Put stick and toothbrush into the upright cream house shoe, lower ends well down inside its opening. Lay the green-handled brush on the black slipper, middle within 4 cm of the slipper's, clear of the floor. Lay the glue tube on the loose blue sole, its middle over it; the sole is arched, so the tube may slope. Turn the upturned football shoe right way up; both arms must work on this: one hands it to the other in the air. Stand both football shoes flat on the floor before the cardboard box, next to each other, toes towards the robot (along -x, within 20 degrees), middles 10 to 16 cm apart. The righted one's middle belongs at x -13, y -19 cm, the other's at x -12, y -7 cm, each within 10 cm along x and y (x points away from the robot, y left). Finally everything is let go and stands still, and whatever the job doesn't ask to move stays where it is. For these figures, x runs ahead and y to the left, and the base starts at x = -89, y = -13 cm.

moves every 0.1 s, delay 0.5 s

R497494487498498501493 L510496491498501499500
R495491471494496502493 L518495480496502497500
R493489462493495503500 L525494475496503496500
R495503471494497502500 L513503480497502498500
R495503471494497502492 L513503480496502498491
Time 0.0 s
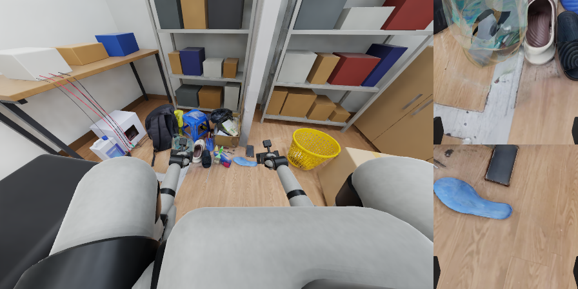C546 R580662379509568573598483504089e574606261 L442659378484567572598522501089e455605262

R495496466492496503492 L517497478496502498491e507507483
R493489462492494504500 L524494475496503497494e510508480
R498497474495497502500 L516500482497502497500
R497499473495497502493 L517500482496502497495
R494496466493496503493 L521497479496502497495
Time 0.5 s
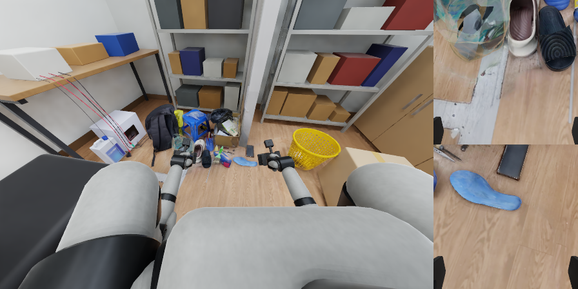C546 R577655369503571570599486510080e578607254 L450656372489571570598518497087e455607256

R492489462492495503500 L526494476496503496500
R496496475494497502500 L514500482497502498500
R496498475494496502492 L514499482497502498494
R495494467493496503492 L519496478496502497494
R492489461493495504500 L526494474495503496500e510504485
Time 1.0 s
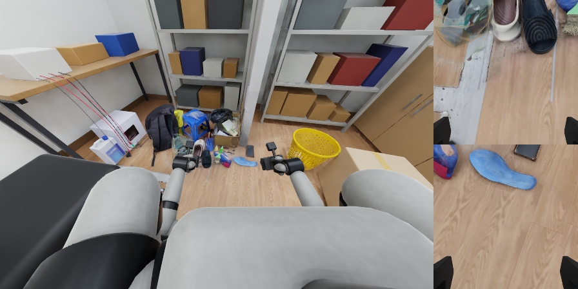C546 R573649355494577563598493518067e583607244 L460652362494575566599514492076e457609250

R494497474495497503500 L515499483497502498500
R498504487496498501500 L517498483497502497495
R500505494e509495500 L521495478496503497495
R500505495e510494500 L524494476496503496500
R506505497 L513498484497501498500
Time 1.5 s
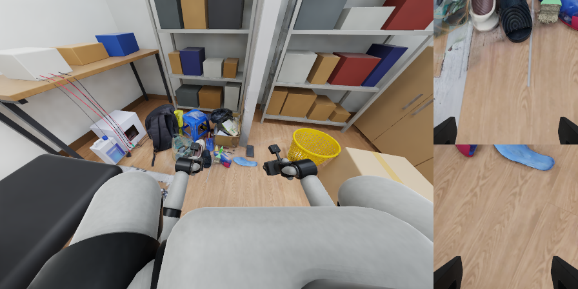C546 R571643342486581557597499525059e587605237 L469649352500579562599510488070e459610244

R506503499 L511499487497501498494
R503502499 L513498487497501498494
R501502499 L513497487498501498500
L510499489498501498500
Re510494501 L508499491
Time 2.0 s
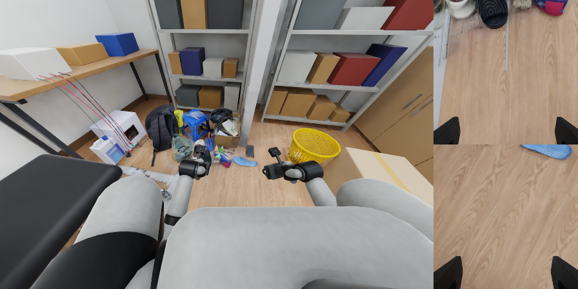C546 R569644338484583553596502527059e589604235 L477647344505582558599506484066e462611240

Re510494501 L508500492498501498500
R503499501 L508500492498501498500
R501498501 L507499492
L508499492499501498500
L506500493
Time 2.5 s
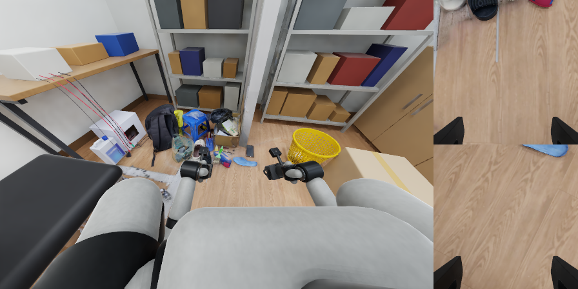C546 R569644337483583553596502527059e590604235 L482645340507583555598504482060e463612238

L504501495
Re506496501 L503501497
Re505496501 L502502497
L502501497
L501501498
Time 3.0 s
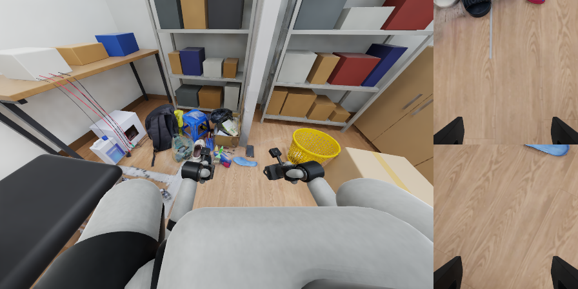C546 R570644337485584553596501527059e592602235 L485644338509584554598502481060e464612237

hold
hold
hold
hold
B505500500
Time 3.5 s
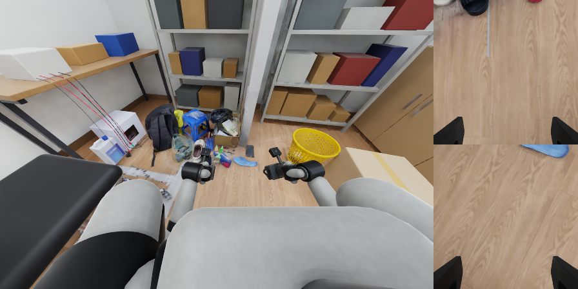C546 R570644338484583553596501527059e593602236 L485644337510584554598501481060e464612237

B510501500
B515501500
B518501500
B519501500
B520502500
B519502500
B520502500
B519502500
B519502500
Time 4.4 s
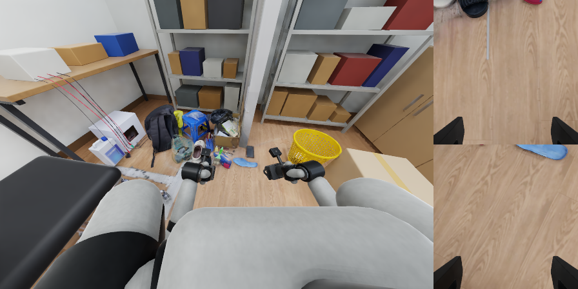C546 R568644340485583553597501525059e589601237 L484644340511584553598501479060e461612240

B519502500
B519503500
B520503500
B520503500
B520502500
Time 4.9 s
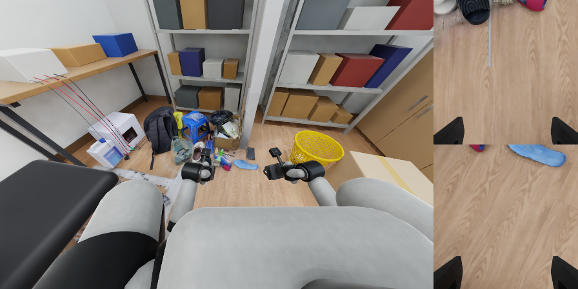C546 R571637343485583553597501526059e593595240 L486638342510584553598501480060e465605242

B520502500
B519502500
B519502500
B519502500
B519502500
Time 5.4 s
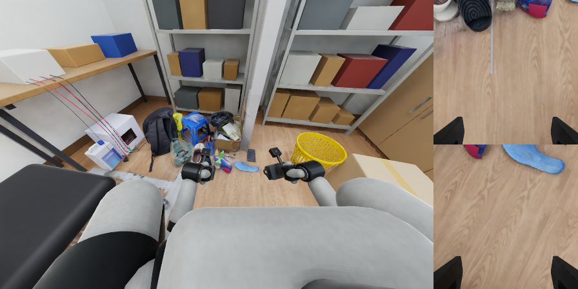C545 R567638341485583553597501526059e589596239 L483638341510584553598501480060e461606241

B519502500
B519502500
B519503500
B519503500
B520503500
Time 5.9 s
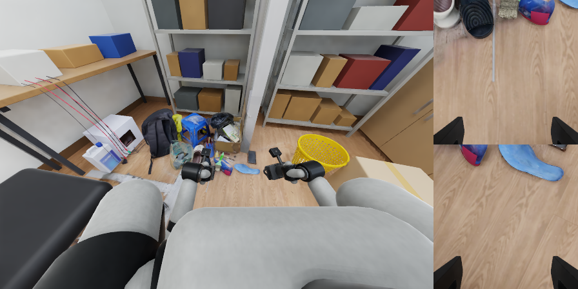C545 R572642343484583553596501527059e595600241 L487642343510584554598501481060e466610242

B520502500
B520502500
B519502500
B519502500
B519502500
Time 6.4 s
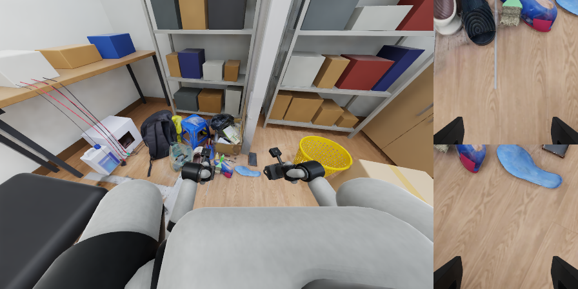C546 R573643342484583553596501527059e596600240 L488643341510584554598501481060e468611240

B519502500
B519502500
B519502500
B519503500
B520503500
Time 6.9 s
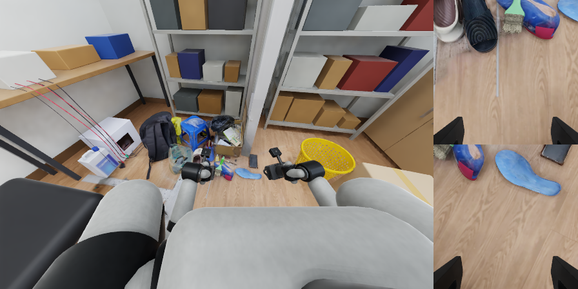C546 R570644341485583553597501526059e592602238 L486644341510584553598501480060e464612241

B520503500
B520502500
B519502500
B519502500
B519502500
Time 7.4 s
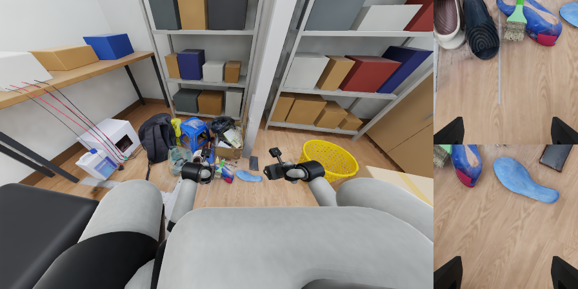C545 R572638340485583553597501525059e594596237 L488638340511584553598501480060e466606240

B519502500
B519502500
B519502500
B519502500
B520503500
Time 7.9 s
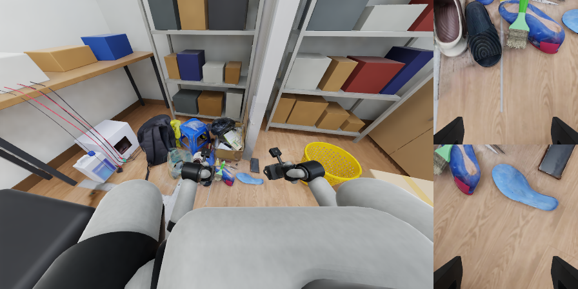C546 R567645342485583553597501526059e589602239 L482645341510584553598501480060e461613241

B520503500
B520503500
B520502500
B519502500
B519502500
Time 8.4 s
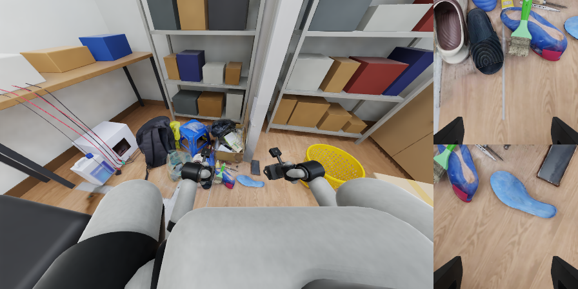C546 R571643342484583553596501527059e594601240 L486644341510584554598501481060e466611240

B519502500
B519502500
B519502500
B519502500
B519503500
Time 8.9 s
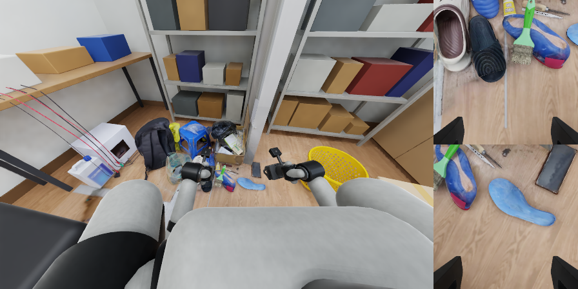C545 R572642342485583553597501525059e593600239 L487643342511584553598501479060e465610242

B519503500
B519503500
B520502500
B520502500
B520502500
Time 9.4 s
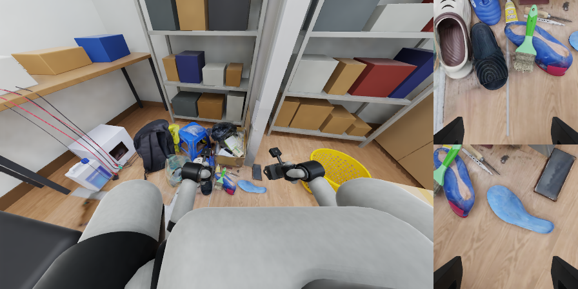C546 R569644340485583553596501526059e592602238 L485644340510584554598501480060e464612239

B519502500
B519502500
B519502500
B519502500
B519502500
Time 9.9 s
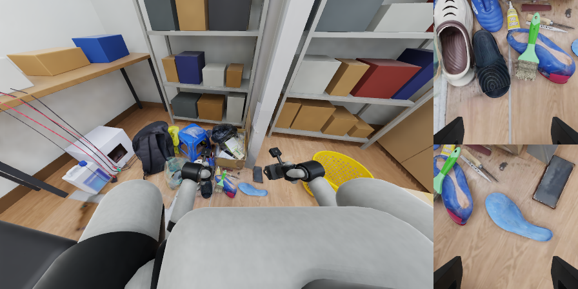C545 R571644341485583553596501526059e594601238 L486644340510584554598501480060e465611240

B519502500
B519503500
B520503500
B520503500
B520502500
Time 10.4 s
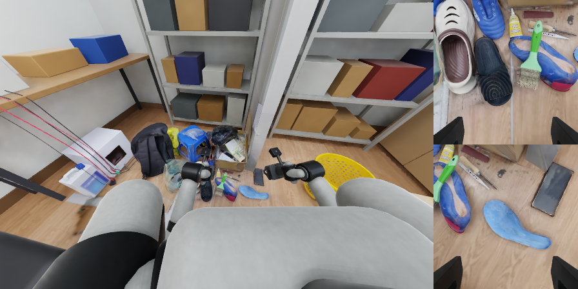C546 R569646341485583553597501525059e590604239 L484647342511584553598501479060e462614241

B519502500
B519502500
B519502500
B519502500
B519502500
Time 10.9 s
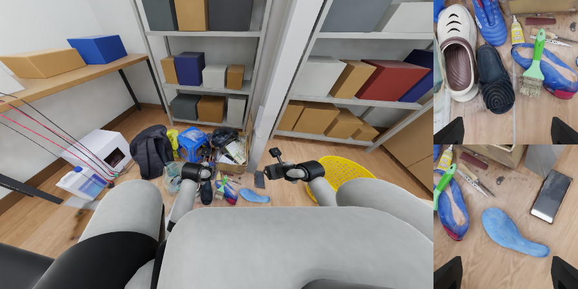C545 R570643344485583553597501525059e592601241 L486644344511584553598501479060e464611244

B519502500
B519502500
B520503500
B520503500
B520503500
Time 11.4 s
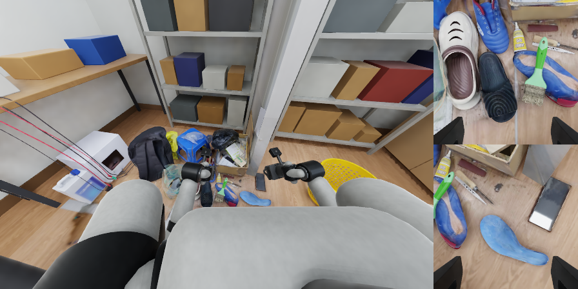C545 R565642342485583553597501526059e587599240 L480642342510584553598501480060e459610241

B520502500
B519502500
B519502500
B519502500
B519502500
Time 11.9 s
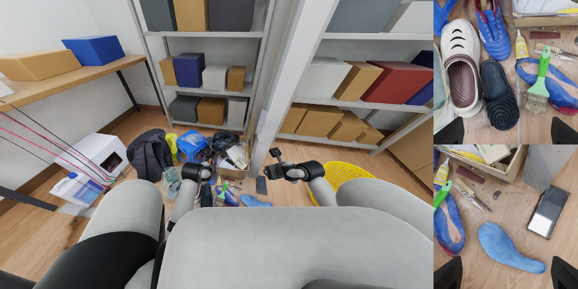C546 R569645343485583553596501526059e592602240 L484645342510584554598501481060e463613242

B519502500
B519502500
B519502500
B514502500
B510502500
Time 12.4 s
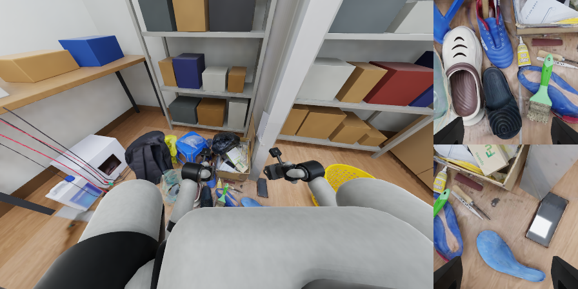C545 R568644340485583553597501526059e590602238 L483645340510584553598501480060e462612240

B505502500
hold
hold
hold
R500507500e499507500 L500507500e500507501
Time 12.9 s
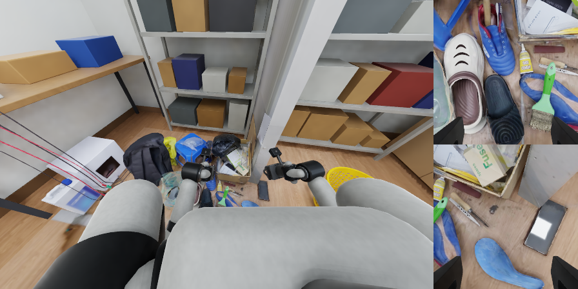C546 R570643339485583553597501525059e592601236 L486643339511584553598501479060e464611239

R500514500e499514500 L500514500e500514501
R500520500e499520500 L501519500e500519501
R500521500e500521500 L500521500e500521501
R500522500e500522500 L500522500e500522501
R500522500e499522500 L500522500e500522500
R500522500e499522500 L499522500e500522500
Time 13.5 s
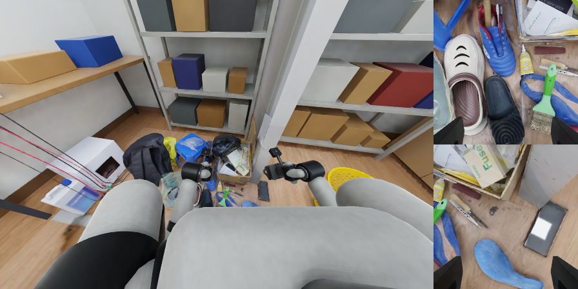C546 R571644338485583553597501525059e592602236 L486645339511584553598501479060e464612238

R499521500e500522500 L499522500e501522500
R499521501e500522500 L499522500e500522500
R500521501e500522500 L500522500e500521501
R500522500e499522499 L500522500e500521501
R500522500e499522499 L499522500e500522501
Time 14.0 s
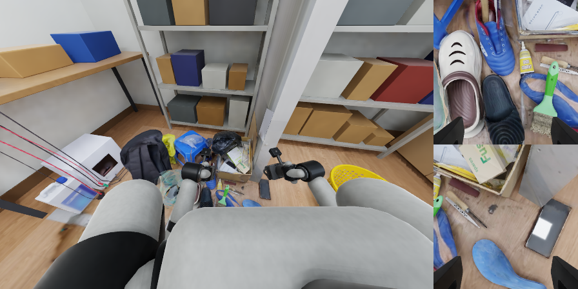C546 R574647342485583553596501526059e596605239 L490647341511584553598500480060e468615241

R500522500e500522499 L499522500e500522501
R500522500e500522500 L500522500e500522501
R500522500e500522499 L500522500e501522500
R499522500e499522499 L499522500e501521500
R499522500e499522499 L499522500e500521500
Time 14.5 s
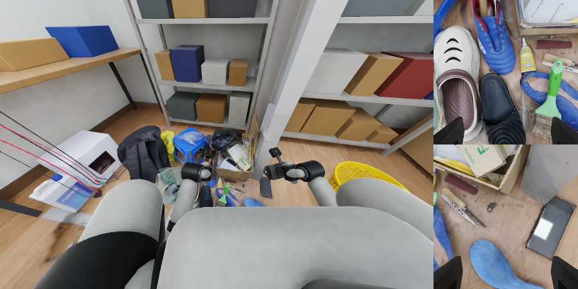C546 R570646340485583553597501525059e591603237 L486646340511584553598500479060e463614240

R500522500e500522499 L500522500e500521501
R500522500e500522499 L500522500e500522501
R500522500e500522499 L499522500e500522501
R499522499e500522499 L499522500e500522500
R499522499e500522499 L499522500e500522500
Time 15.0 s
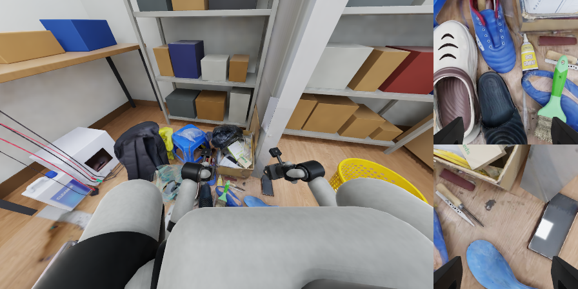C546 R569646340485583553596501527059e592604237 L485647338510584553598500481060e464614238

R499522500e500522500 L499522500e500522500
R499522500e500522500 L499522500e500522500
R499522500e499522499 L499522500e500522500
R500522500e499522499 L499522500e500521500
R500522500e500522499 L499522500e500522500
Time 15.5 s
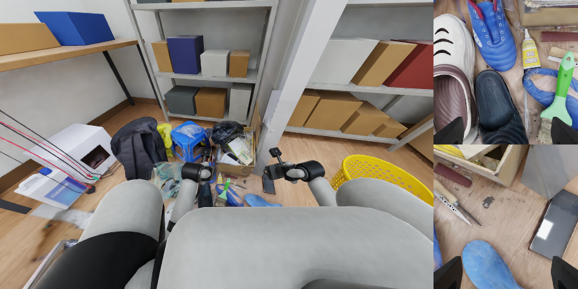C545 R573644346485583553597501526059e595602243 L489645346511584553598500480060e466612245

R499522500e500522500 L499522499e500522500
R499522500e500522500 L500522500e500522501
R500522500e500522499 L500522500e500521501
R499522500e499522499 L499522500e500521501
R500522500e499522499 L499522500e501521501
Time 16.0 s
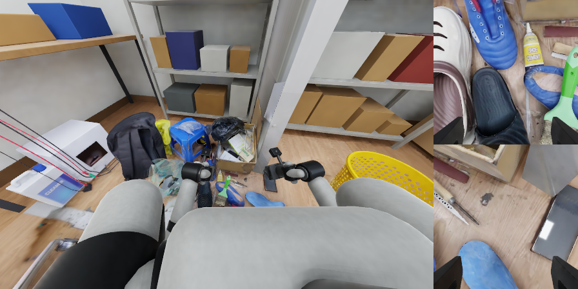C545 R571646342486583553597501525059e592604239 L487647342511584553598500479060e464614242

R500522500e500522499 L500522500e501522501
R499522500e500522500 L500522500e500522501
R499522500e500522500 L499522500e500522501
R500522500e500522499 L499522500e500522501
R500516500e500516499 L499516500e500516501
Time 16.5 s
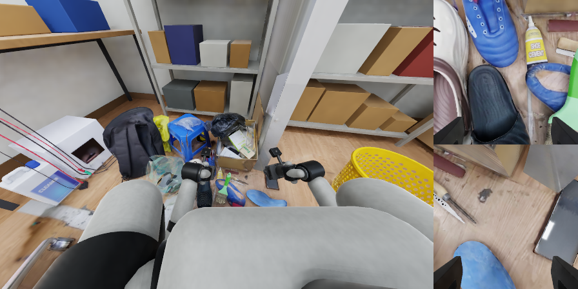C545 R571647336486583553597501525059e591605233 L486647336511584553598500479060e463615236

R500510500e500510499 L499510500e500509500
R499505500e500505499 L500506500e500505501
R499504500e500505500 L500505500e500505501
R499504500e500505500 L499504500e500506501
R498504500e501506500 L499504500e500506501
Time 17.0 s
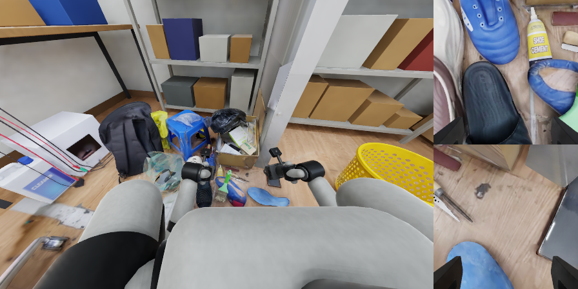C546 R571646339485584553597501526059e593602237 L487646339511584553598500480060e465612239

R498504500e500506500 L499506500e500506501
R498503500e500505500 L499505499e501505501
R499503500e500505500 L500504500e500505501
R499503500e501505500 L500505499e500505501
R498504500e501506500 L500505499e500506501
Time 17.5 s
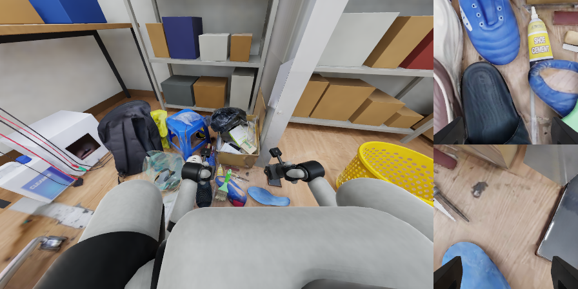C546 R569642343486584553597500525059e590599240 L484642343511584554598500479060e462609242

R498504500e500506500 L499506500e500506501
R499503500e500505500 L499505500e500505501
R499503500e500505500 L499504500e500505501
R499504500e501506500 L500505499e500506501
R499504500e500506500 L500506499e500506501
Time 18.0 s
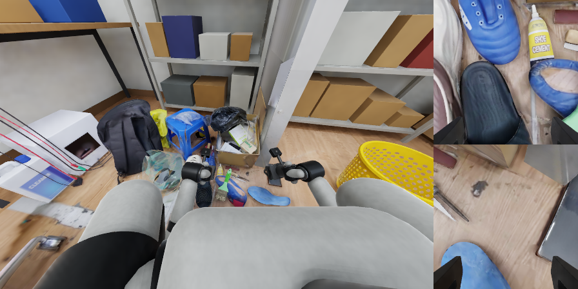C546 R569642343486584553597500525059e590599240 L484642343511584554598500479060e462609242

R499503500e500505500 L499505499e500505501
R499503500e500505500 L499505500e500505501
R499503500e501504500 L499504500e500505501
R499502500e500503500 L499503500e500504501
Re500502499 L500503499e500502500
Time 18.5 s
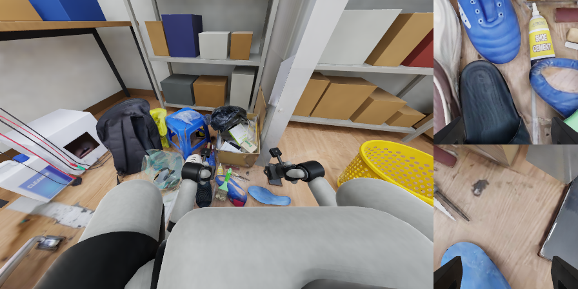C546 R569644342485584553596501527059e592602240 L484644341510584554598500481060e463612240

Re500501499 L500502499e500501500
Re500501499 L499502499e500501500
L499502499
hold
hold
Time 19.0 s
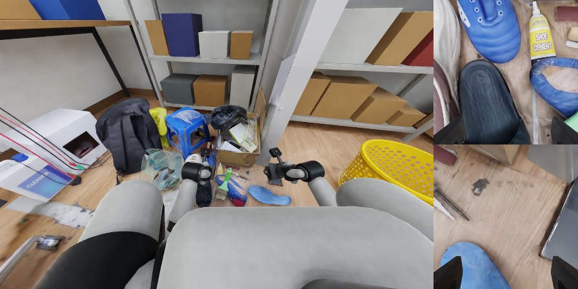C546 R569644342484584553596501527059e592602240 L484644341510584554598500481060e464612241

hold
L515505502498504498500
L530509503496507496500
L535509505496508495500
L534511506496508494500
L532514506496508495500
L530514506497507495500
L519507506499504496500
L515507505500503497500
L516508504499504497500
L517510502499504497500
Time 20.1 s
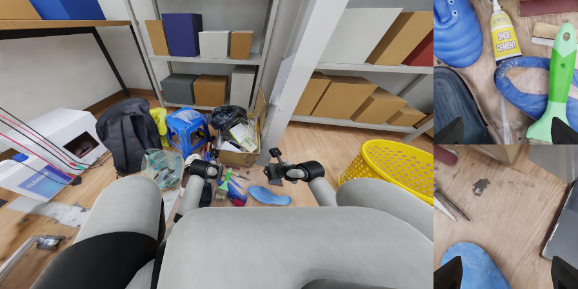C546 R569644342484584553596501527059e592602240 L498650342522587545595492469060e465611246

L513506504500503498500
L511505503
L509504504499502498500
L509504504
L508503504
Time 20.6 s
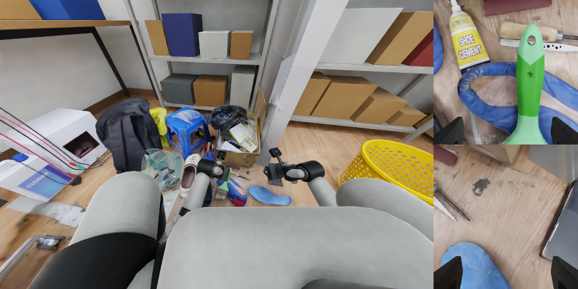C546 R569644342484584553596501527059e592602240 L506655343528587541592487463060e465611251

L509503503500502498500
L507504502
L505502502
L504500501
L503500502
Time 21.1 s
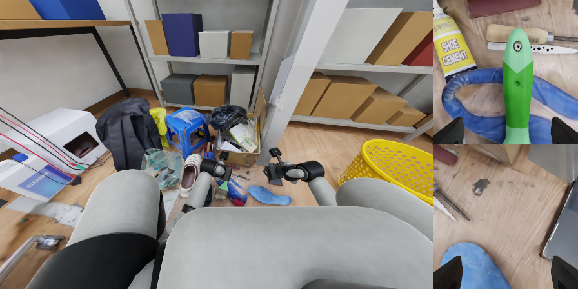C546 R569644342484584553596501527059e592602240 L510657344531587539591485461060e466610253

L502500502
L502500502
L502500502
L502500501
hold
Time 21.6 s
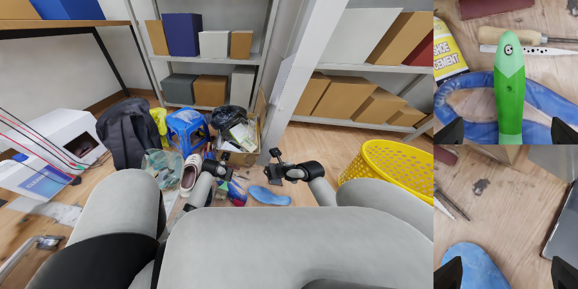C546 R569644342484584553596501527059e592602240 L511658344532587538590485460060e466610254

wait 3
L505509504500500500490
L508516507500500500490
L507515506500500500494
L504511506
L503510506
L503509505
L501506503
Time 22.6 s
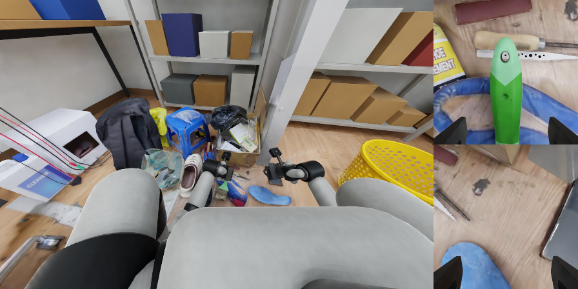C546 R569644342484584553596501527059e592602240 L514661346533586538590483460050e467610255

L501505503
L501506503
L502507503
L502507504
L501505504
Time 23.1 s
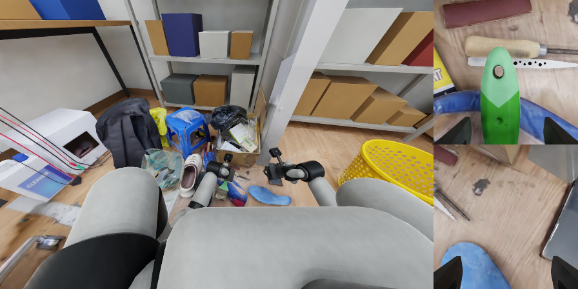C546 R569644342484584553596501527059e592602240 L516666348533586538590483460050e469610257

L499503502
L499501501
L498501501500500501460
L498501501500500501460
L498501501500500501464
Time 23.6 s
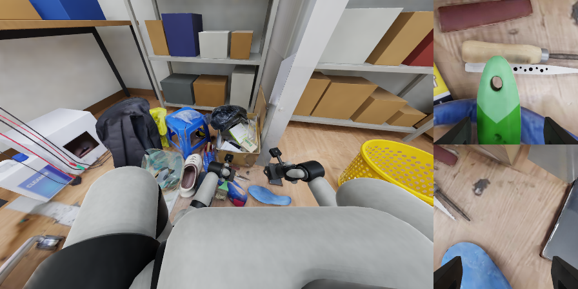C546 R569644342484584553596501527059e592602240 L517669349533586538590483460050e470610258

L499501500500500500472
L500501500500500500473
L499501500500500500473
hold
hold
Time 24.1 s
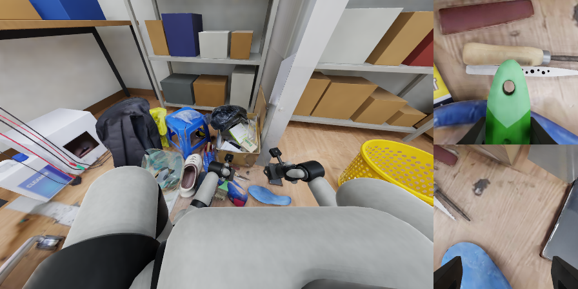C546 R569644342484584553596501527059e592602240 L517669350533586538590483460028e470610259

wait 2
L500486500
L500472500
L497468498501508500490
L494476494501515500490
L485485491502522502490
L480488489503526503490
L480488489503529503490
L479488491503529503490
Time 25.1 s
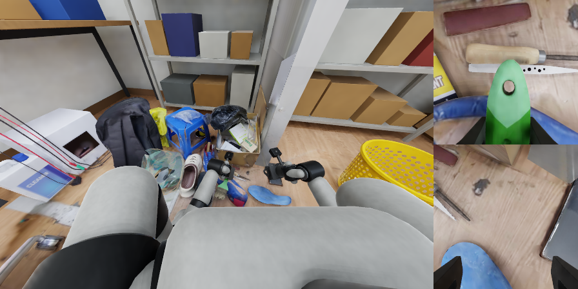C546 R569644342484584553596501527059e592602240 L517661349535586537588483456028e465608260

L479488491503529502490
L479488491503529502490
L478490491504529502490
L479491492504528502490
L479493491503528501490
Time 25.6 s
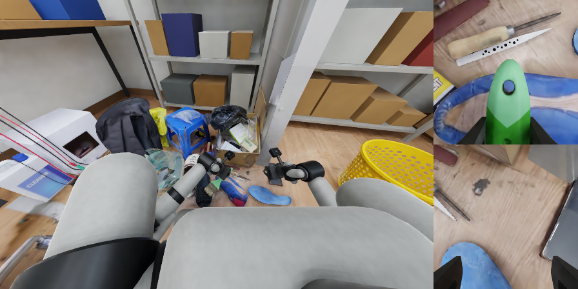C546 R569644342484584553596501527059e592602240 L511655343546586520560487421028e443596267

L479496491502528501490
L479497491502528501490
L481498491503528500490
L482499490502528500490
L482501489502528500490
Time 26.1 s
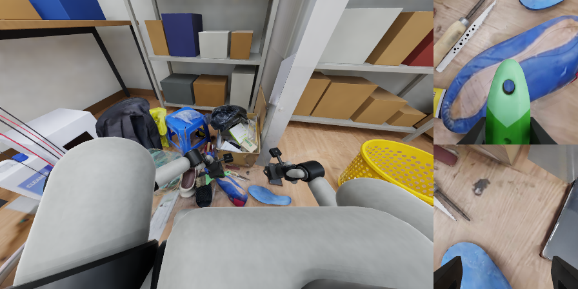C546 R569644342484584553596501527059e592602240 L505649336552585498511491401028e427578274

L484501490502528499490
L484501491502528498490
L484500493502528498490
L488499493502528497490
L489499493502528497490
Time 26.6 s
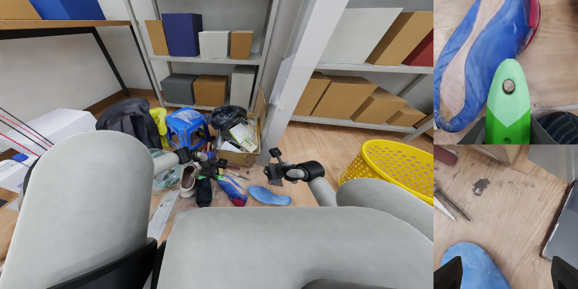C546 R569644342484584553596501527059e592602240 L498647331547585478464496407028e423570276

L488500493502528498490e512495517
L489501493502528498490e514493520
L489501495502529498490
L492510496500528496490
L494520495498528496490
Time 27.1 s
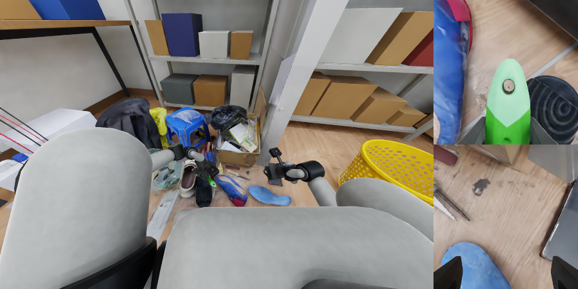C546 R569644342484584553596501527059e592602240 L489648325533585459422500437028e425570279

L499515496498516498490e527503519
L507504499499505498490e512496511
L505496506
L502496507
hold
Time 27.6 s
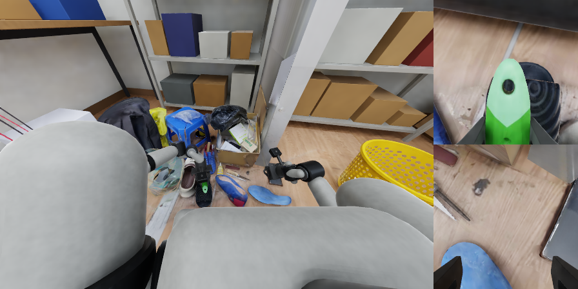C546 R569644342484584553596501527059e592602240 L482651321512585449401504483028e432570287

hold
hold
L500510500
L499517500
L501517499
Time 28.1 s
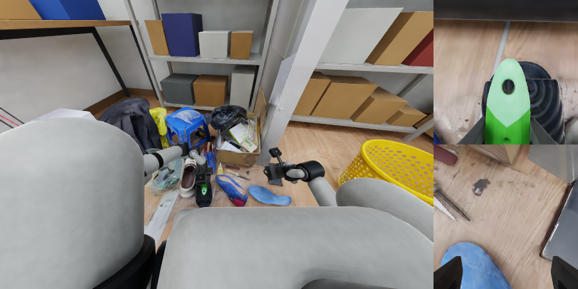C545 R569642343485584553597501526059e590599241 L481651323507584447400505495028e438568295

L502516496e512500507
L502512499e512495510
L501508503
L503505506
L503504502
L502506500e507498505
L502509498e509499505
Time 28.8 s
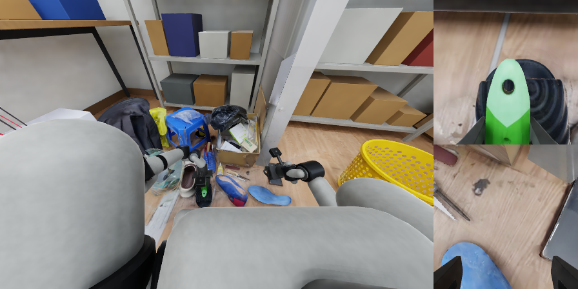C545 R569642343485584553597501526059e590599241 L481658322507584446400505494028e442571296

L501508499
L503502503
L503501501
L501501500500499499514
L501501500500499500513
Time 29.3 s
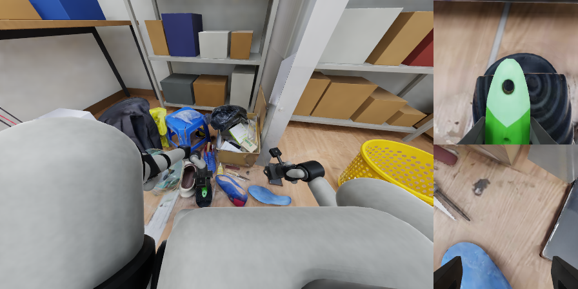C545 R569642343485584553597501526059e590599241 L480662323507584446400504495028e446570298

L500501500500499500512
hold
hold
hold
hold
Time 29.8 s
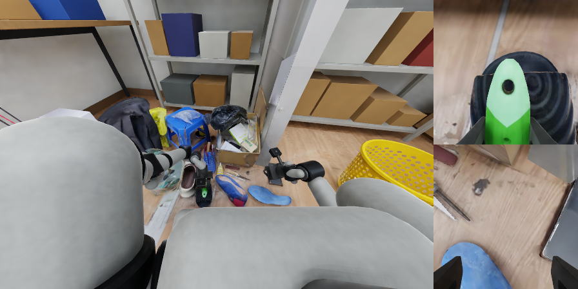C545 R569642343485584553597501526059e590599241 L481662324507584447400505495032e447570299

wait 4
L499487505
L499474509
L503470516504498502506
L509472519507496504506
L528485511511490508521e484476498
L543495508515484512519e488481497
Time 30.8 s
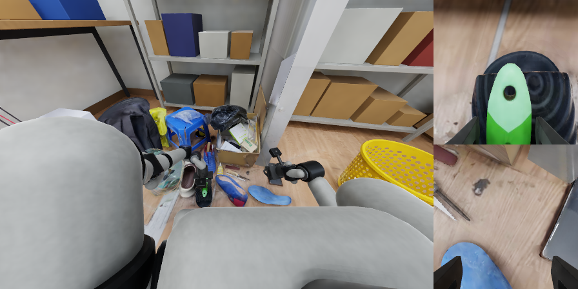C545 R569642343485584553597501526059e590599241 L482661323508583445400506493038e446568299

L550501507516485513526
L551505509516485514517
L551511508514486515517
L555515504513488514509
L557519504512488514512
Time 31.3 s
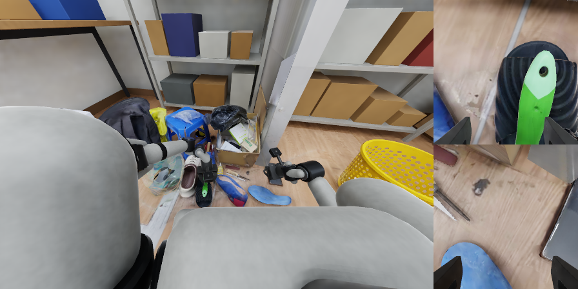C545 R568642343485584553597501526059e590599241 L492652328505591459402495478059e442560300

L557523499510488514508
L535515498505493509505
L516504496
hold
L497500500
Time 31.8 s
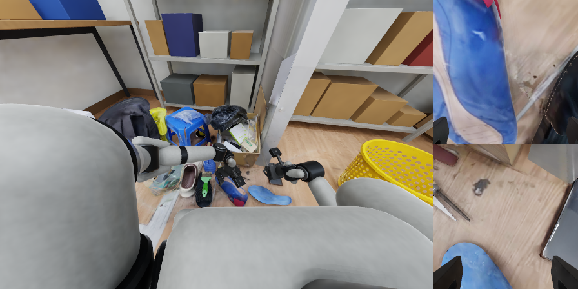C545 R569642343485584553597501526059e590599241 L517658334488598484416481450084e451563302

L497500500
L498500500
hold
hold
hold
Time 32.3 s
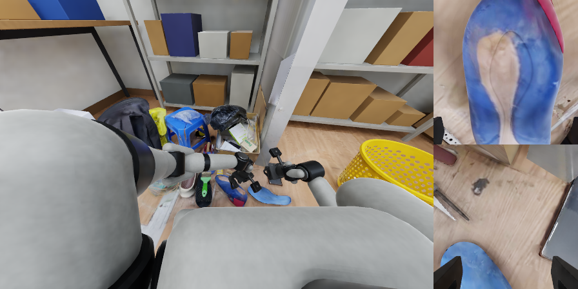C545 R569642343485584553597501526059e590599241 L527662333482597487421477444088e464569303

hold
L496512502
L492522503500499499500
L494518503
L498517496
L500517497
L499515497
L502512496
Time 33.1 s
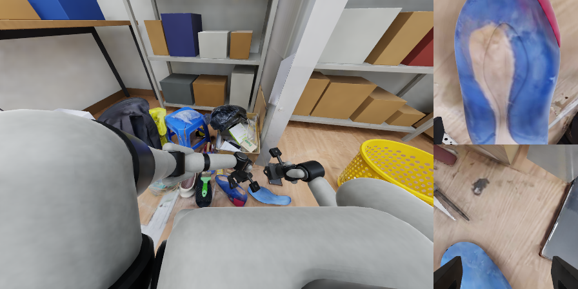C545 R569642343485584553597501526059e590599241 L523665335480597487421477443088e464569303

L503511497
L502512496
L502510496
L501509496
L501508497
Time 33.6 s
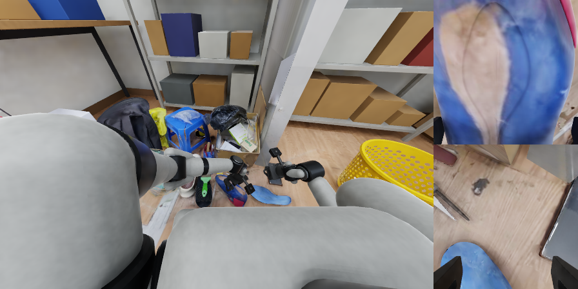C545 R569642343485584553597501526059e590599241 L521671334480597486422476443088e465572302

L502508497
L501509497
L503506498
L504503498
L505502499501499499460
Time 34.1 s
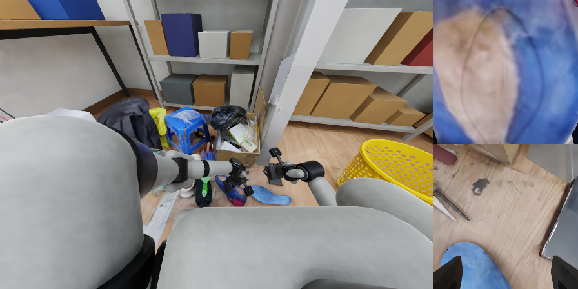C545 R569642343485584553597501526059e590599241 L520675333480597486422476443088e466574301

L505503499501499499460
L505503498500500499460
L505502498500500499460
L505502498500500499460
L505502499
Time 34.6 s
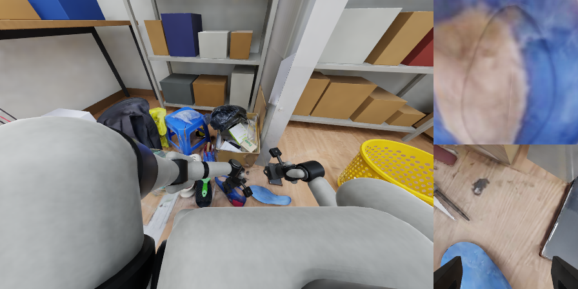C545 R569642343485584553597501526059e590599241 L519677332480597486422476443086e466574300

L504502498
L505502499
L505502499
L505502499
L504502499
L504503499
L505502498
R490503499499489497500 L505486498
R481505499497477495500 L504470498
R478504499496471493500 L500459501500498497490
R486503502497472491500 L493458505500495496490
R483504502497472492500 L478460504497488491490
R485504502497472492500e523456539 L470461503494483486490
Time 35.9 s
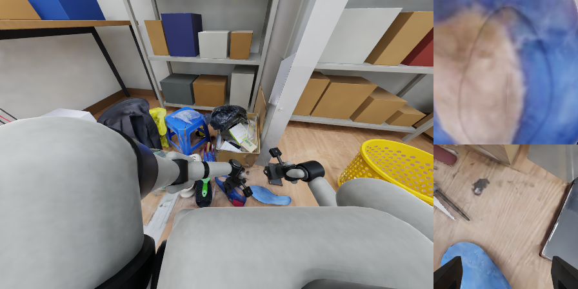C545 R567642343483584552595501530059e593596243 L519676332480597486422476442086e463573301

R485502504498472493500e514460538 L461461505493479484490
R486500506499472492500 L459462503492478483490
R485500507499473492500 L462463501492479482490
R481501505498473493500 L464465501492480482490
R478502507499472494500 L466470498490480482490
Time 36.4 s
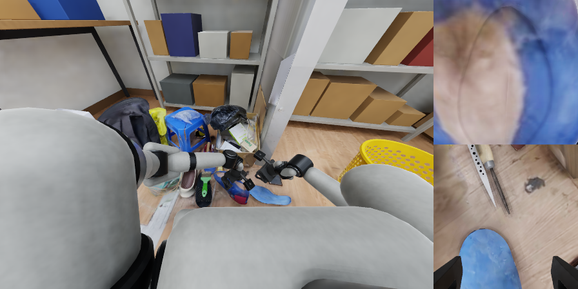C545 R553646341470590532568496573059e607580257 L516655331497598479427483434086e447564299

R477502508500472494500 L468474497489480481490
R477504508500472493500 L470477497488481481490
R475505507501472493500 L472479498487481482490
R474507508502472493500 L473484499486482482490
R474508508502473493500 L472487499485482482490
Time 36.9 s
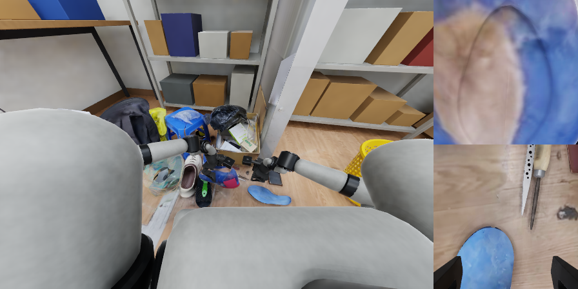C545 R544648341471595513524494597059e607568272 L497634334537588470452491413086e424553288

R475509509503473492500 L471492498484483482490
R474509510504472492500 L474493498484484481490
R473511510505472492500 L476493499484484481490
R474512510506473492500 L476492499483484481490
R474512511507473493500 L475492500484484481490
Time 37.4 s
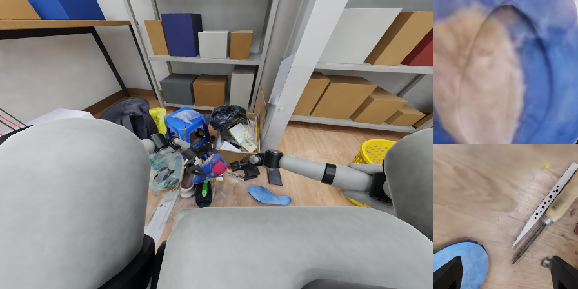C545 R533653343480598502474493596059e599566283 L484622334573562471477482404086e414548277

R474513512507472493500 L474492500484483481490
R473513513508473493500 L474493500484484481490
R472513513508473493500 L474493500484484481490
R469513513508472494500 L485497500490490489490
R470513514509472494500 L495502498496497497490
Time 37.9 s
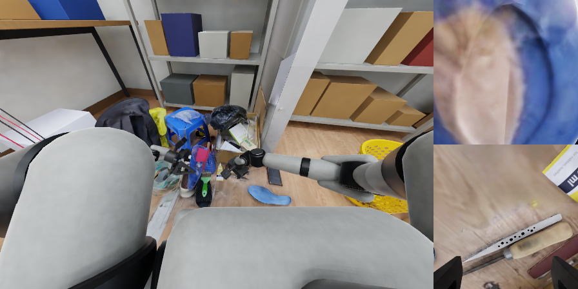C545 R522658348492600505435491575059e589568292 L473616334594529480492462408086e411550271

R470513514509472494500 L501502498
R470513512508472494500 L501502499
R480506507505484496500 L501502499
R489500502502495500500 L501501499
R495499501
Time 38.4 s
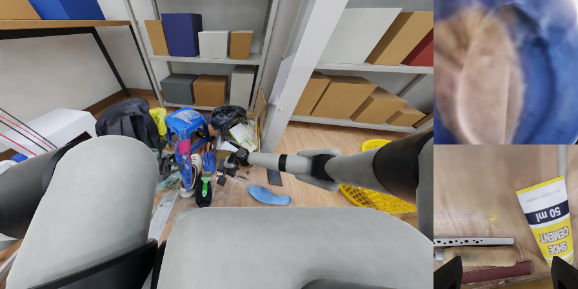C545 R509666355501598518405495531059e573569300 L463612335600500500500443418086e409551267

hold
hold
R501510502500500500490
R503517504500500500490
R504517504499500500495
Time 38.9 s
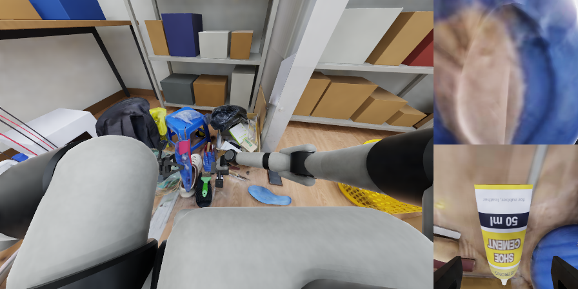C545 R502669358501597526400499507059e561570303 L463612334600500500500443418086e409551267

R497515499
R495513500
R496512499
R497509498
R497508498
R497508499
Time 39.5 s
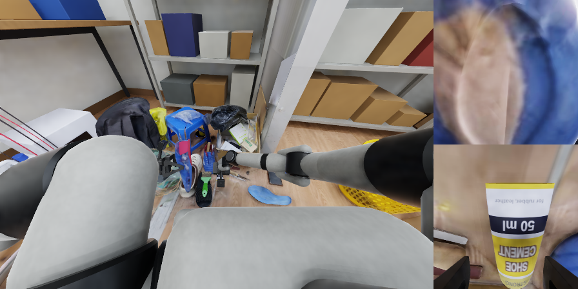C545 R504674361502596526400500507049e558571303 L463612334600500499499443418086e409551267

R497510499
R497510498
R496508498
R496505497
R498504496
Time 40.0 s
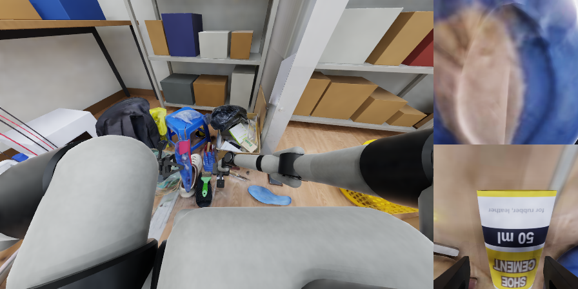C545 R504678362501596527400500507049e553572303 L463612334600500499499443418086e409551267

R499503496499500500460
R499503497499500500460
R499503497499500500461
R499503497499500500461
R499503497500499500461
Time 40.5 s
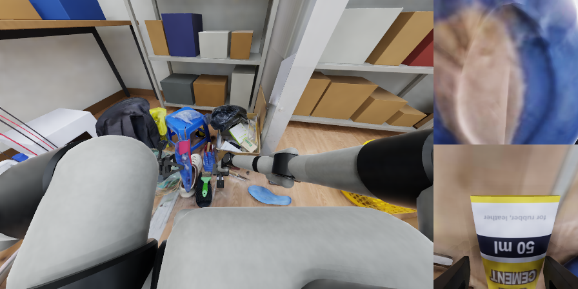C545 R504680362501596527400499507049e550573303 L463612334600500499499443418086e409551267

R500502497
R500502498
R499502498
R500502499
R499501499
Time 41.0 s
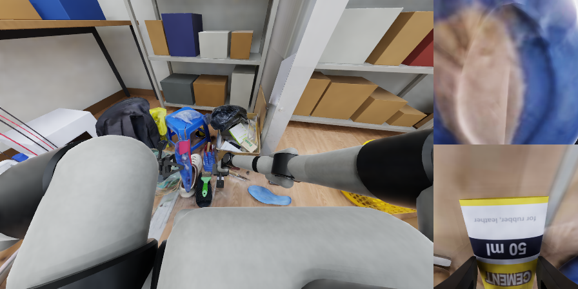C545 R503680362501596527400499507039e550573303 L463612334600500499499443418086e409551267

R499501499
R500502499
R501502499
R501487495
R501473491
R512468492502507498490
R527468501505514497490
R540479489505521496490
R548487480505527495490
R552491477506530495490
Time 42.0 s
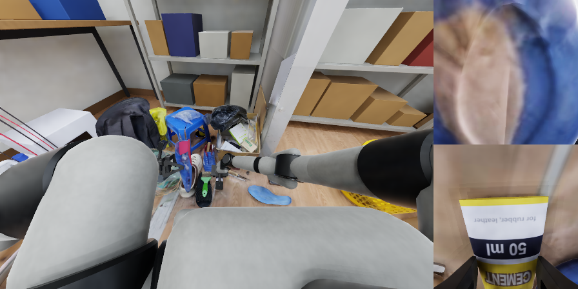C545 R500678357499597524400498504039e554573302 L463612334600500499499443418086e409551267

R550493475505531495490
R547495475504531495490
R545495477504530495490
R545497478505529495465
R545500477504530494486
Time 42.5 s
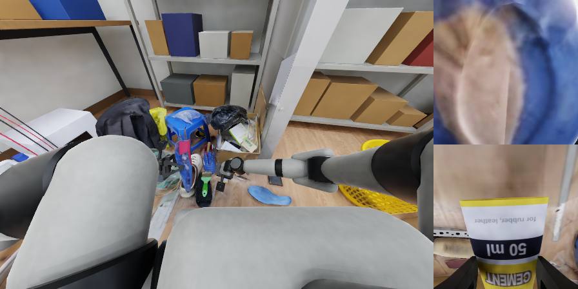C545 R515666350513594531409499541038e575571297 L463612334600500499499443418086e409551267

R544502478503530494500
R542502479503530494500
R543503480502530494500
R543505479502530493500
R528502488501518495500e496498504
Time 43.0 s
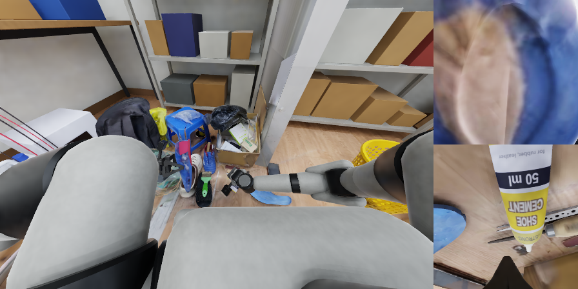C545 R535664339533590527438499579000e584573290 L463612334600500499499443418086e409551267

R510500497500506498500e497495506
R497497504
R498494510503500500500
R501495508
R502496507
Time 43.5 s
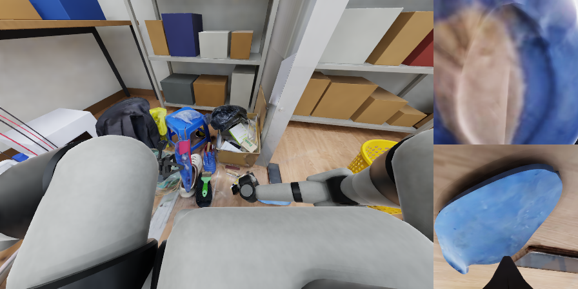C545 R558667327553585507487500599000e585576287 L463612334600500499499443418086e409551267

R501498504
R501499502
hold
hold
hold
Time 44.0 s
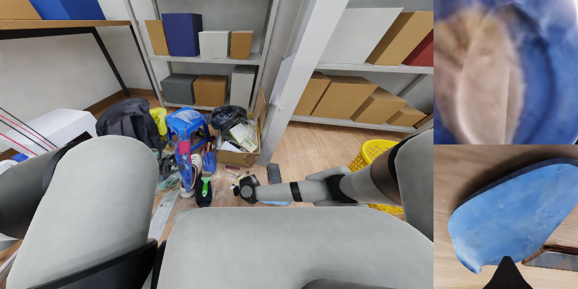C545 R556667327552585507486501599000e584576288 L463612334600500499499443418086e409551267

hold
R487491508499490506500
R474482516497480511500
R468481520495475513500
R473487520495476511500
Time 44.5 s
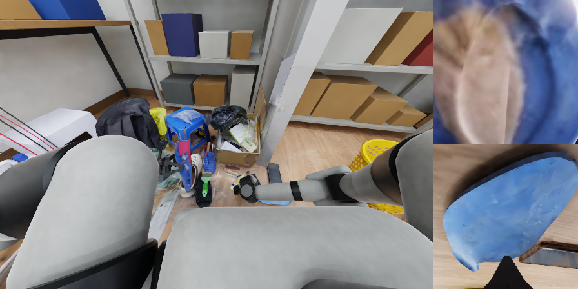C545 R556666328552585507486500599000e585575288 L463612334600500499499443418086e409551267

R474501516493476511530
R470511515492475511530
R471520516492476511540
R472527515491476510534
R479516508494486507523e487503509
R488505500497495503508
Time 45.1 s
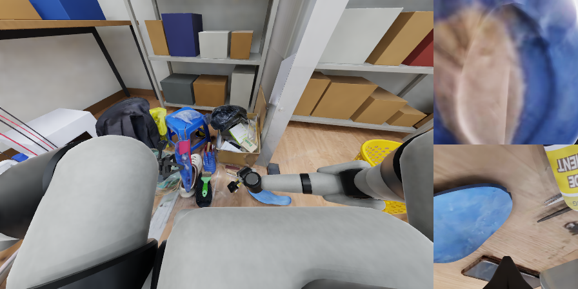C545 R542660337531594517452500588003e590570289 L463612334600500499499443418086e409551267

R496502496
R498500500
R500501499
R499501498
R500501498
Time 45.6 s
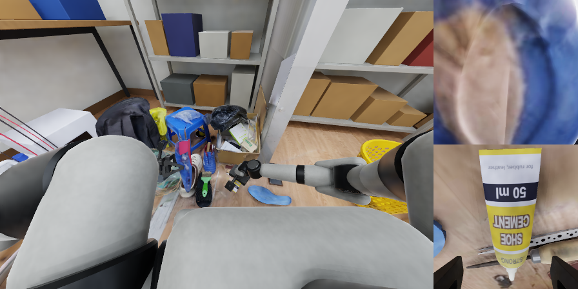C545 R530668343511599513425499566059e587570291 L463612334600500499499443418086e409551267

R500501499
hold
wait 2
R502510502500500499493
R503519504500500499493
R500515503
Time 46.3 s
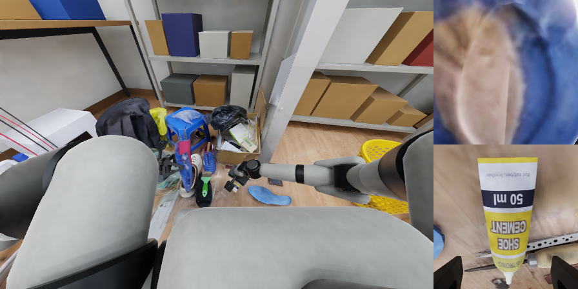C545 R530668343510599513425499566059e587570292 L463612334600500499499443418086e409551267

R497513501
R497514503
R500515503501499501500
R500512501
R499510500
R498509501
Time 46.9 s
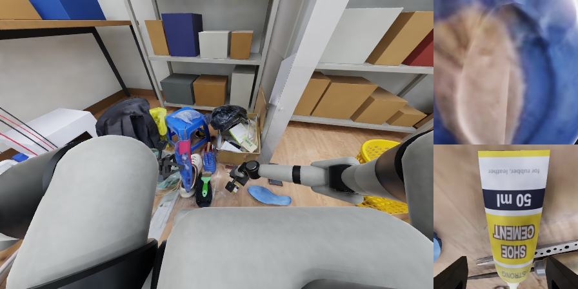C545 R531673345512598513425500566052e584572292 L463612334600500499499443418086e409551267

R498506500
R498506500
R498508501
R499509501
R498507499
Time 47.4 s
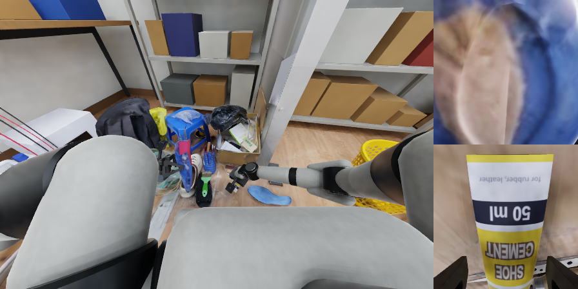C545 R532678346511598514424499566052e582574292 L463612334600500499499443418086e409551267

R498504499
R498502500
R498501500500500500460
R498501500500500500460
R499501499500500500462
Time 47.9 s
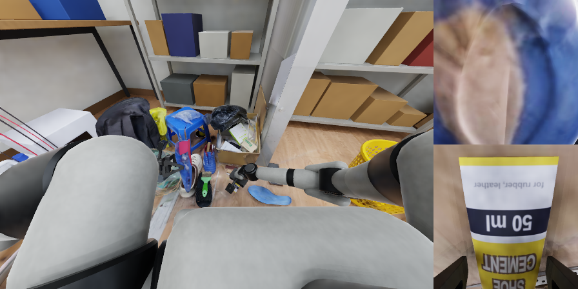C545 R532681347511598514424499565052e581576292 L463612334600500499499443418086e409551267

R500501499500500500462
R500501500500500500462
hold
hold
hold
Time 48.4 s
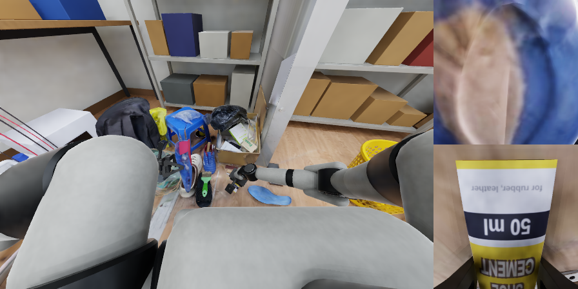C545 R532681347510598514424499565038e581576292 L463612334600500499499443418086e409551267

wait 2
R500487495
R500472492
R509466486500506498490
R524467490503512496490
R539475483504521495490
R546482475504527494490
R550489475504530493490
R548496475503529493490
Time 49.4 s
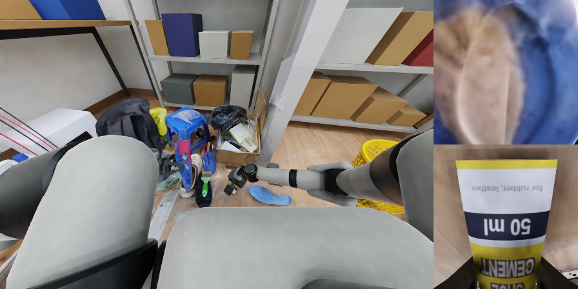C545 R529675343509599513424498565038e584574291 L463612334600500499499443418086e409551267

R546502477503529494490
R544504480503530493490
R526504487501518496490
R509501495499506499490
R502499500
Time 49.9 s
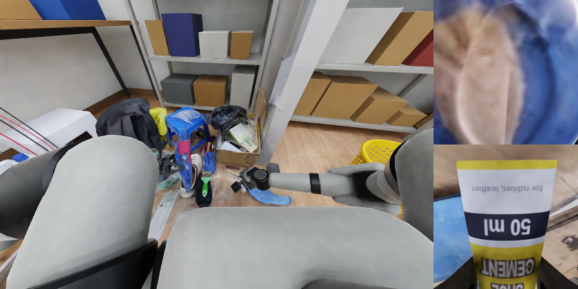C545 R548664336524596516457496590038e595568285 L463612334600500499499443418086e409551267

R503499500
R502499499
R502499499
R502500499
hold
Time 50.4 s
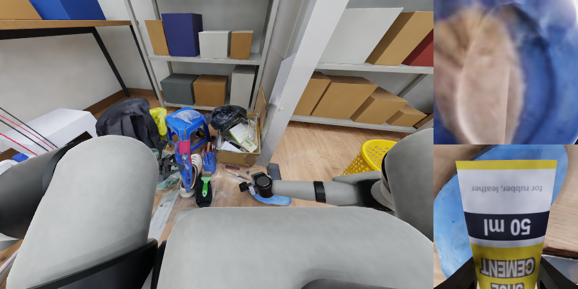C545 R561665330534593510485494599038e597571281 L463612334600500499499443418086e409551267

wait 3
R501507500
R502513499
R502515500
R499511497
R495508501
R496507504
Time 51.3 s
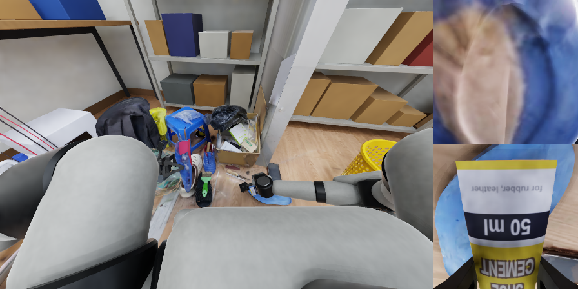C545 R562665329534594509486496599038e597571281 L463612334600500499499443418086e409551267

R497509502
R497508500
R496508501
R496508502
R496507502
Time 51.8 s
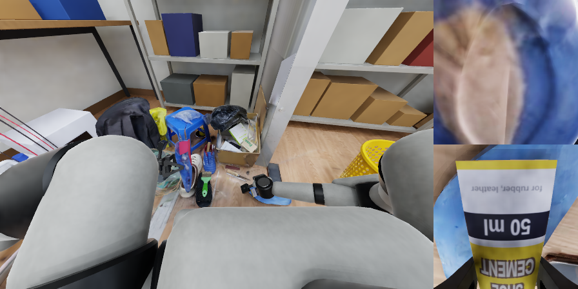C545 R564670329535593508487496599038e597573280 L463612334600500499499443418086e409551267

R496505501
R496503502
R497502502502500500520
R497501502502500500520
R496501502502499500519
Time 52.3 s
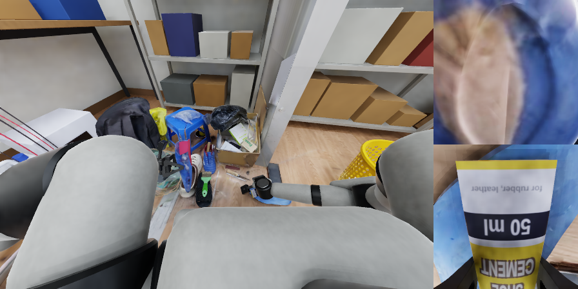C545 R564673329535593508487497599038e596574280 L463612334600500499499443418086e409551267

R497501502
R498501501
hold
hold
hold
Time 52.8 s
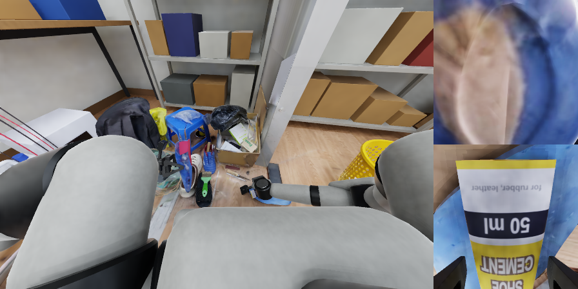C545 R564674329535593508487496599056e595575279 L463612334600500499499443418086e409551267

hold
hold
hold
R499486500 L510503500
R498471499 L520505499499500500490
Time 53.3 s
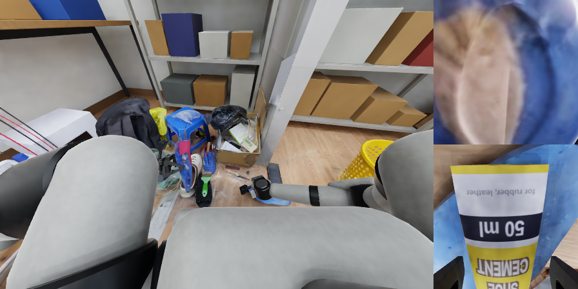C545 R563674329535593509487495599056e595575280 L463612334600500499499443418086e409551267

R493461502499501504500 L525507499498500501490
R497460508500503506500 L529506498
R493465504497507512505 L527504501499500500490
R487469501495509518505 L526503501
R482471502494510523507 L527503500499500500490
R478477498493510526505 L527504500
R477479496493510528507 L527504500499500500490
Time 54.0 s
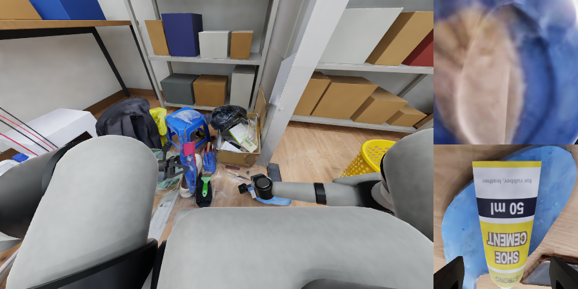C545 R559662329530595510487494599056e599570279 L470616334600501500501441419086e410553268

R476477497494510528505 L527504500498500500490
R475477496493510528506 L527504500
R474477496493510528500 L527503500
R474476498494510528507e508501487 L528503500499500499490
R473475498494510528505e507500488 L528503499e505514500
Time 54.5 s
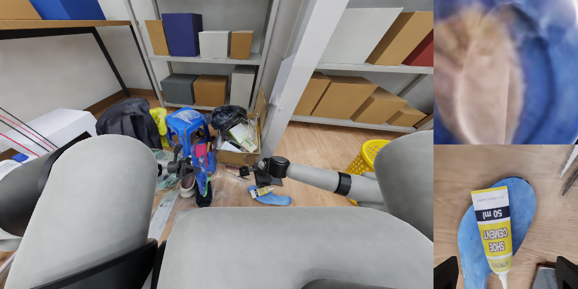C545 R550646332490599499507502600066e607566273 L481618334600502501502439421086e412556269

R475474501495510527507 L528503499499500500490e505515500
R477474503495510527505 L527504499
R475476500494510528507 L517504498
R475476502494511528505 L508501498
R476477504495512528500e495517486 L503500499
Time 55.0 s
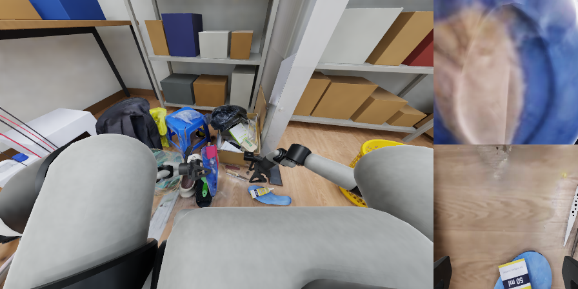C545 R538635332446584495520518596075e611568265 L492621333600502502503437423086e414560271

R475477504495512529500e492519486 L502500499
R478479506495511528500 L502500499
R478478507495511529500 L502500499
R477477508495512529505 L502501499
R478478508495512529505
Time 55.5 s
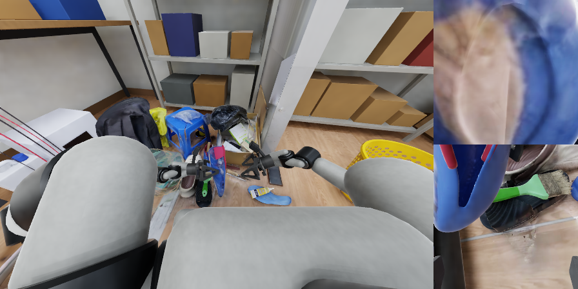C545 R524621333411545504524541588084e610576257 L500621334600502502503437423086e415564271

R487486506498508518500
R496494501499503507500
R501496502
R501496502
R501496502
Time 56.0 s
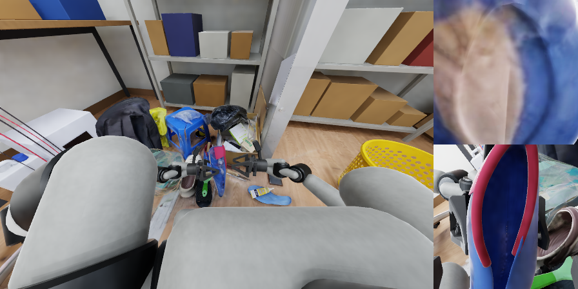C545 R514612336402504518517558580087e604586251 L500621334600502502503437423086e415564271

R501496502
R501496501
R501498501
hold
hold
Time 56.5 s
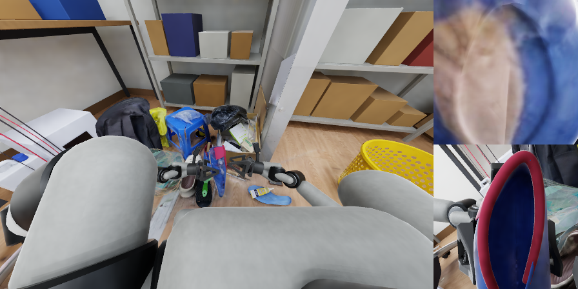C545 R512610336403494523514562577088e599591248 L500621333600502502503437423086e415564271

hold
R491499505501500501500
R482499508
R485500506502500501500
R488501504
R486503503
R488501502
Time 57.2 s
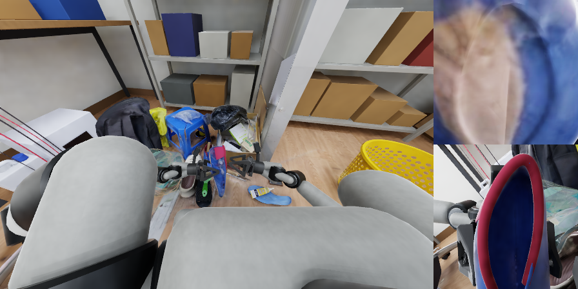C545 R512610337403494523514562577088e599591248 L500621333600502502503437423086e415564271

R490501502
R490503502
R488503501
R493504500
R494504500
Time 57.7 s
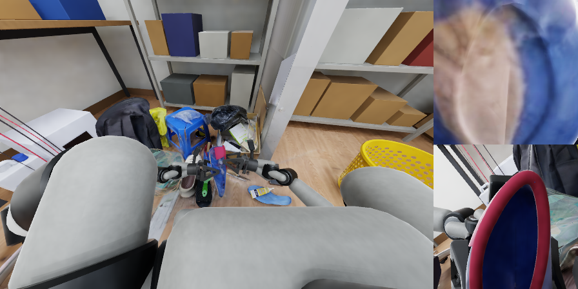C545 R505608339403492523514560579088e595594251 L500621333600502502503437423086e415564271

R492505500
R490504500
R490504500
R493503500
R496504499
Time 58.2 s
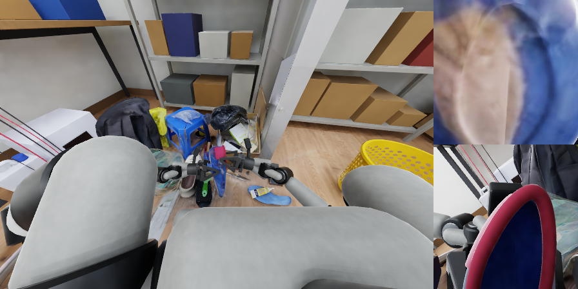C545 R502607341403491524514559579088e593595253 L500621333600502502503437423086e415564271

R498505499
R498505498499499499460
R498505498499499499460
R498503498499499500460
R498502498499499500460
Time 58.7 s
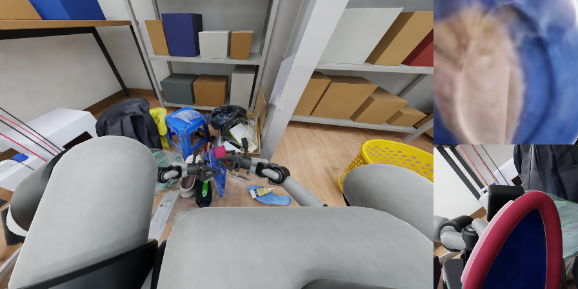C545 R499607341403491524514559579088e592596254 L500621333600502502503437423086e415564271

R498502498499499500460
R498501498499499500460
R498501498
R498501498
R498501499
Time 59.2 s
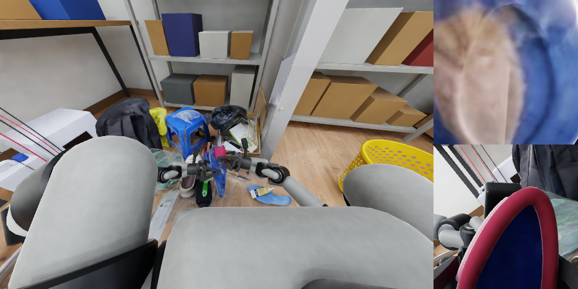C545 R499608341403492524514560579063e592596254 L500621333600502502503436423086e415564271

R498501499
R499501498
R499501498
R499500498
R499501498
L500500500499500500514
L500500500499500500505
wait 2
R501499502
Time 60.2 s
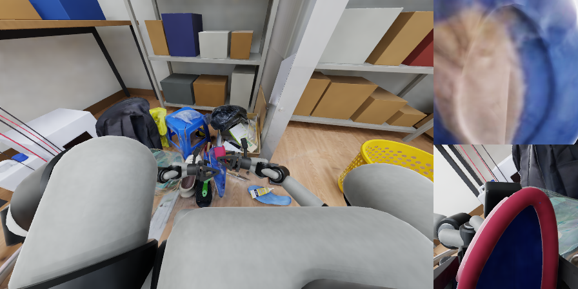C545 R499608341403493523514560579063e591596254 L500622333600502502503436423086e415564271

R501499502
R501499502
L485501500
L470501500
L462501501501498502500
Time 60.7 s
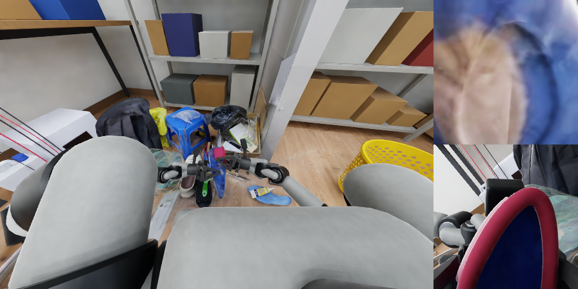C545 R498609341403493523514561578063e591596254 L500622333600502501503436423088e415563271

R502501501 L461503504503497504500
R520511502500504491490 L472505508507493509500
R538522503498507482490 L482506512511489513500
R547528501497508477490 L488506515514486517500
R544528497496507479490 L494506515516485518500
R543527497497507479490 L495506517517484519500
R544528498497507478490 L495505517516484520500
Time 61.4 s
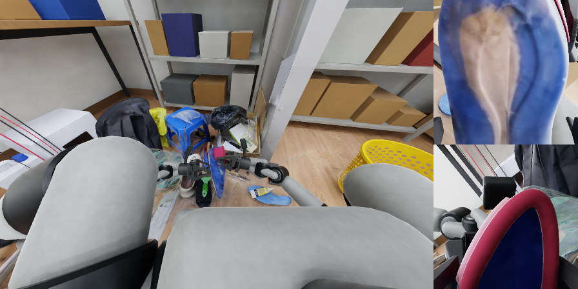C545 R500609342403495525517560579062e594594254 L488621335600507506509440421089e412558268

R540526498497507479490 L495504517516485519500
R537525499497507479490 L495502519517485519500
R530523500496508479490 L494502520517485519500
R526522502497508478490 L497503518516485518500
R520519504498507478490e502494512 L499505519513485516500
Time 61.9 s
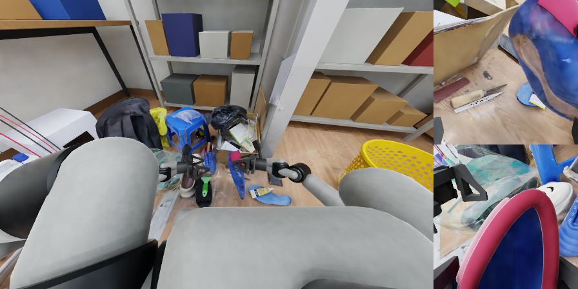C545 R522621344412530538548550572062e604586250 L485625342589530535544467416089e410553266

R515517506498507479490e498498516 L500506519510485514500
R513515509499507478490 L500509519506485511500e510530501
R511514511499508478490 L501512518503485507500e512536499
R506514510499508479490 L501518517499484503500
R506514511499508480490 L501524514494484500500
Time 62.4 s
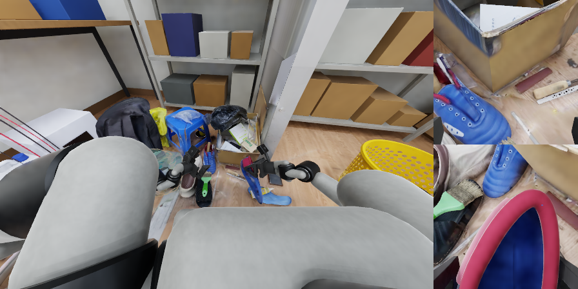C545 R540635344439564546576529559062e608581251 L481628352558543569572513432089e411557266

R503507509500504488490e476524505 L501525515490483495500
R500500506500501497490e483518496 L504528513487483492500e538554487
R497497502 L504530516484482488500e542547496
R494501496 L502532518483482485500
R496501497 L503534518481482484496
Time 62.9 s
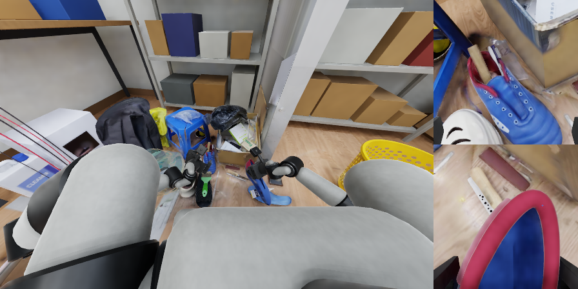C545 R546644347475584549588498547062e602585258 L479633364529547583585527455089e419574266

R497500499e489512492 L500529521482482485500e552528515
R498500499e487515490 L503526522484483486495
R497501499 L508528519485486486500
R498501498 L510526519491492491500
L507516525498496497500e532500522
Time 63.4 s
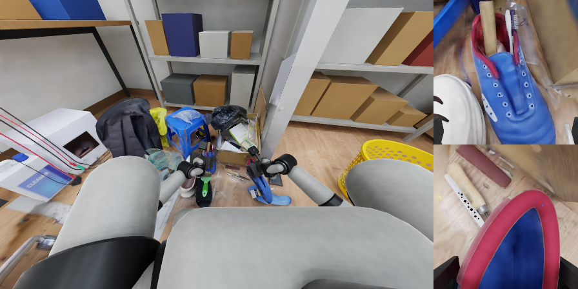C545 R547644349479584550589495545062e597591258 L479648372515565574598500480088e437594265

Re492508494 L506507517e523502512
Re492508495 L506502505
L503502499
L500502500
L499502499
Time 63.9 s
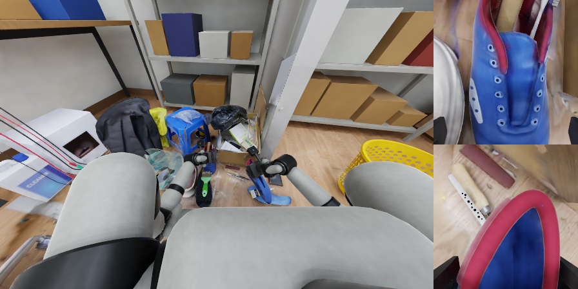C545 R546644349479584550589495546062e594594256 L480660381513577563598482502084e454600274

L499502499
hold
hold
hold
hold
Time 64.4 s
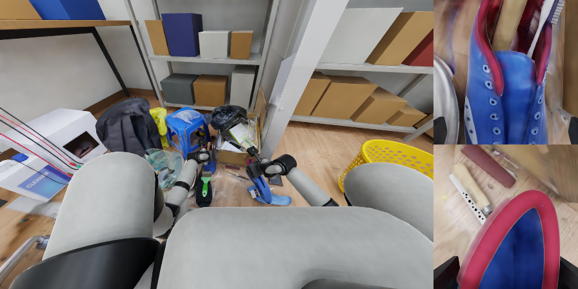C545 R546644349478584549589496546062e593595255 L481661384512576564598482502084e459600276

L500510506
L501517513
L501511512
L502502514e515498509
L500505514e517498510
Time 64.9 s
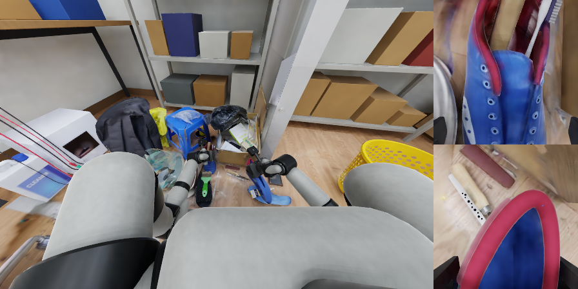C545 R546644349479584550589495546062e592595255 L481661384513576563598482502084e460600277

L503507509
L505507507
L502505509
L500504509
L499502506
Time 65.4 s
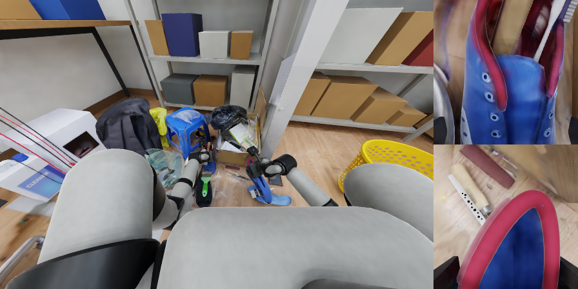C545 R546644349479584550589495546062e592595255 L480667388513577563598481503084e463598282

L499503505e509499504
L499504506e511498505
L501506505
L502507505
L500504503
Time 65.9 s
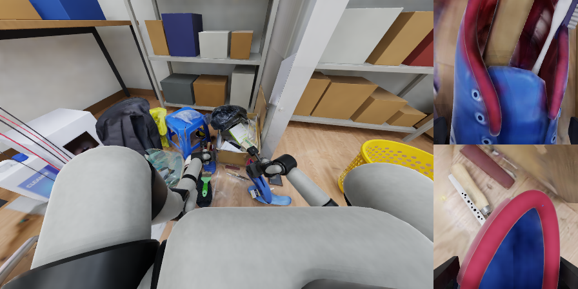C545 R546644349479584550589495546062e592595255 L483671391514577562598481502084e467595286

L498502501
hold
L498501501500500500460
L498501501500500500460
L499502500500500500460
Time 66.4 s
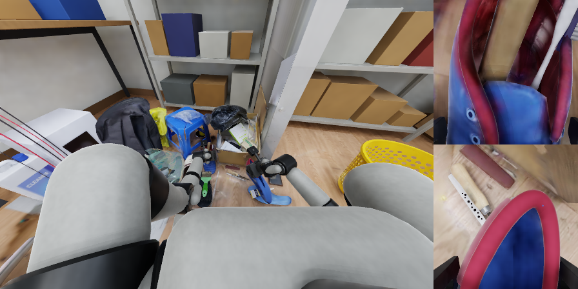C545 R546644349479584550589495546062e592595255 L483672394514577563598481502084e470593289

L499502500500500500460
L499501500501500500460
hold
hold
L500502499
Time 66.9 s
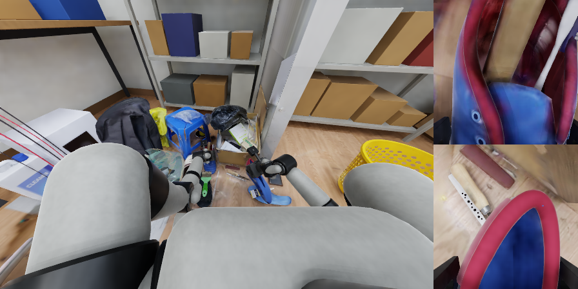C545 R546644349479584550589495546062e592595255 L483672394514577563598481502078e470593290

L500502499
hold
L500502499
L500502499
L500502499
L500499505
L499496511
L498488513
L498481512
L498472509
L497464510
L493461498502501501490
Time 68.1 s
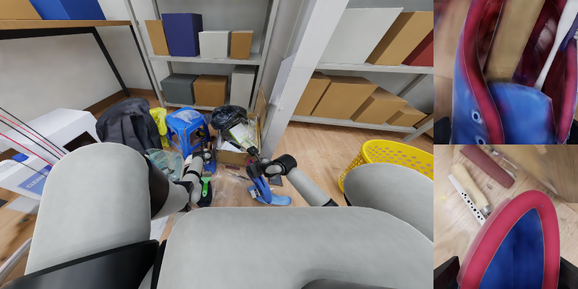C545 R546644349479584550589495546062e592595255 L483672394514577563598480502078e470592290

L491462485501503501490
L490462473500504501490e492525465
L488463466500505502490e494523464
L492471466501504501490
L496479468501504500490
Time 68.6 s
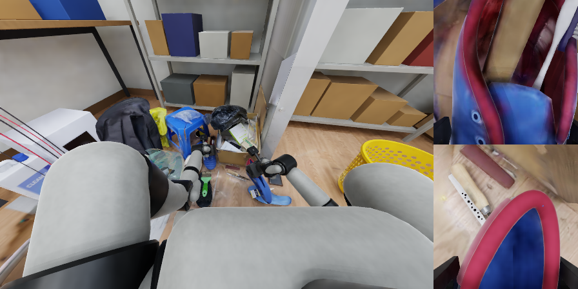C545 R546644349479584550589495546062e592595255 L483661397515577562598480501078e469593290

L499485472501503500490
L502489470501503500490e502512473
L503494466e505512469
L503495468501502500490
L503498480
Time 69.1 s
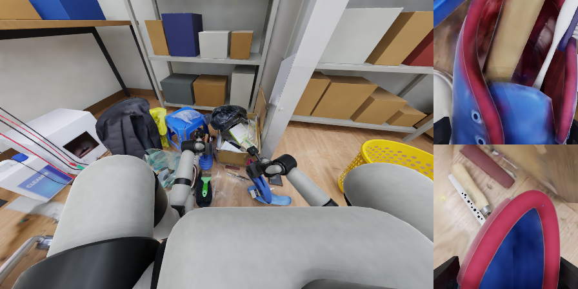C545 R546644349479584550589495546062e592595255 L479643382519577561598481493078e464603273

L502498484
L502493486502501501490
L503494485
L501498487
L501498489501501500490
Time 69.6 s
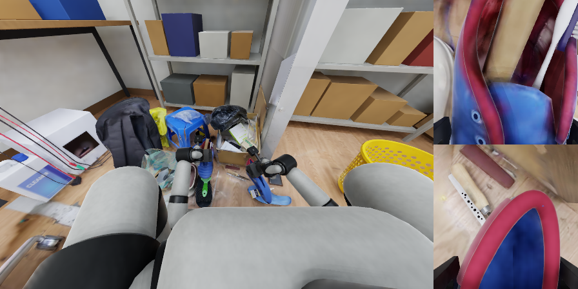C545 R546644349479584550589495546062e592595255 L480641367522577559597480490078e464607260

L501496492
L501495494e504502493
L501495495e505502493
L501495494
L502496494501501500490
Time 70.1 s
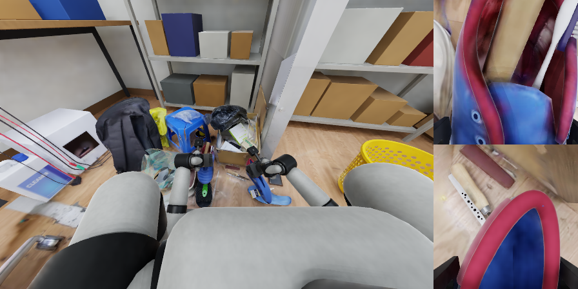C545 R546644349479584550589495546062e592595255 L481641360522577559597481488078e463609254

L501495498
L500496501
L500495502
L500495502
L500495502
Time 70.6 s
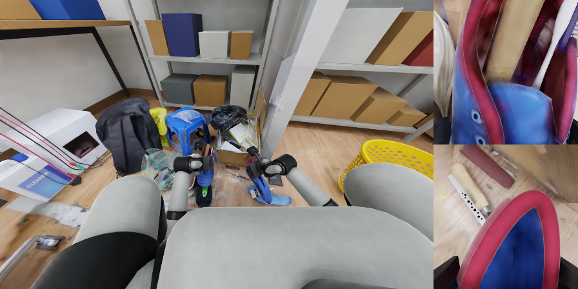C545 R546644349479584550589495546062e592595255 L481641356523577559597481487078e463609250

L500495502
L500497502
L500498501
hold
hold
hold
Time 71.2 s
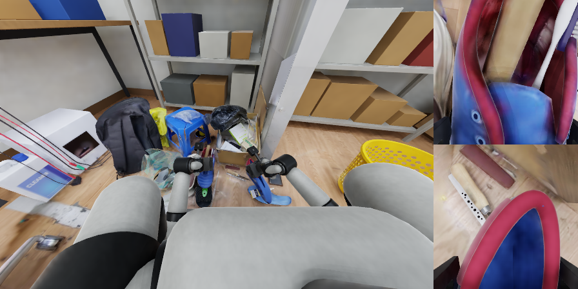C545 R546644349479584550589495546062e592595255 L482641355523577559597481487078e463609249

hold
B496500500
B491500500
B486500500
B482500500
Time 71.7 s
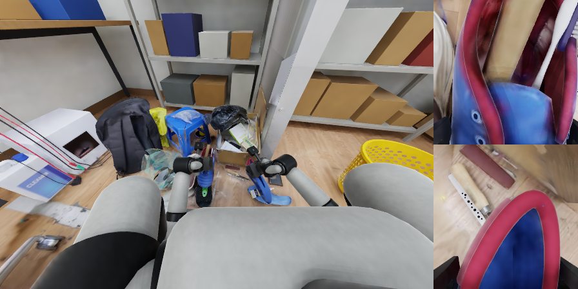C545 R546644349479584550589495546062e592595255 L482640355523577559597481487078e463609249

B481500500
B481500500
B481500500
B481500500
B481500500
B481500500
B481500500
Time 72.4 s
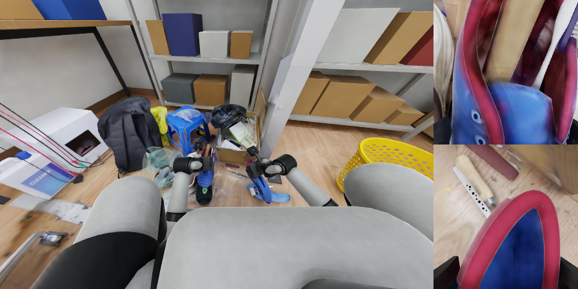C545 R547645344478584550589495546062e594597250 L483642350523577559597481487078e465611244

B481500500
B481500500
B481500500
B481500500
B481500500
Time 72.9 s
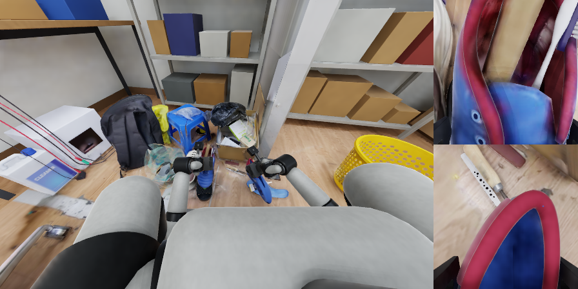C546 R548647343478584549588495547062e595599250 L484643350523577560597481487078e466613243

B481500500
B481500500
B481500500
B481500500
B481500500
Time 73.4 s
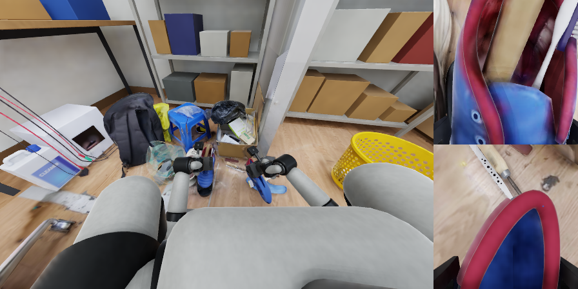C546 R550642348479584550589495546062e596594254 L485639355524577559597481486078e467608249

B481500500
B481501500
B481501500
B481500500
B481500500
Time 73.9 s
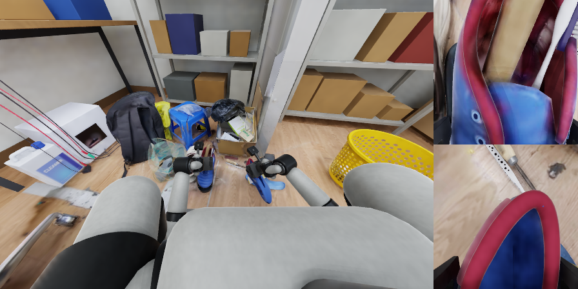C546 R549646344478584549588495547062e596598251 L484642350523577560597481488078e467612243

B481500500
B481500500
B481500500
B481500500
B481500500
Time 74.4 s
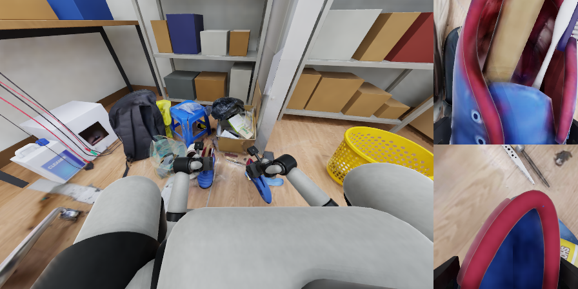C546 R549646344478584549588495547062e596597251 L484642350523577560597481488078e467611243

B481500500
B481500500
B481500500
B481500500
B486500500
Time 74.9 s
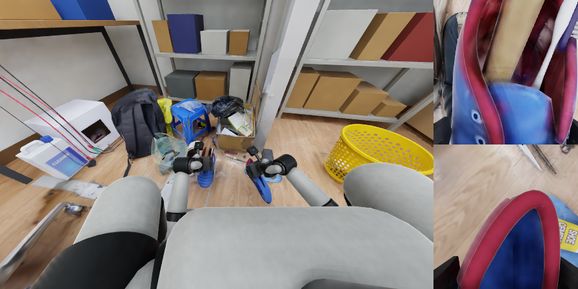C546 R545648344479584550589495546062e592600251 L481644351523577559597481486078e462614245

B491500500
hold
hold
hold
hold
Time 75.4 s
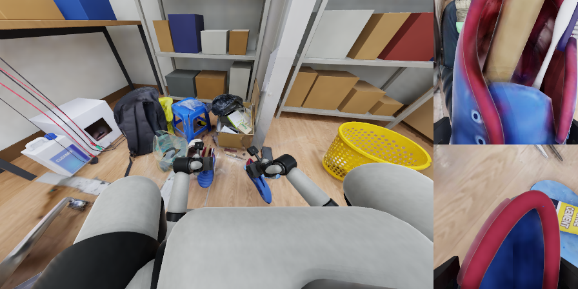C545 R546646345478584549588495546062e593597252 L482642351523577560597481487078e464611246

R493511508498505497490
R485521516495511495490
R484518514495509497490
R483511519497509497490e452518516
R485515523496512494490e442516520
R480516515495509499490
R480514515495509498490
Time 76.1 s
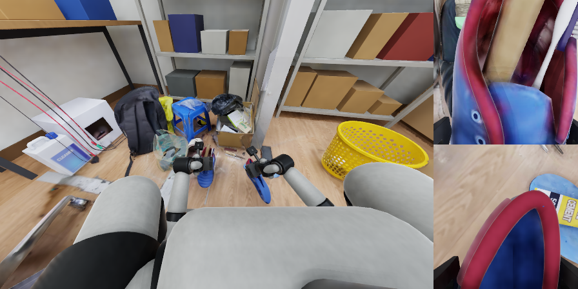C545 R545648348483586548591494542062e588599255 L482641354523577559597481486078e463611247

R487515520496511494490
R485514515496508497490
R488511512498505499490e467499511
R496512513500505498490e471499508
R491516507499503500490
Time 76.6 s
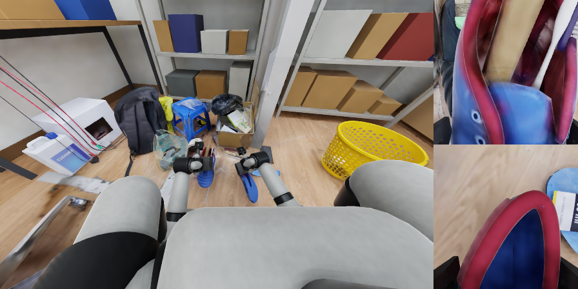C545 R537658356498591542596491525062e563606264 L482641353523577559597481487078e463611247

R490517501
R496513501
R499510501e488501498
R499509501e485501497
R496507500
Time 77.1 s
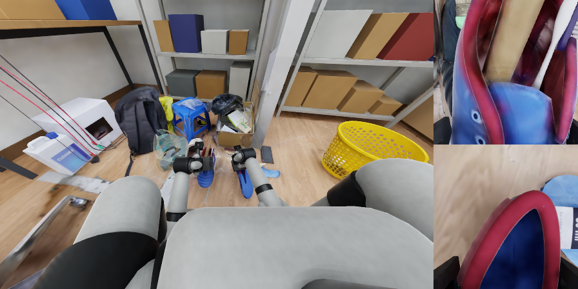C545 R533665362507593537598487514062e549605271 L482641354523577559597481486078e463611247

R494507500
R498508501
R499509500
R499505501e491500499
R498503501e491500499
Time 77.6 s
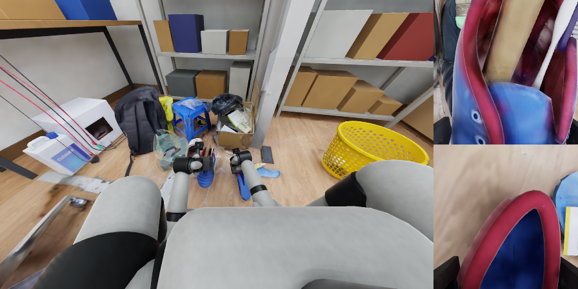C545 R534670362508593536598486515062e545605271 L482641354523577559597481486078e463611247

R497502500500500501528
R497502500500500501528
R497502500500500501526
R498502500500500501506
R498501500
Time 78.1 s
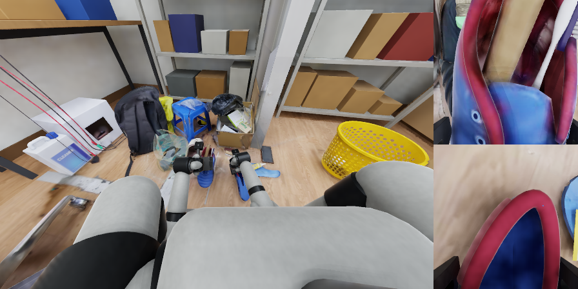C545 R534672362508593536598485515062e543605271 L482641354523577559597481486078e463611247

R499502499
R499502499
hold
hold
hold
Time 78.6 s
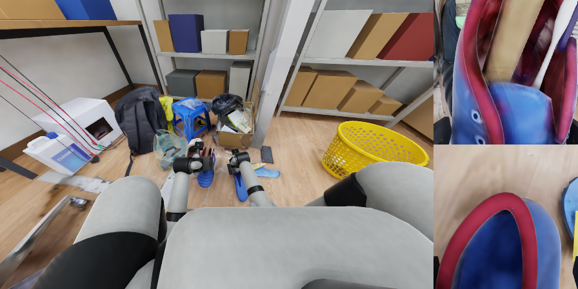C545 R533672362508593537598486514088e542605270 L482641354523577559597481486078e463611247

hold
R499488498500500502500
R499475496499500504500
R501471496500500504500 L514507499
R504477495501499503500 L528513498500501499490
R506482493 L533517496
R515485489501497502500 L528522495499500500490
R522484489503496502500 L528524496499501500490
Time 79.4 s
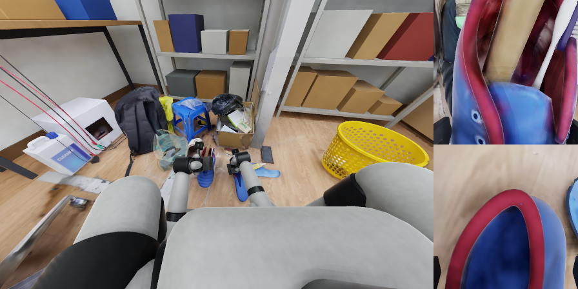C545 R532668361504593536599491514088e543605269 L482641354523577559597481486078e464611247

R527487489503496501500 L526522496
R528490488502496501500 L517527498500500499490e518502494
R533488488503496501500 L512533499e517502494
R533488488504497500500 L513533497
R532489487504497501500 L510533496498501499490
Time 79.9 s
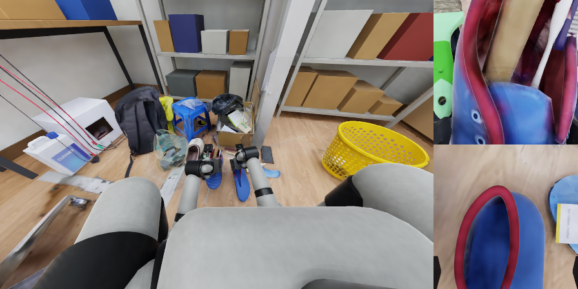C545 R537656360497591541599496517088e550607264 L497647353527576559596480482078e468611246

R531489487504496502500 L507530498
R531487490505496501500 L504526500
R525489491504496501500 L502517501
R519492492503496501500 L501511502
R516493493502497500500 L500507503
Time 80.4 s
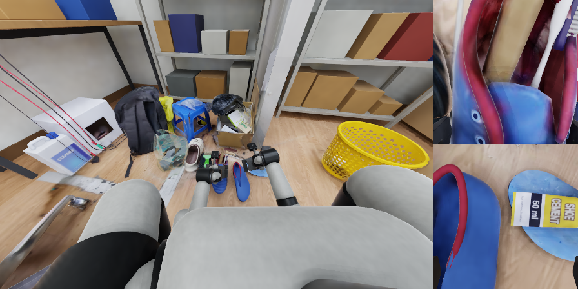C545 R551650354490588546597499523088e566608256 L503661352527576559596480482078e473611245

R512494495502498500500 L500507502e507501500
R510495496 L500507502e507501500
R509496497501498500500 L501507500
R506496497 L502507498
R505496498502499500500 L501506498
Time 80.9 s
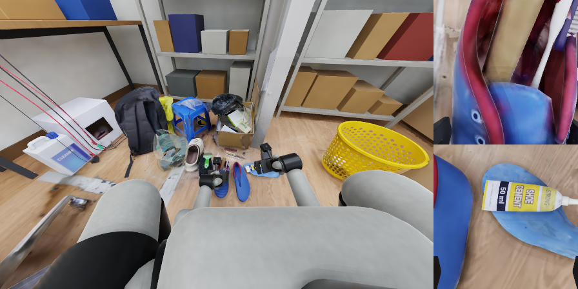C545 R563645350485585551596500528088e577607248 L505669352528576558596479481078e473611245

R501498499 L501508498
Re508497500 L501510498
Re509496502 L501512498
R505499501 L501508499
R506500502 L501504500
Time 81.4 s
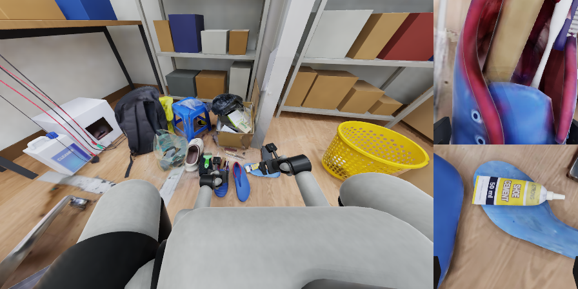C545 R567643349484584552596500529088e580605245 L504670353528576559596480481078e474611246

R503500501 L501502500500500500514
L501502500500500500511
L500502500500500500510
L500504498
L500503498
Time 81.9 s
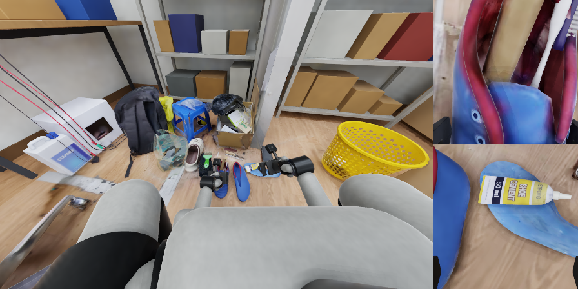C545 R566643348482583553595502530088e582605244 L505673352528576559596479481078e475611246

L499502498
L499501499
L500501499
hold
hold
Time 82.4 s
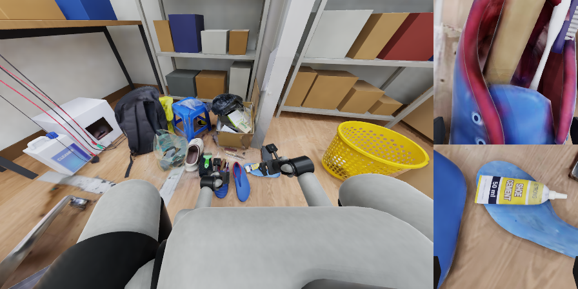C545 R567643348483583553595500530088e582605244 L505673352528576559596479481086e475611246

hold
L499486499
L499472498
L500462501
L500465500
L503470509500505506490
L505473519501510511490
L506472536502516517476
L505477544502519521483
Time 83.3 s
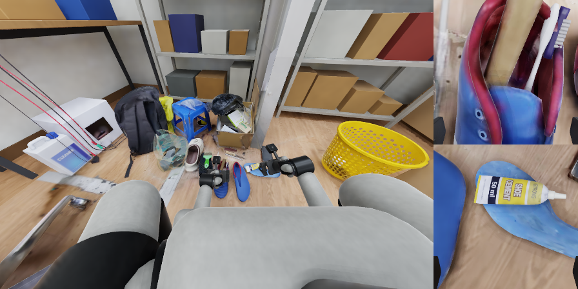C545 R567643348483583553595500530088e582605244 L504664353527576559596480481086e474611247

L504486529502513513491
L499492512502504504500
L497505497
L498505497
L499503498
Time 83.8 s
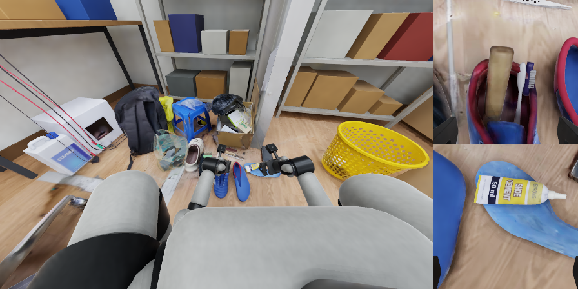C545 R567643348483583553595500530088e582605244 L508651363523581554593499462058e470609257

L499502499
L500502499
hold
hold
L501508505499500500481
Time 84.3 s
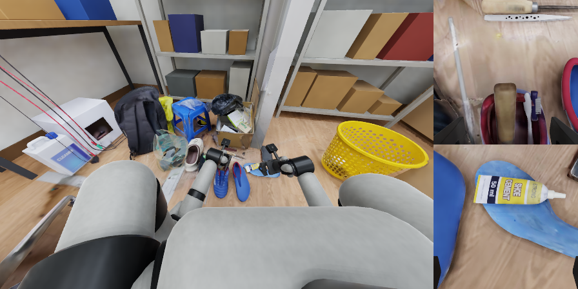C545 R567643348483583553595500530088e582605244 L508649366522581555591504459058e467606266

L502514509499500501481
L503513509500500501489
L505504512
L504504511
L503506509
L504502507
L503500507
L503501508
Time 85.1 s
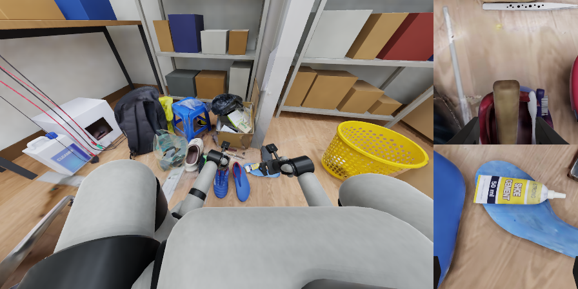C545 R567643348483583553595500530088e582605244 L508655368521582554591504459038e468605268

L503504508
L504504507
L503500506
L502498505
L502497504
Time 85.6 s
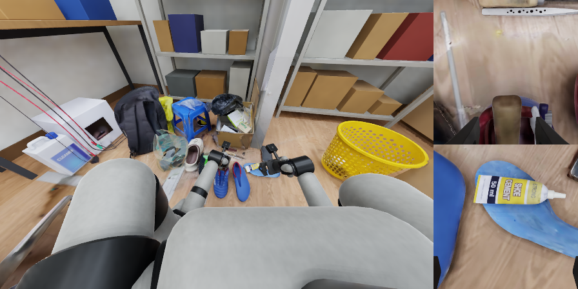C545 R567643348483583553595500530088e582605244 L509658370521582554591504459038e469605270

L501497504500500500461
L501497504500500500461
L502497504501500500475
L501498502501500500480
L500500500500500500480
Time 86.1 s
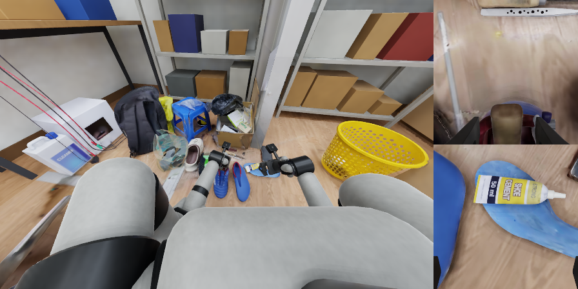C545 R567643348483583553595500530088e582605244 L509660371521582554591504459038e470604271

L500500500500499500480
hold
hold
hold
hold
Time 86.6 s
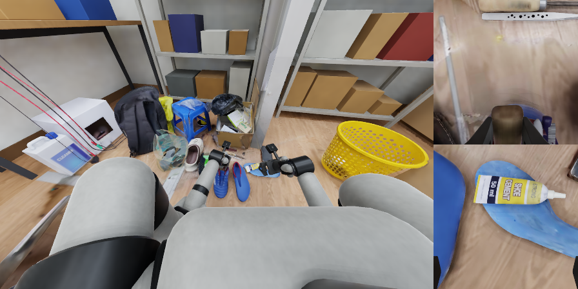C545 R567643348483583553595500530088e582605244 L510659372521581554591504459020e470604271

L504490509
L508478518
L512469525
L512467527
L507463519
L501457513
L490454512
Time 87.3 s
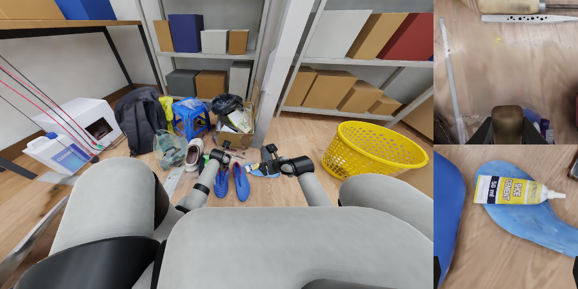C545 R567643348483583553595500530088e582605244 L511656374521582553591503459020e472603274

L484452514502498498490
L474471512501496499490
L467492510499494499490
L465500509499494499490
L466502508499494500490
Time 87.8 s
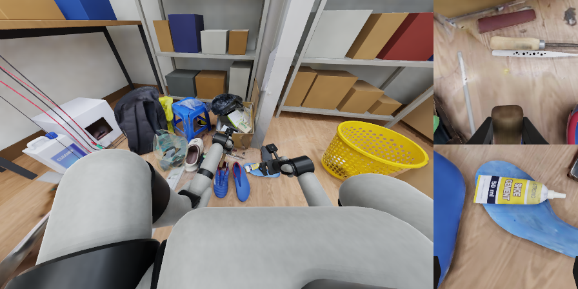C545 R567643349483583553595500530088e582605244 L512638383519582554592505460020e474598282

L468502509499494499490
L467500512500494499490
L478502507499497500490
L479502507499497499490
L474501509500495499490
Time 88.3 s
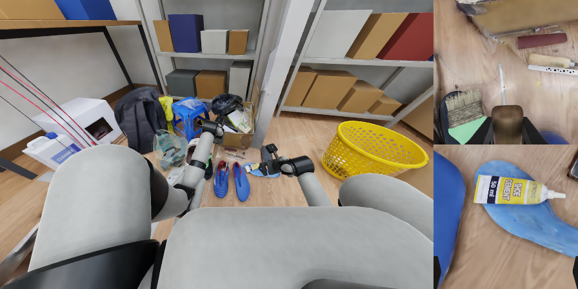C545 R567643349483583553595500530088e582605244 L498629389515581557595504469020e470595286

L464501512500493499490
L477501508500496500490e489494505
L477501508500497500490e489493506
L471501511500495500490
L462501513500493500490
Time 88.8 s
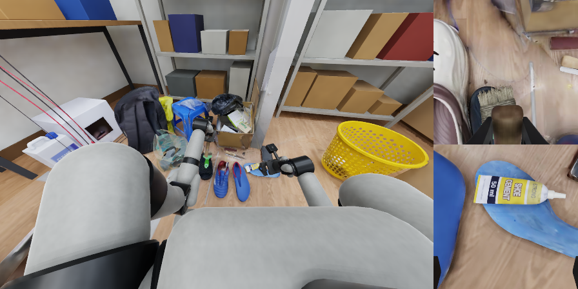C545 R567643348483583553595500530088e582605244 L482629394510581557598502480020e467593288

L475499509500496500490
L478499509501496499490
L473501510501495499490
L468502510500494500490
L478500509500497500490
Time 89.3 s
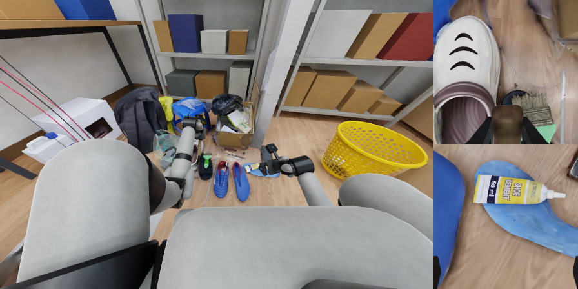C545 R567643349483583553595500530088e582605244 L467630398505582557600501490020e464590291

L488505507
L493511504500499500490
L495516501
L496513501
L499507503
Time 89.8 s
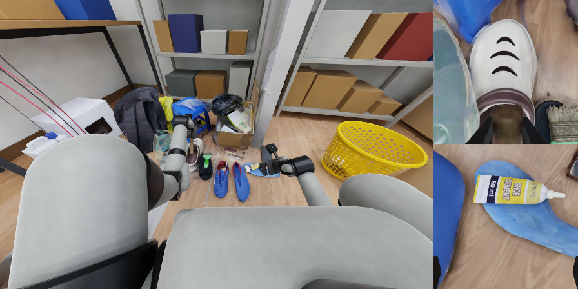C545 R567643349483583553595500530088e582605244 L456631402501582558600500498020e462587294

L499504504
L499506503
L500507502
L500507502501500499490
L500504502
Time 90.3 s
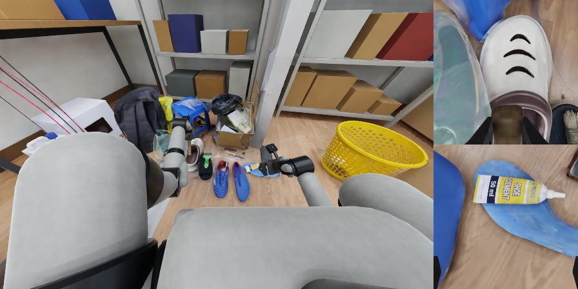C545 R567643349483583553595500530088e582605244 L452637403499582557600501500020e461585296

L501502502
hold
hold
L501499501
L501499501
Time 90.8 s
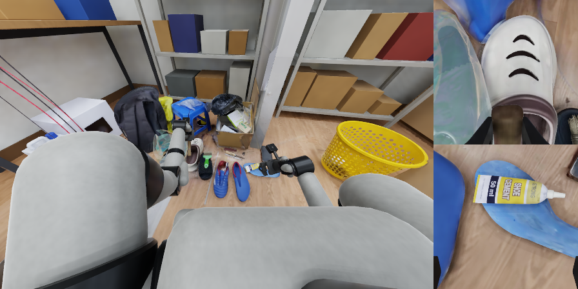C545 R567643349483583553595500530088e582605244 L451640404499581558600500501020e461584296

L501499501
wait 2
L499509501500499500490
L498518501
L498520499
L499517498499499500490
L499510501
L500509501500499501490
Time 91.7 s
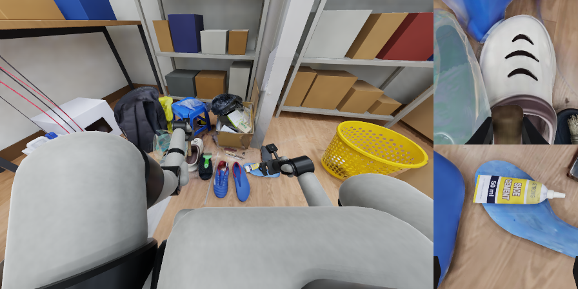C545 R567643349483583553595500530088e582605244 L451640405500581558600500500020e462584296

L500509500
L499507500
L499507500
L499507500
L499508499
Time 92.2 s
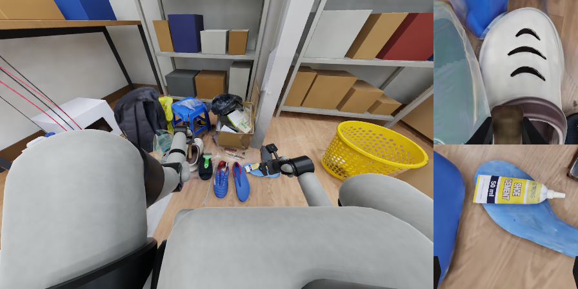C545 R567643349483583553595500530088e582605244 L450648405499581558600500502020e463582298

L499506499
L499502500
hold
L500500500500499500514
L500502499500499500512
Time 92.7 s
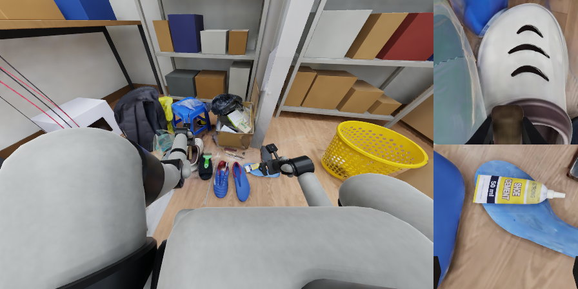C545 R567643349483583553595500530088e582605244 L450652405499581558600500502020e463580300

L499502499500499500511
L500502499
L500502499
hold
hold
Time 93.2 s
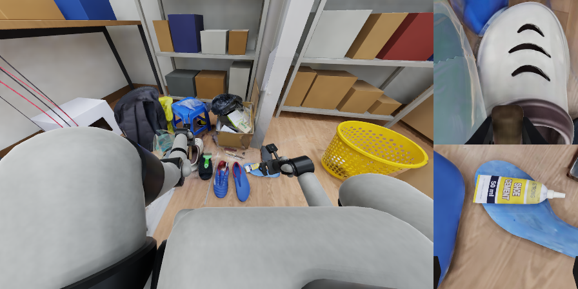C545 R567643349483583553595500530088e582605244 L450652405499581558600500502024e464580300

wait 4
L500488493
L500475487
L512480480
L520493474
L538507468
L548511466
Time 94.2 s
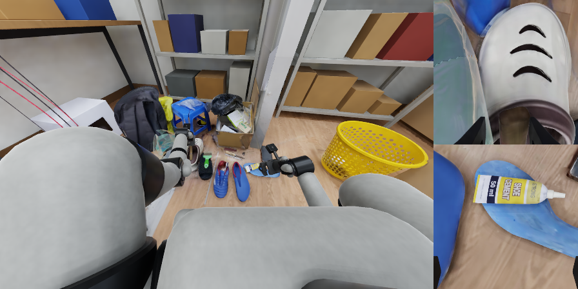C545 R567643349483583553595500530088e582605244 L450651405498581558600500503030e464581299

L551511469497504497500
L548510470497506496500
L541511472496510494500
L538513473494514492500
L534515474493519490500
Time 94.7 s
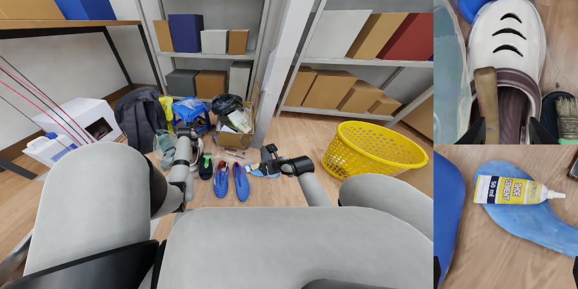C545 R567643349483583553595500530088e582605244 L462643393496581559600502504030e466595286

L528516475493522490500
L526517475492524489500
L525514477492525489500
L523514479492525489500
L523516477491525489500
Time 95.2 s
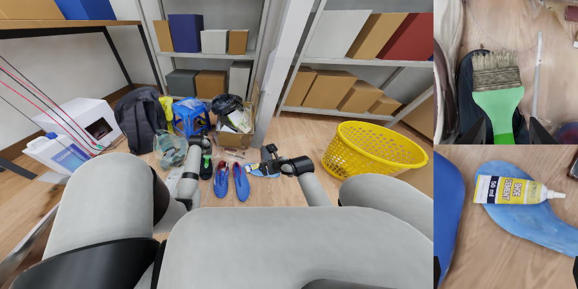C545 R567643348483583553595500530088e582605244 L485648381519584552598489483030e467601278

L522515478492524489500
L522513479492524488500
L511508488495514493500
L499502498499504499500
L496500502
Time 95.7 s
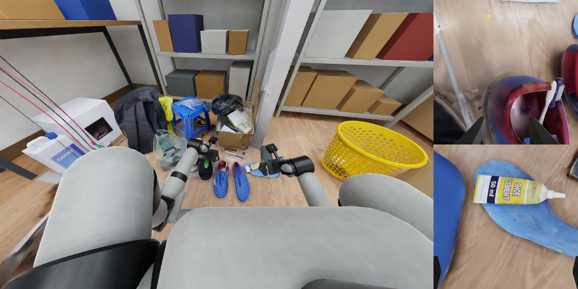C545 R567643349483583553595500530088e582605244 L500655370551581527580466450030e454597279

L496500501
L496500501
L497500501
L498500501
hold
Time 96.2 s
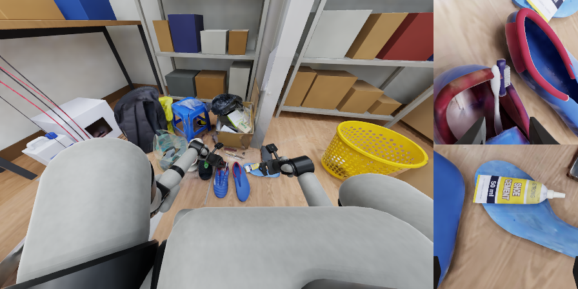C545 R567643349483583553595500530088e582605244 L508660362567574504559451436030e451590286

hold
hold
hold
L505507503499502500495
L508513505499504500495
L510510504500504500491
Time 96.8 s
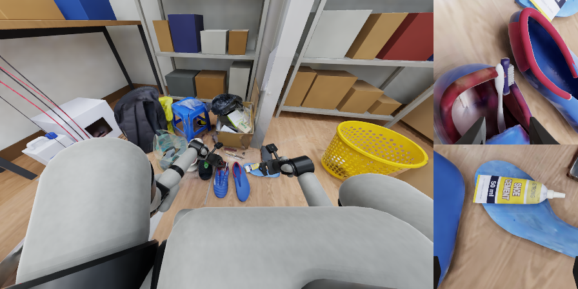C545 R567643349483583553595500530088e582605244 L507660363566575505559452435030e451589286

L514507501500502499491
L512507501500501499493
L509506499
L507505499
L508505500
L508506499
L508505499
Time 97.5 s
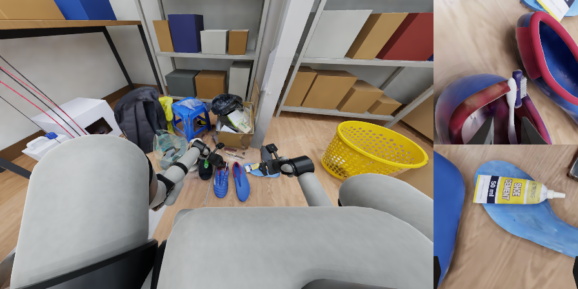C545 R567643349483583553595500530088e582605244 L509664365565576503557453433018e454588289

L507506500
L507506500
L506504499
L504501500
L502500500500500499495
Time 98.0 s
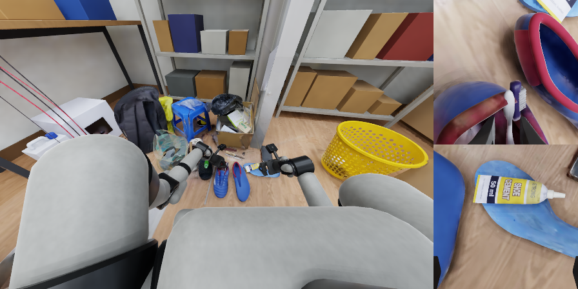C545 R567643349483583553595500530088e582605244 L512666365565576502557453432017e457588290

L502501500499500499495
L502501500500500500493
L503500500500500500494
L503500499500500499495
L500502499499500500495
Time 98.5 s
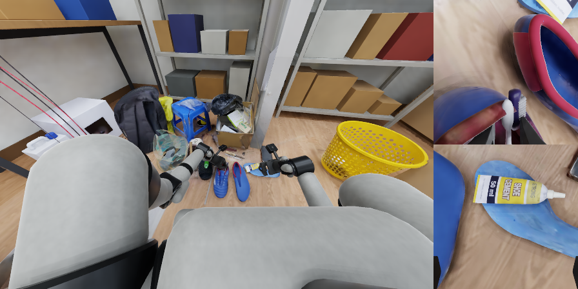C545 R567643349483583553595500530088e582605244 L513668365565576502557453433015e459588291

L500502499499500500495
L501500500500500500495
L501501500500500500506
hold
hold
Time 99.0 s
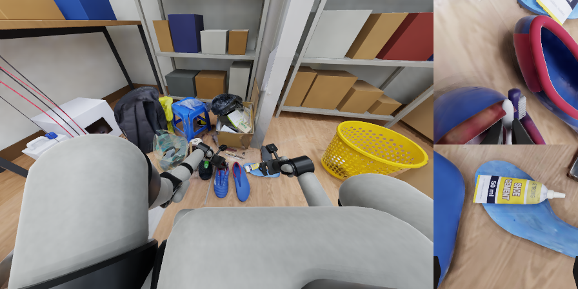C545 R567643349483583553595500530088e582605244 L513668365566576502557452433006e459588291

hold
hold
L499494500507500497500
L497486501515500494500
L496484503514500494500
L495490503509499497500
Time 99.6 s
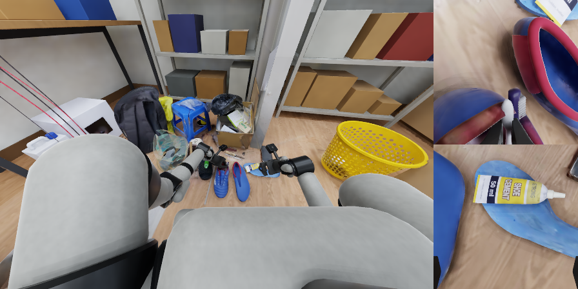C545 R567643349483583553595500530088e582605244 L514668365566575502557452433006e459588291

L503482514505499498500
L508475523
L506464524
L504454520
L497450511500500500500
L490447508500499501500
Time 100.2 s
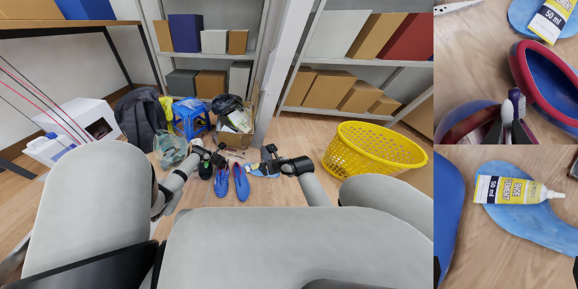C545 R567643349483583553595500530088e582605244 L514661368571569515553462424006e453591285

L477462510501493503500
L469478513501489506500
L464494512501486507500
L464502510501485507500
L475504506500489505500
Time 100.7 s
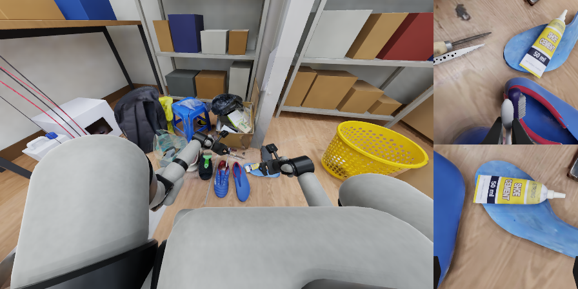C545 R567643349483583553595500530088e582605244 L515639376571569516554462425006e452588289

L476505506499490505500
L470502510501487507500
L475500509501489505500
L478501508501489505500
L472502511501487506500
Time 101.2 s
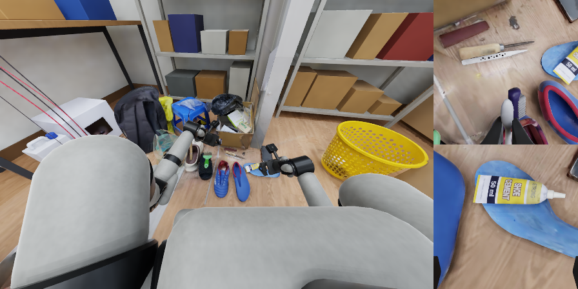C545 R567643349483583553595500530088e582605244 L501633383559574532571471436006e449587288

L476502508501489505500
L476502508501489505500
L471504509500486506500
L476503507500489505500
L476503508500489505500
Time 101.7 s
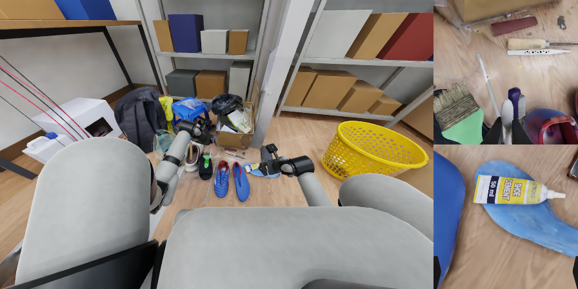C545 R567643349483583553595500530088e582605244 L486633389542579545587480454006e451589287

L471504510500487507500
L474503508500489506500
L478504509501490505500
L475503512502489505500
L478503509501490504500
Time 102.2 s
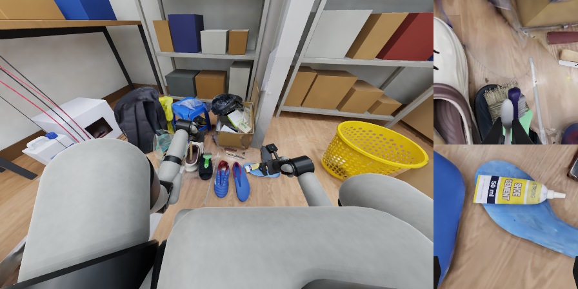C545 R567643349483583553595500530088e582605244 L474633394525581554595489471006e455591288

L490508505501495502500
L498512504
L497516501
L496514500
L497510500
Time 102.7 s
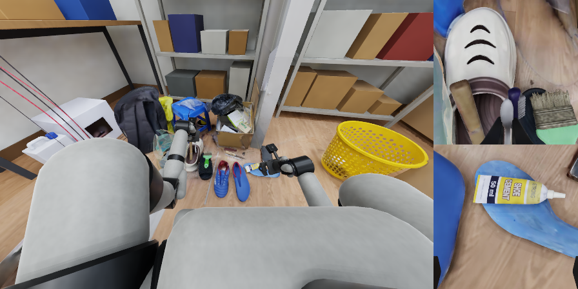C545 R567643349483583553595500530088e582605244 L461636398507582557599498490006e459590290

L498508501500499501500
L498508501
L498508501
L497506501
L497504501
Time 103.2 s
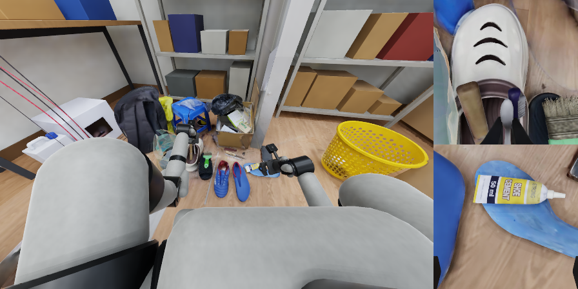C545 R567643349483583553595500530088e582605244 L460641399505581558600499492006e461590291

L498501501
L498500501
L498499501
L498499501
L498499501
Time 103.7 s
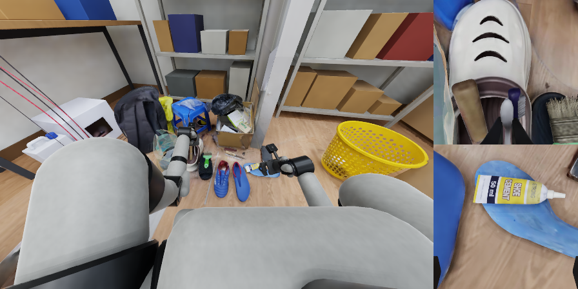C545 R567643349483583553595500530088e582605244 L460646399504582558600500493006e462590291

L498499501
L498499501
hold
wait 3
L499511500
L498518501
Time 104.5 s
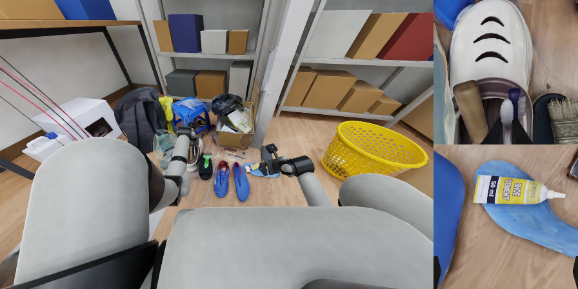C545 R567643349483583553595500530088e582605244 L459646400504582558600500493006e462590291

L500519499
L502514500
L503509503
L502509502
L502509501
L502506501
L503505501
L503506501
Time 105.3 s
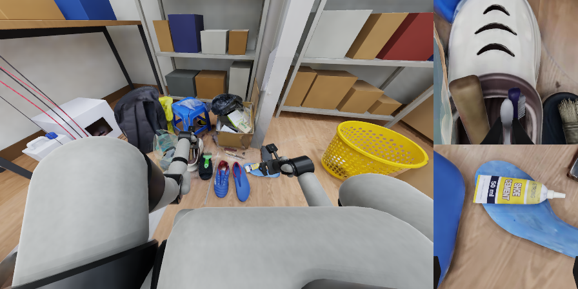C545 R567643349483583553595500530088e582605244 L458653400503582558600501494006e463589293

L503508500
L503505500
L503503499
L503503499
L503503499499500499514
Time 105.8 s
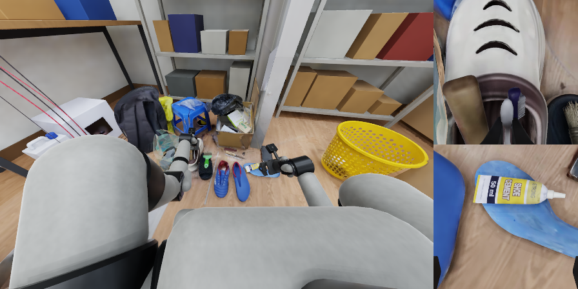C545 R567643349483583553595500530088e582605244 L458657400502581558600501494006e463587294

L503503499499500499512
L503502499500500499508
L502501499
hold
hold
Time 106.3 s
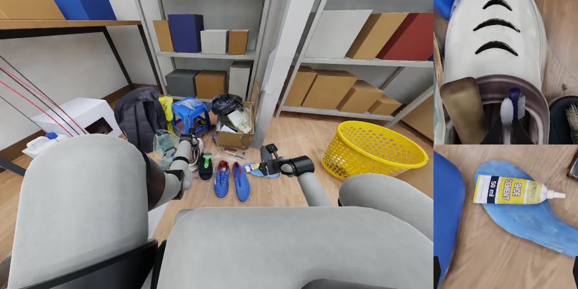C545 R567643349483583553595500530088e582605244 L458657401502581558600501494008e464587295

hold
hold
hold
hold
L500487494
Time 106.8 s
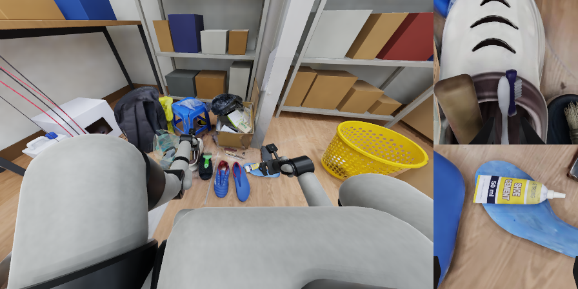C545 R567643349483583553595500530088e582605244 L458658400503582558600501494017e464587294

L499473488
L501470479500501501507
L501477470499501502507
L508489464499503501521
L511494464499503500518
L512496464499503501511
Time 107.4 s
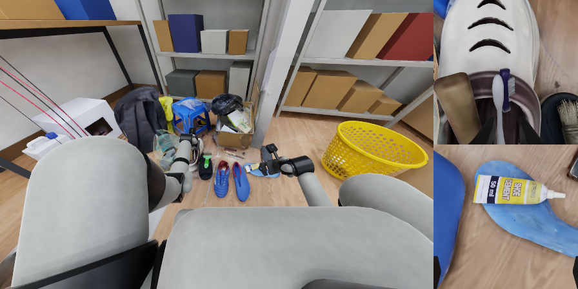C545 R567643349483583553595500530088e582605244 L460651399505581559600499493017e463591290

L508498476
L508497477500503501517
L510494472500503501517
L515492467500504501511
L510498476
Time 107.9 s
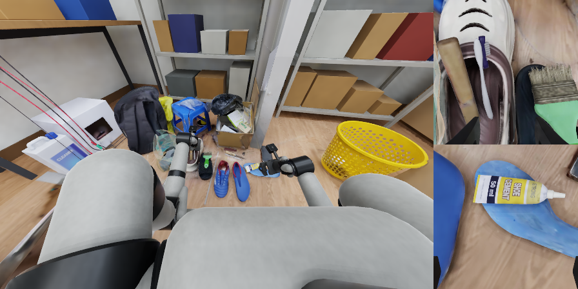C545 R567643349483583553595500530088e582605244 L464642386507580559599500489038e460600278

L508497476500502501517
L511493472500503501517
L515492468500504500510
L509497477
L506498481499502501517
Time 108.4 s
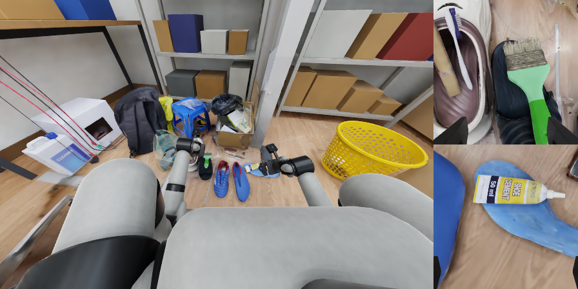C545 R567643349483583553595500530088e582605244 L472638372510580559599500483055e459605265

L507497482499503501517e492501489
L507496483500502501511
L504499486
L503500488499501501500
L502500490
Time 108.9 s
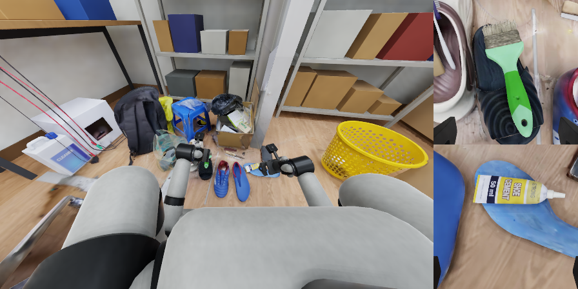C545 R567643349483583553595500530088e582605244 L477633362513579560598500479073e458608257

L501499492500501501500
L502500492
L501500492500501502500
L502500492
L500501494
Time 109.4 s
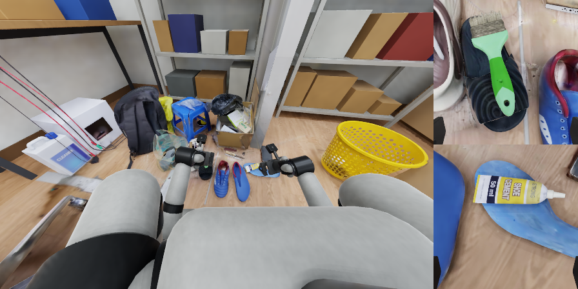C545 R567643349483583553595500530088e582605244 L480631355515579560597499476086e457608253

L499502497
L498502498
L498502498
L498502499
L498502499
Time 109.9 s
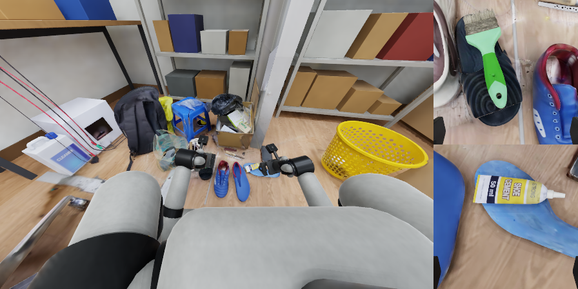C545 R567643348483583553595500530088e582605244 L482630352516578560597499475086e457609251

L499501499
hold
hold
hold
hold
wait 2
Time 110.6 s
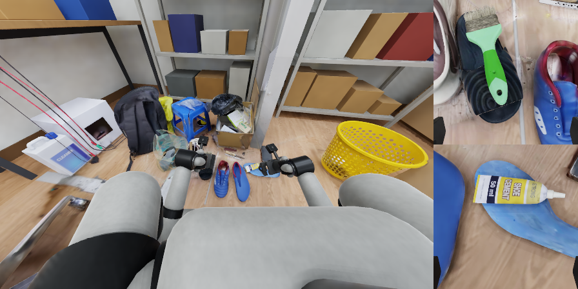C545 R567643349483583553595500530088e582605244 L482630352515579559597500475086e457609250

hold
hold
hold
hold
hold
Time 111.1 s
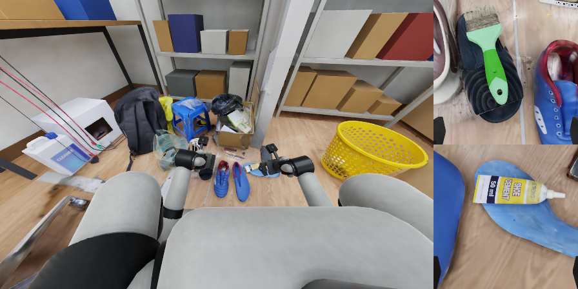C545 R567643349483583553595500530088e582605244 L482630352515579559597500475086e457609250

hold
hold
hold
hold
hold
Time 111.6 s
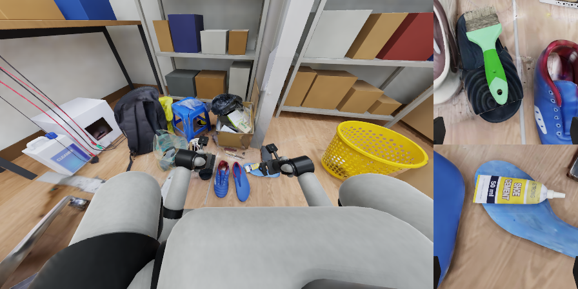C545 R567643349483583553595500530088e582605244 L482630352515579559597500475086e457609250

done
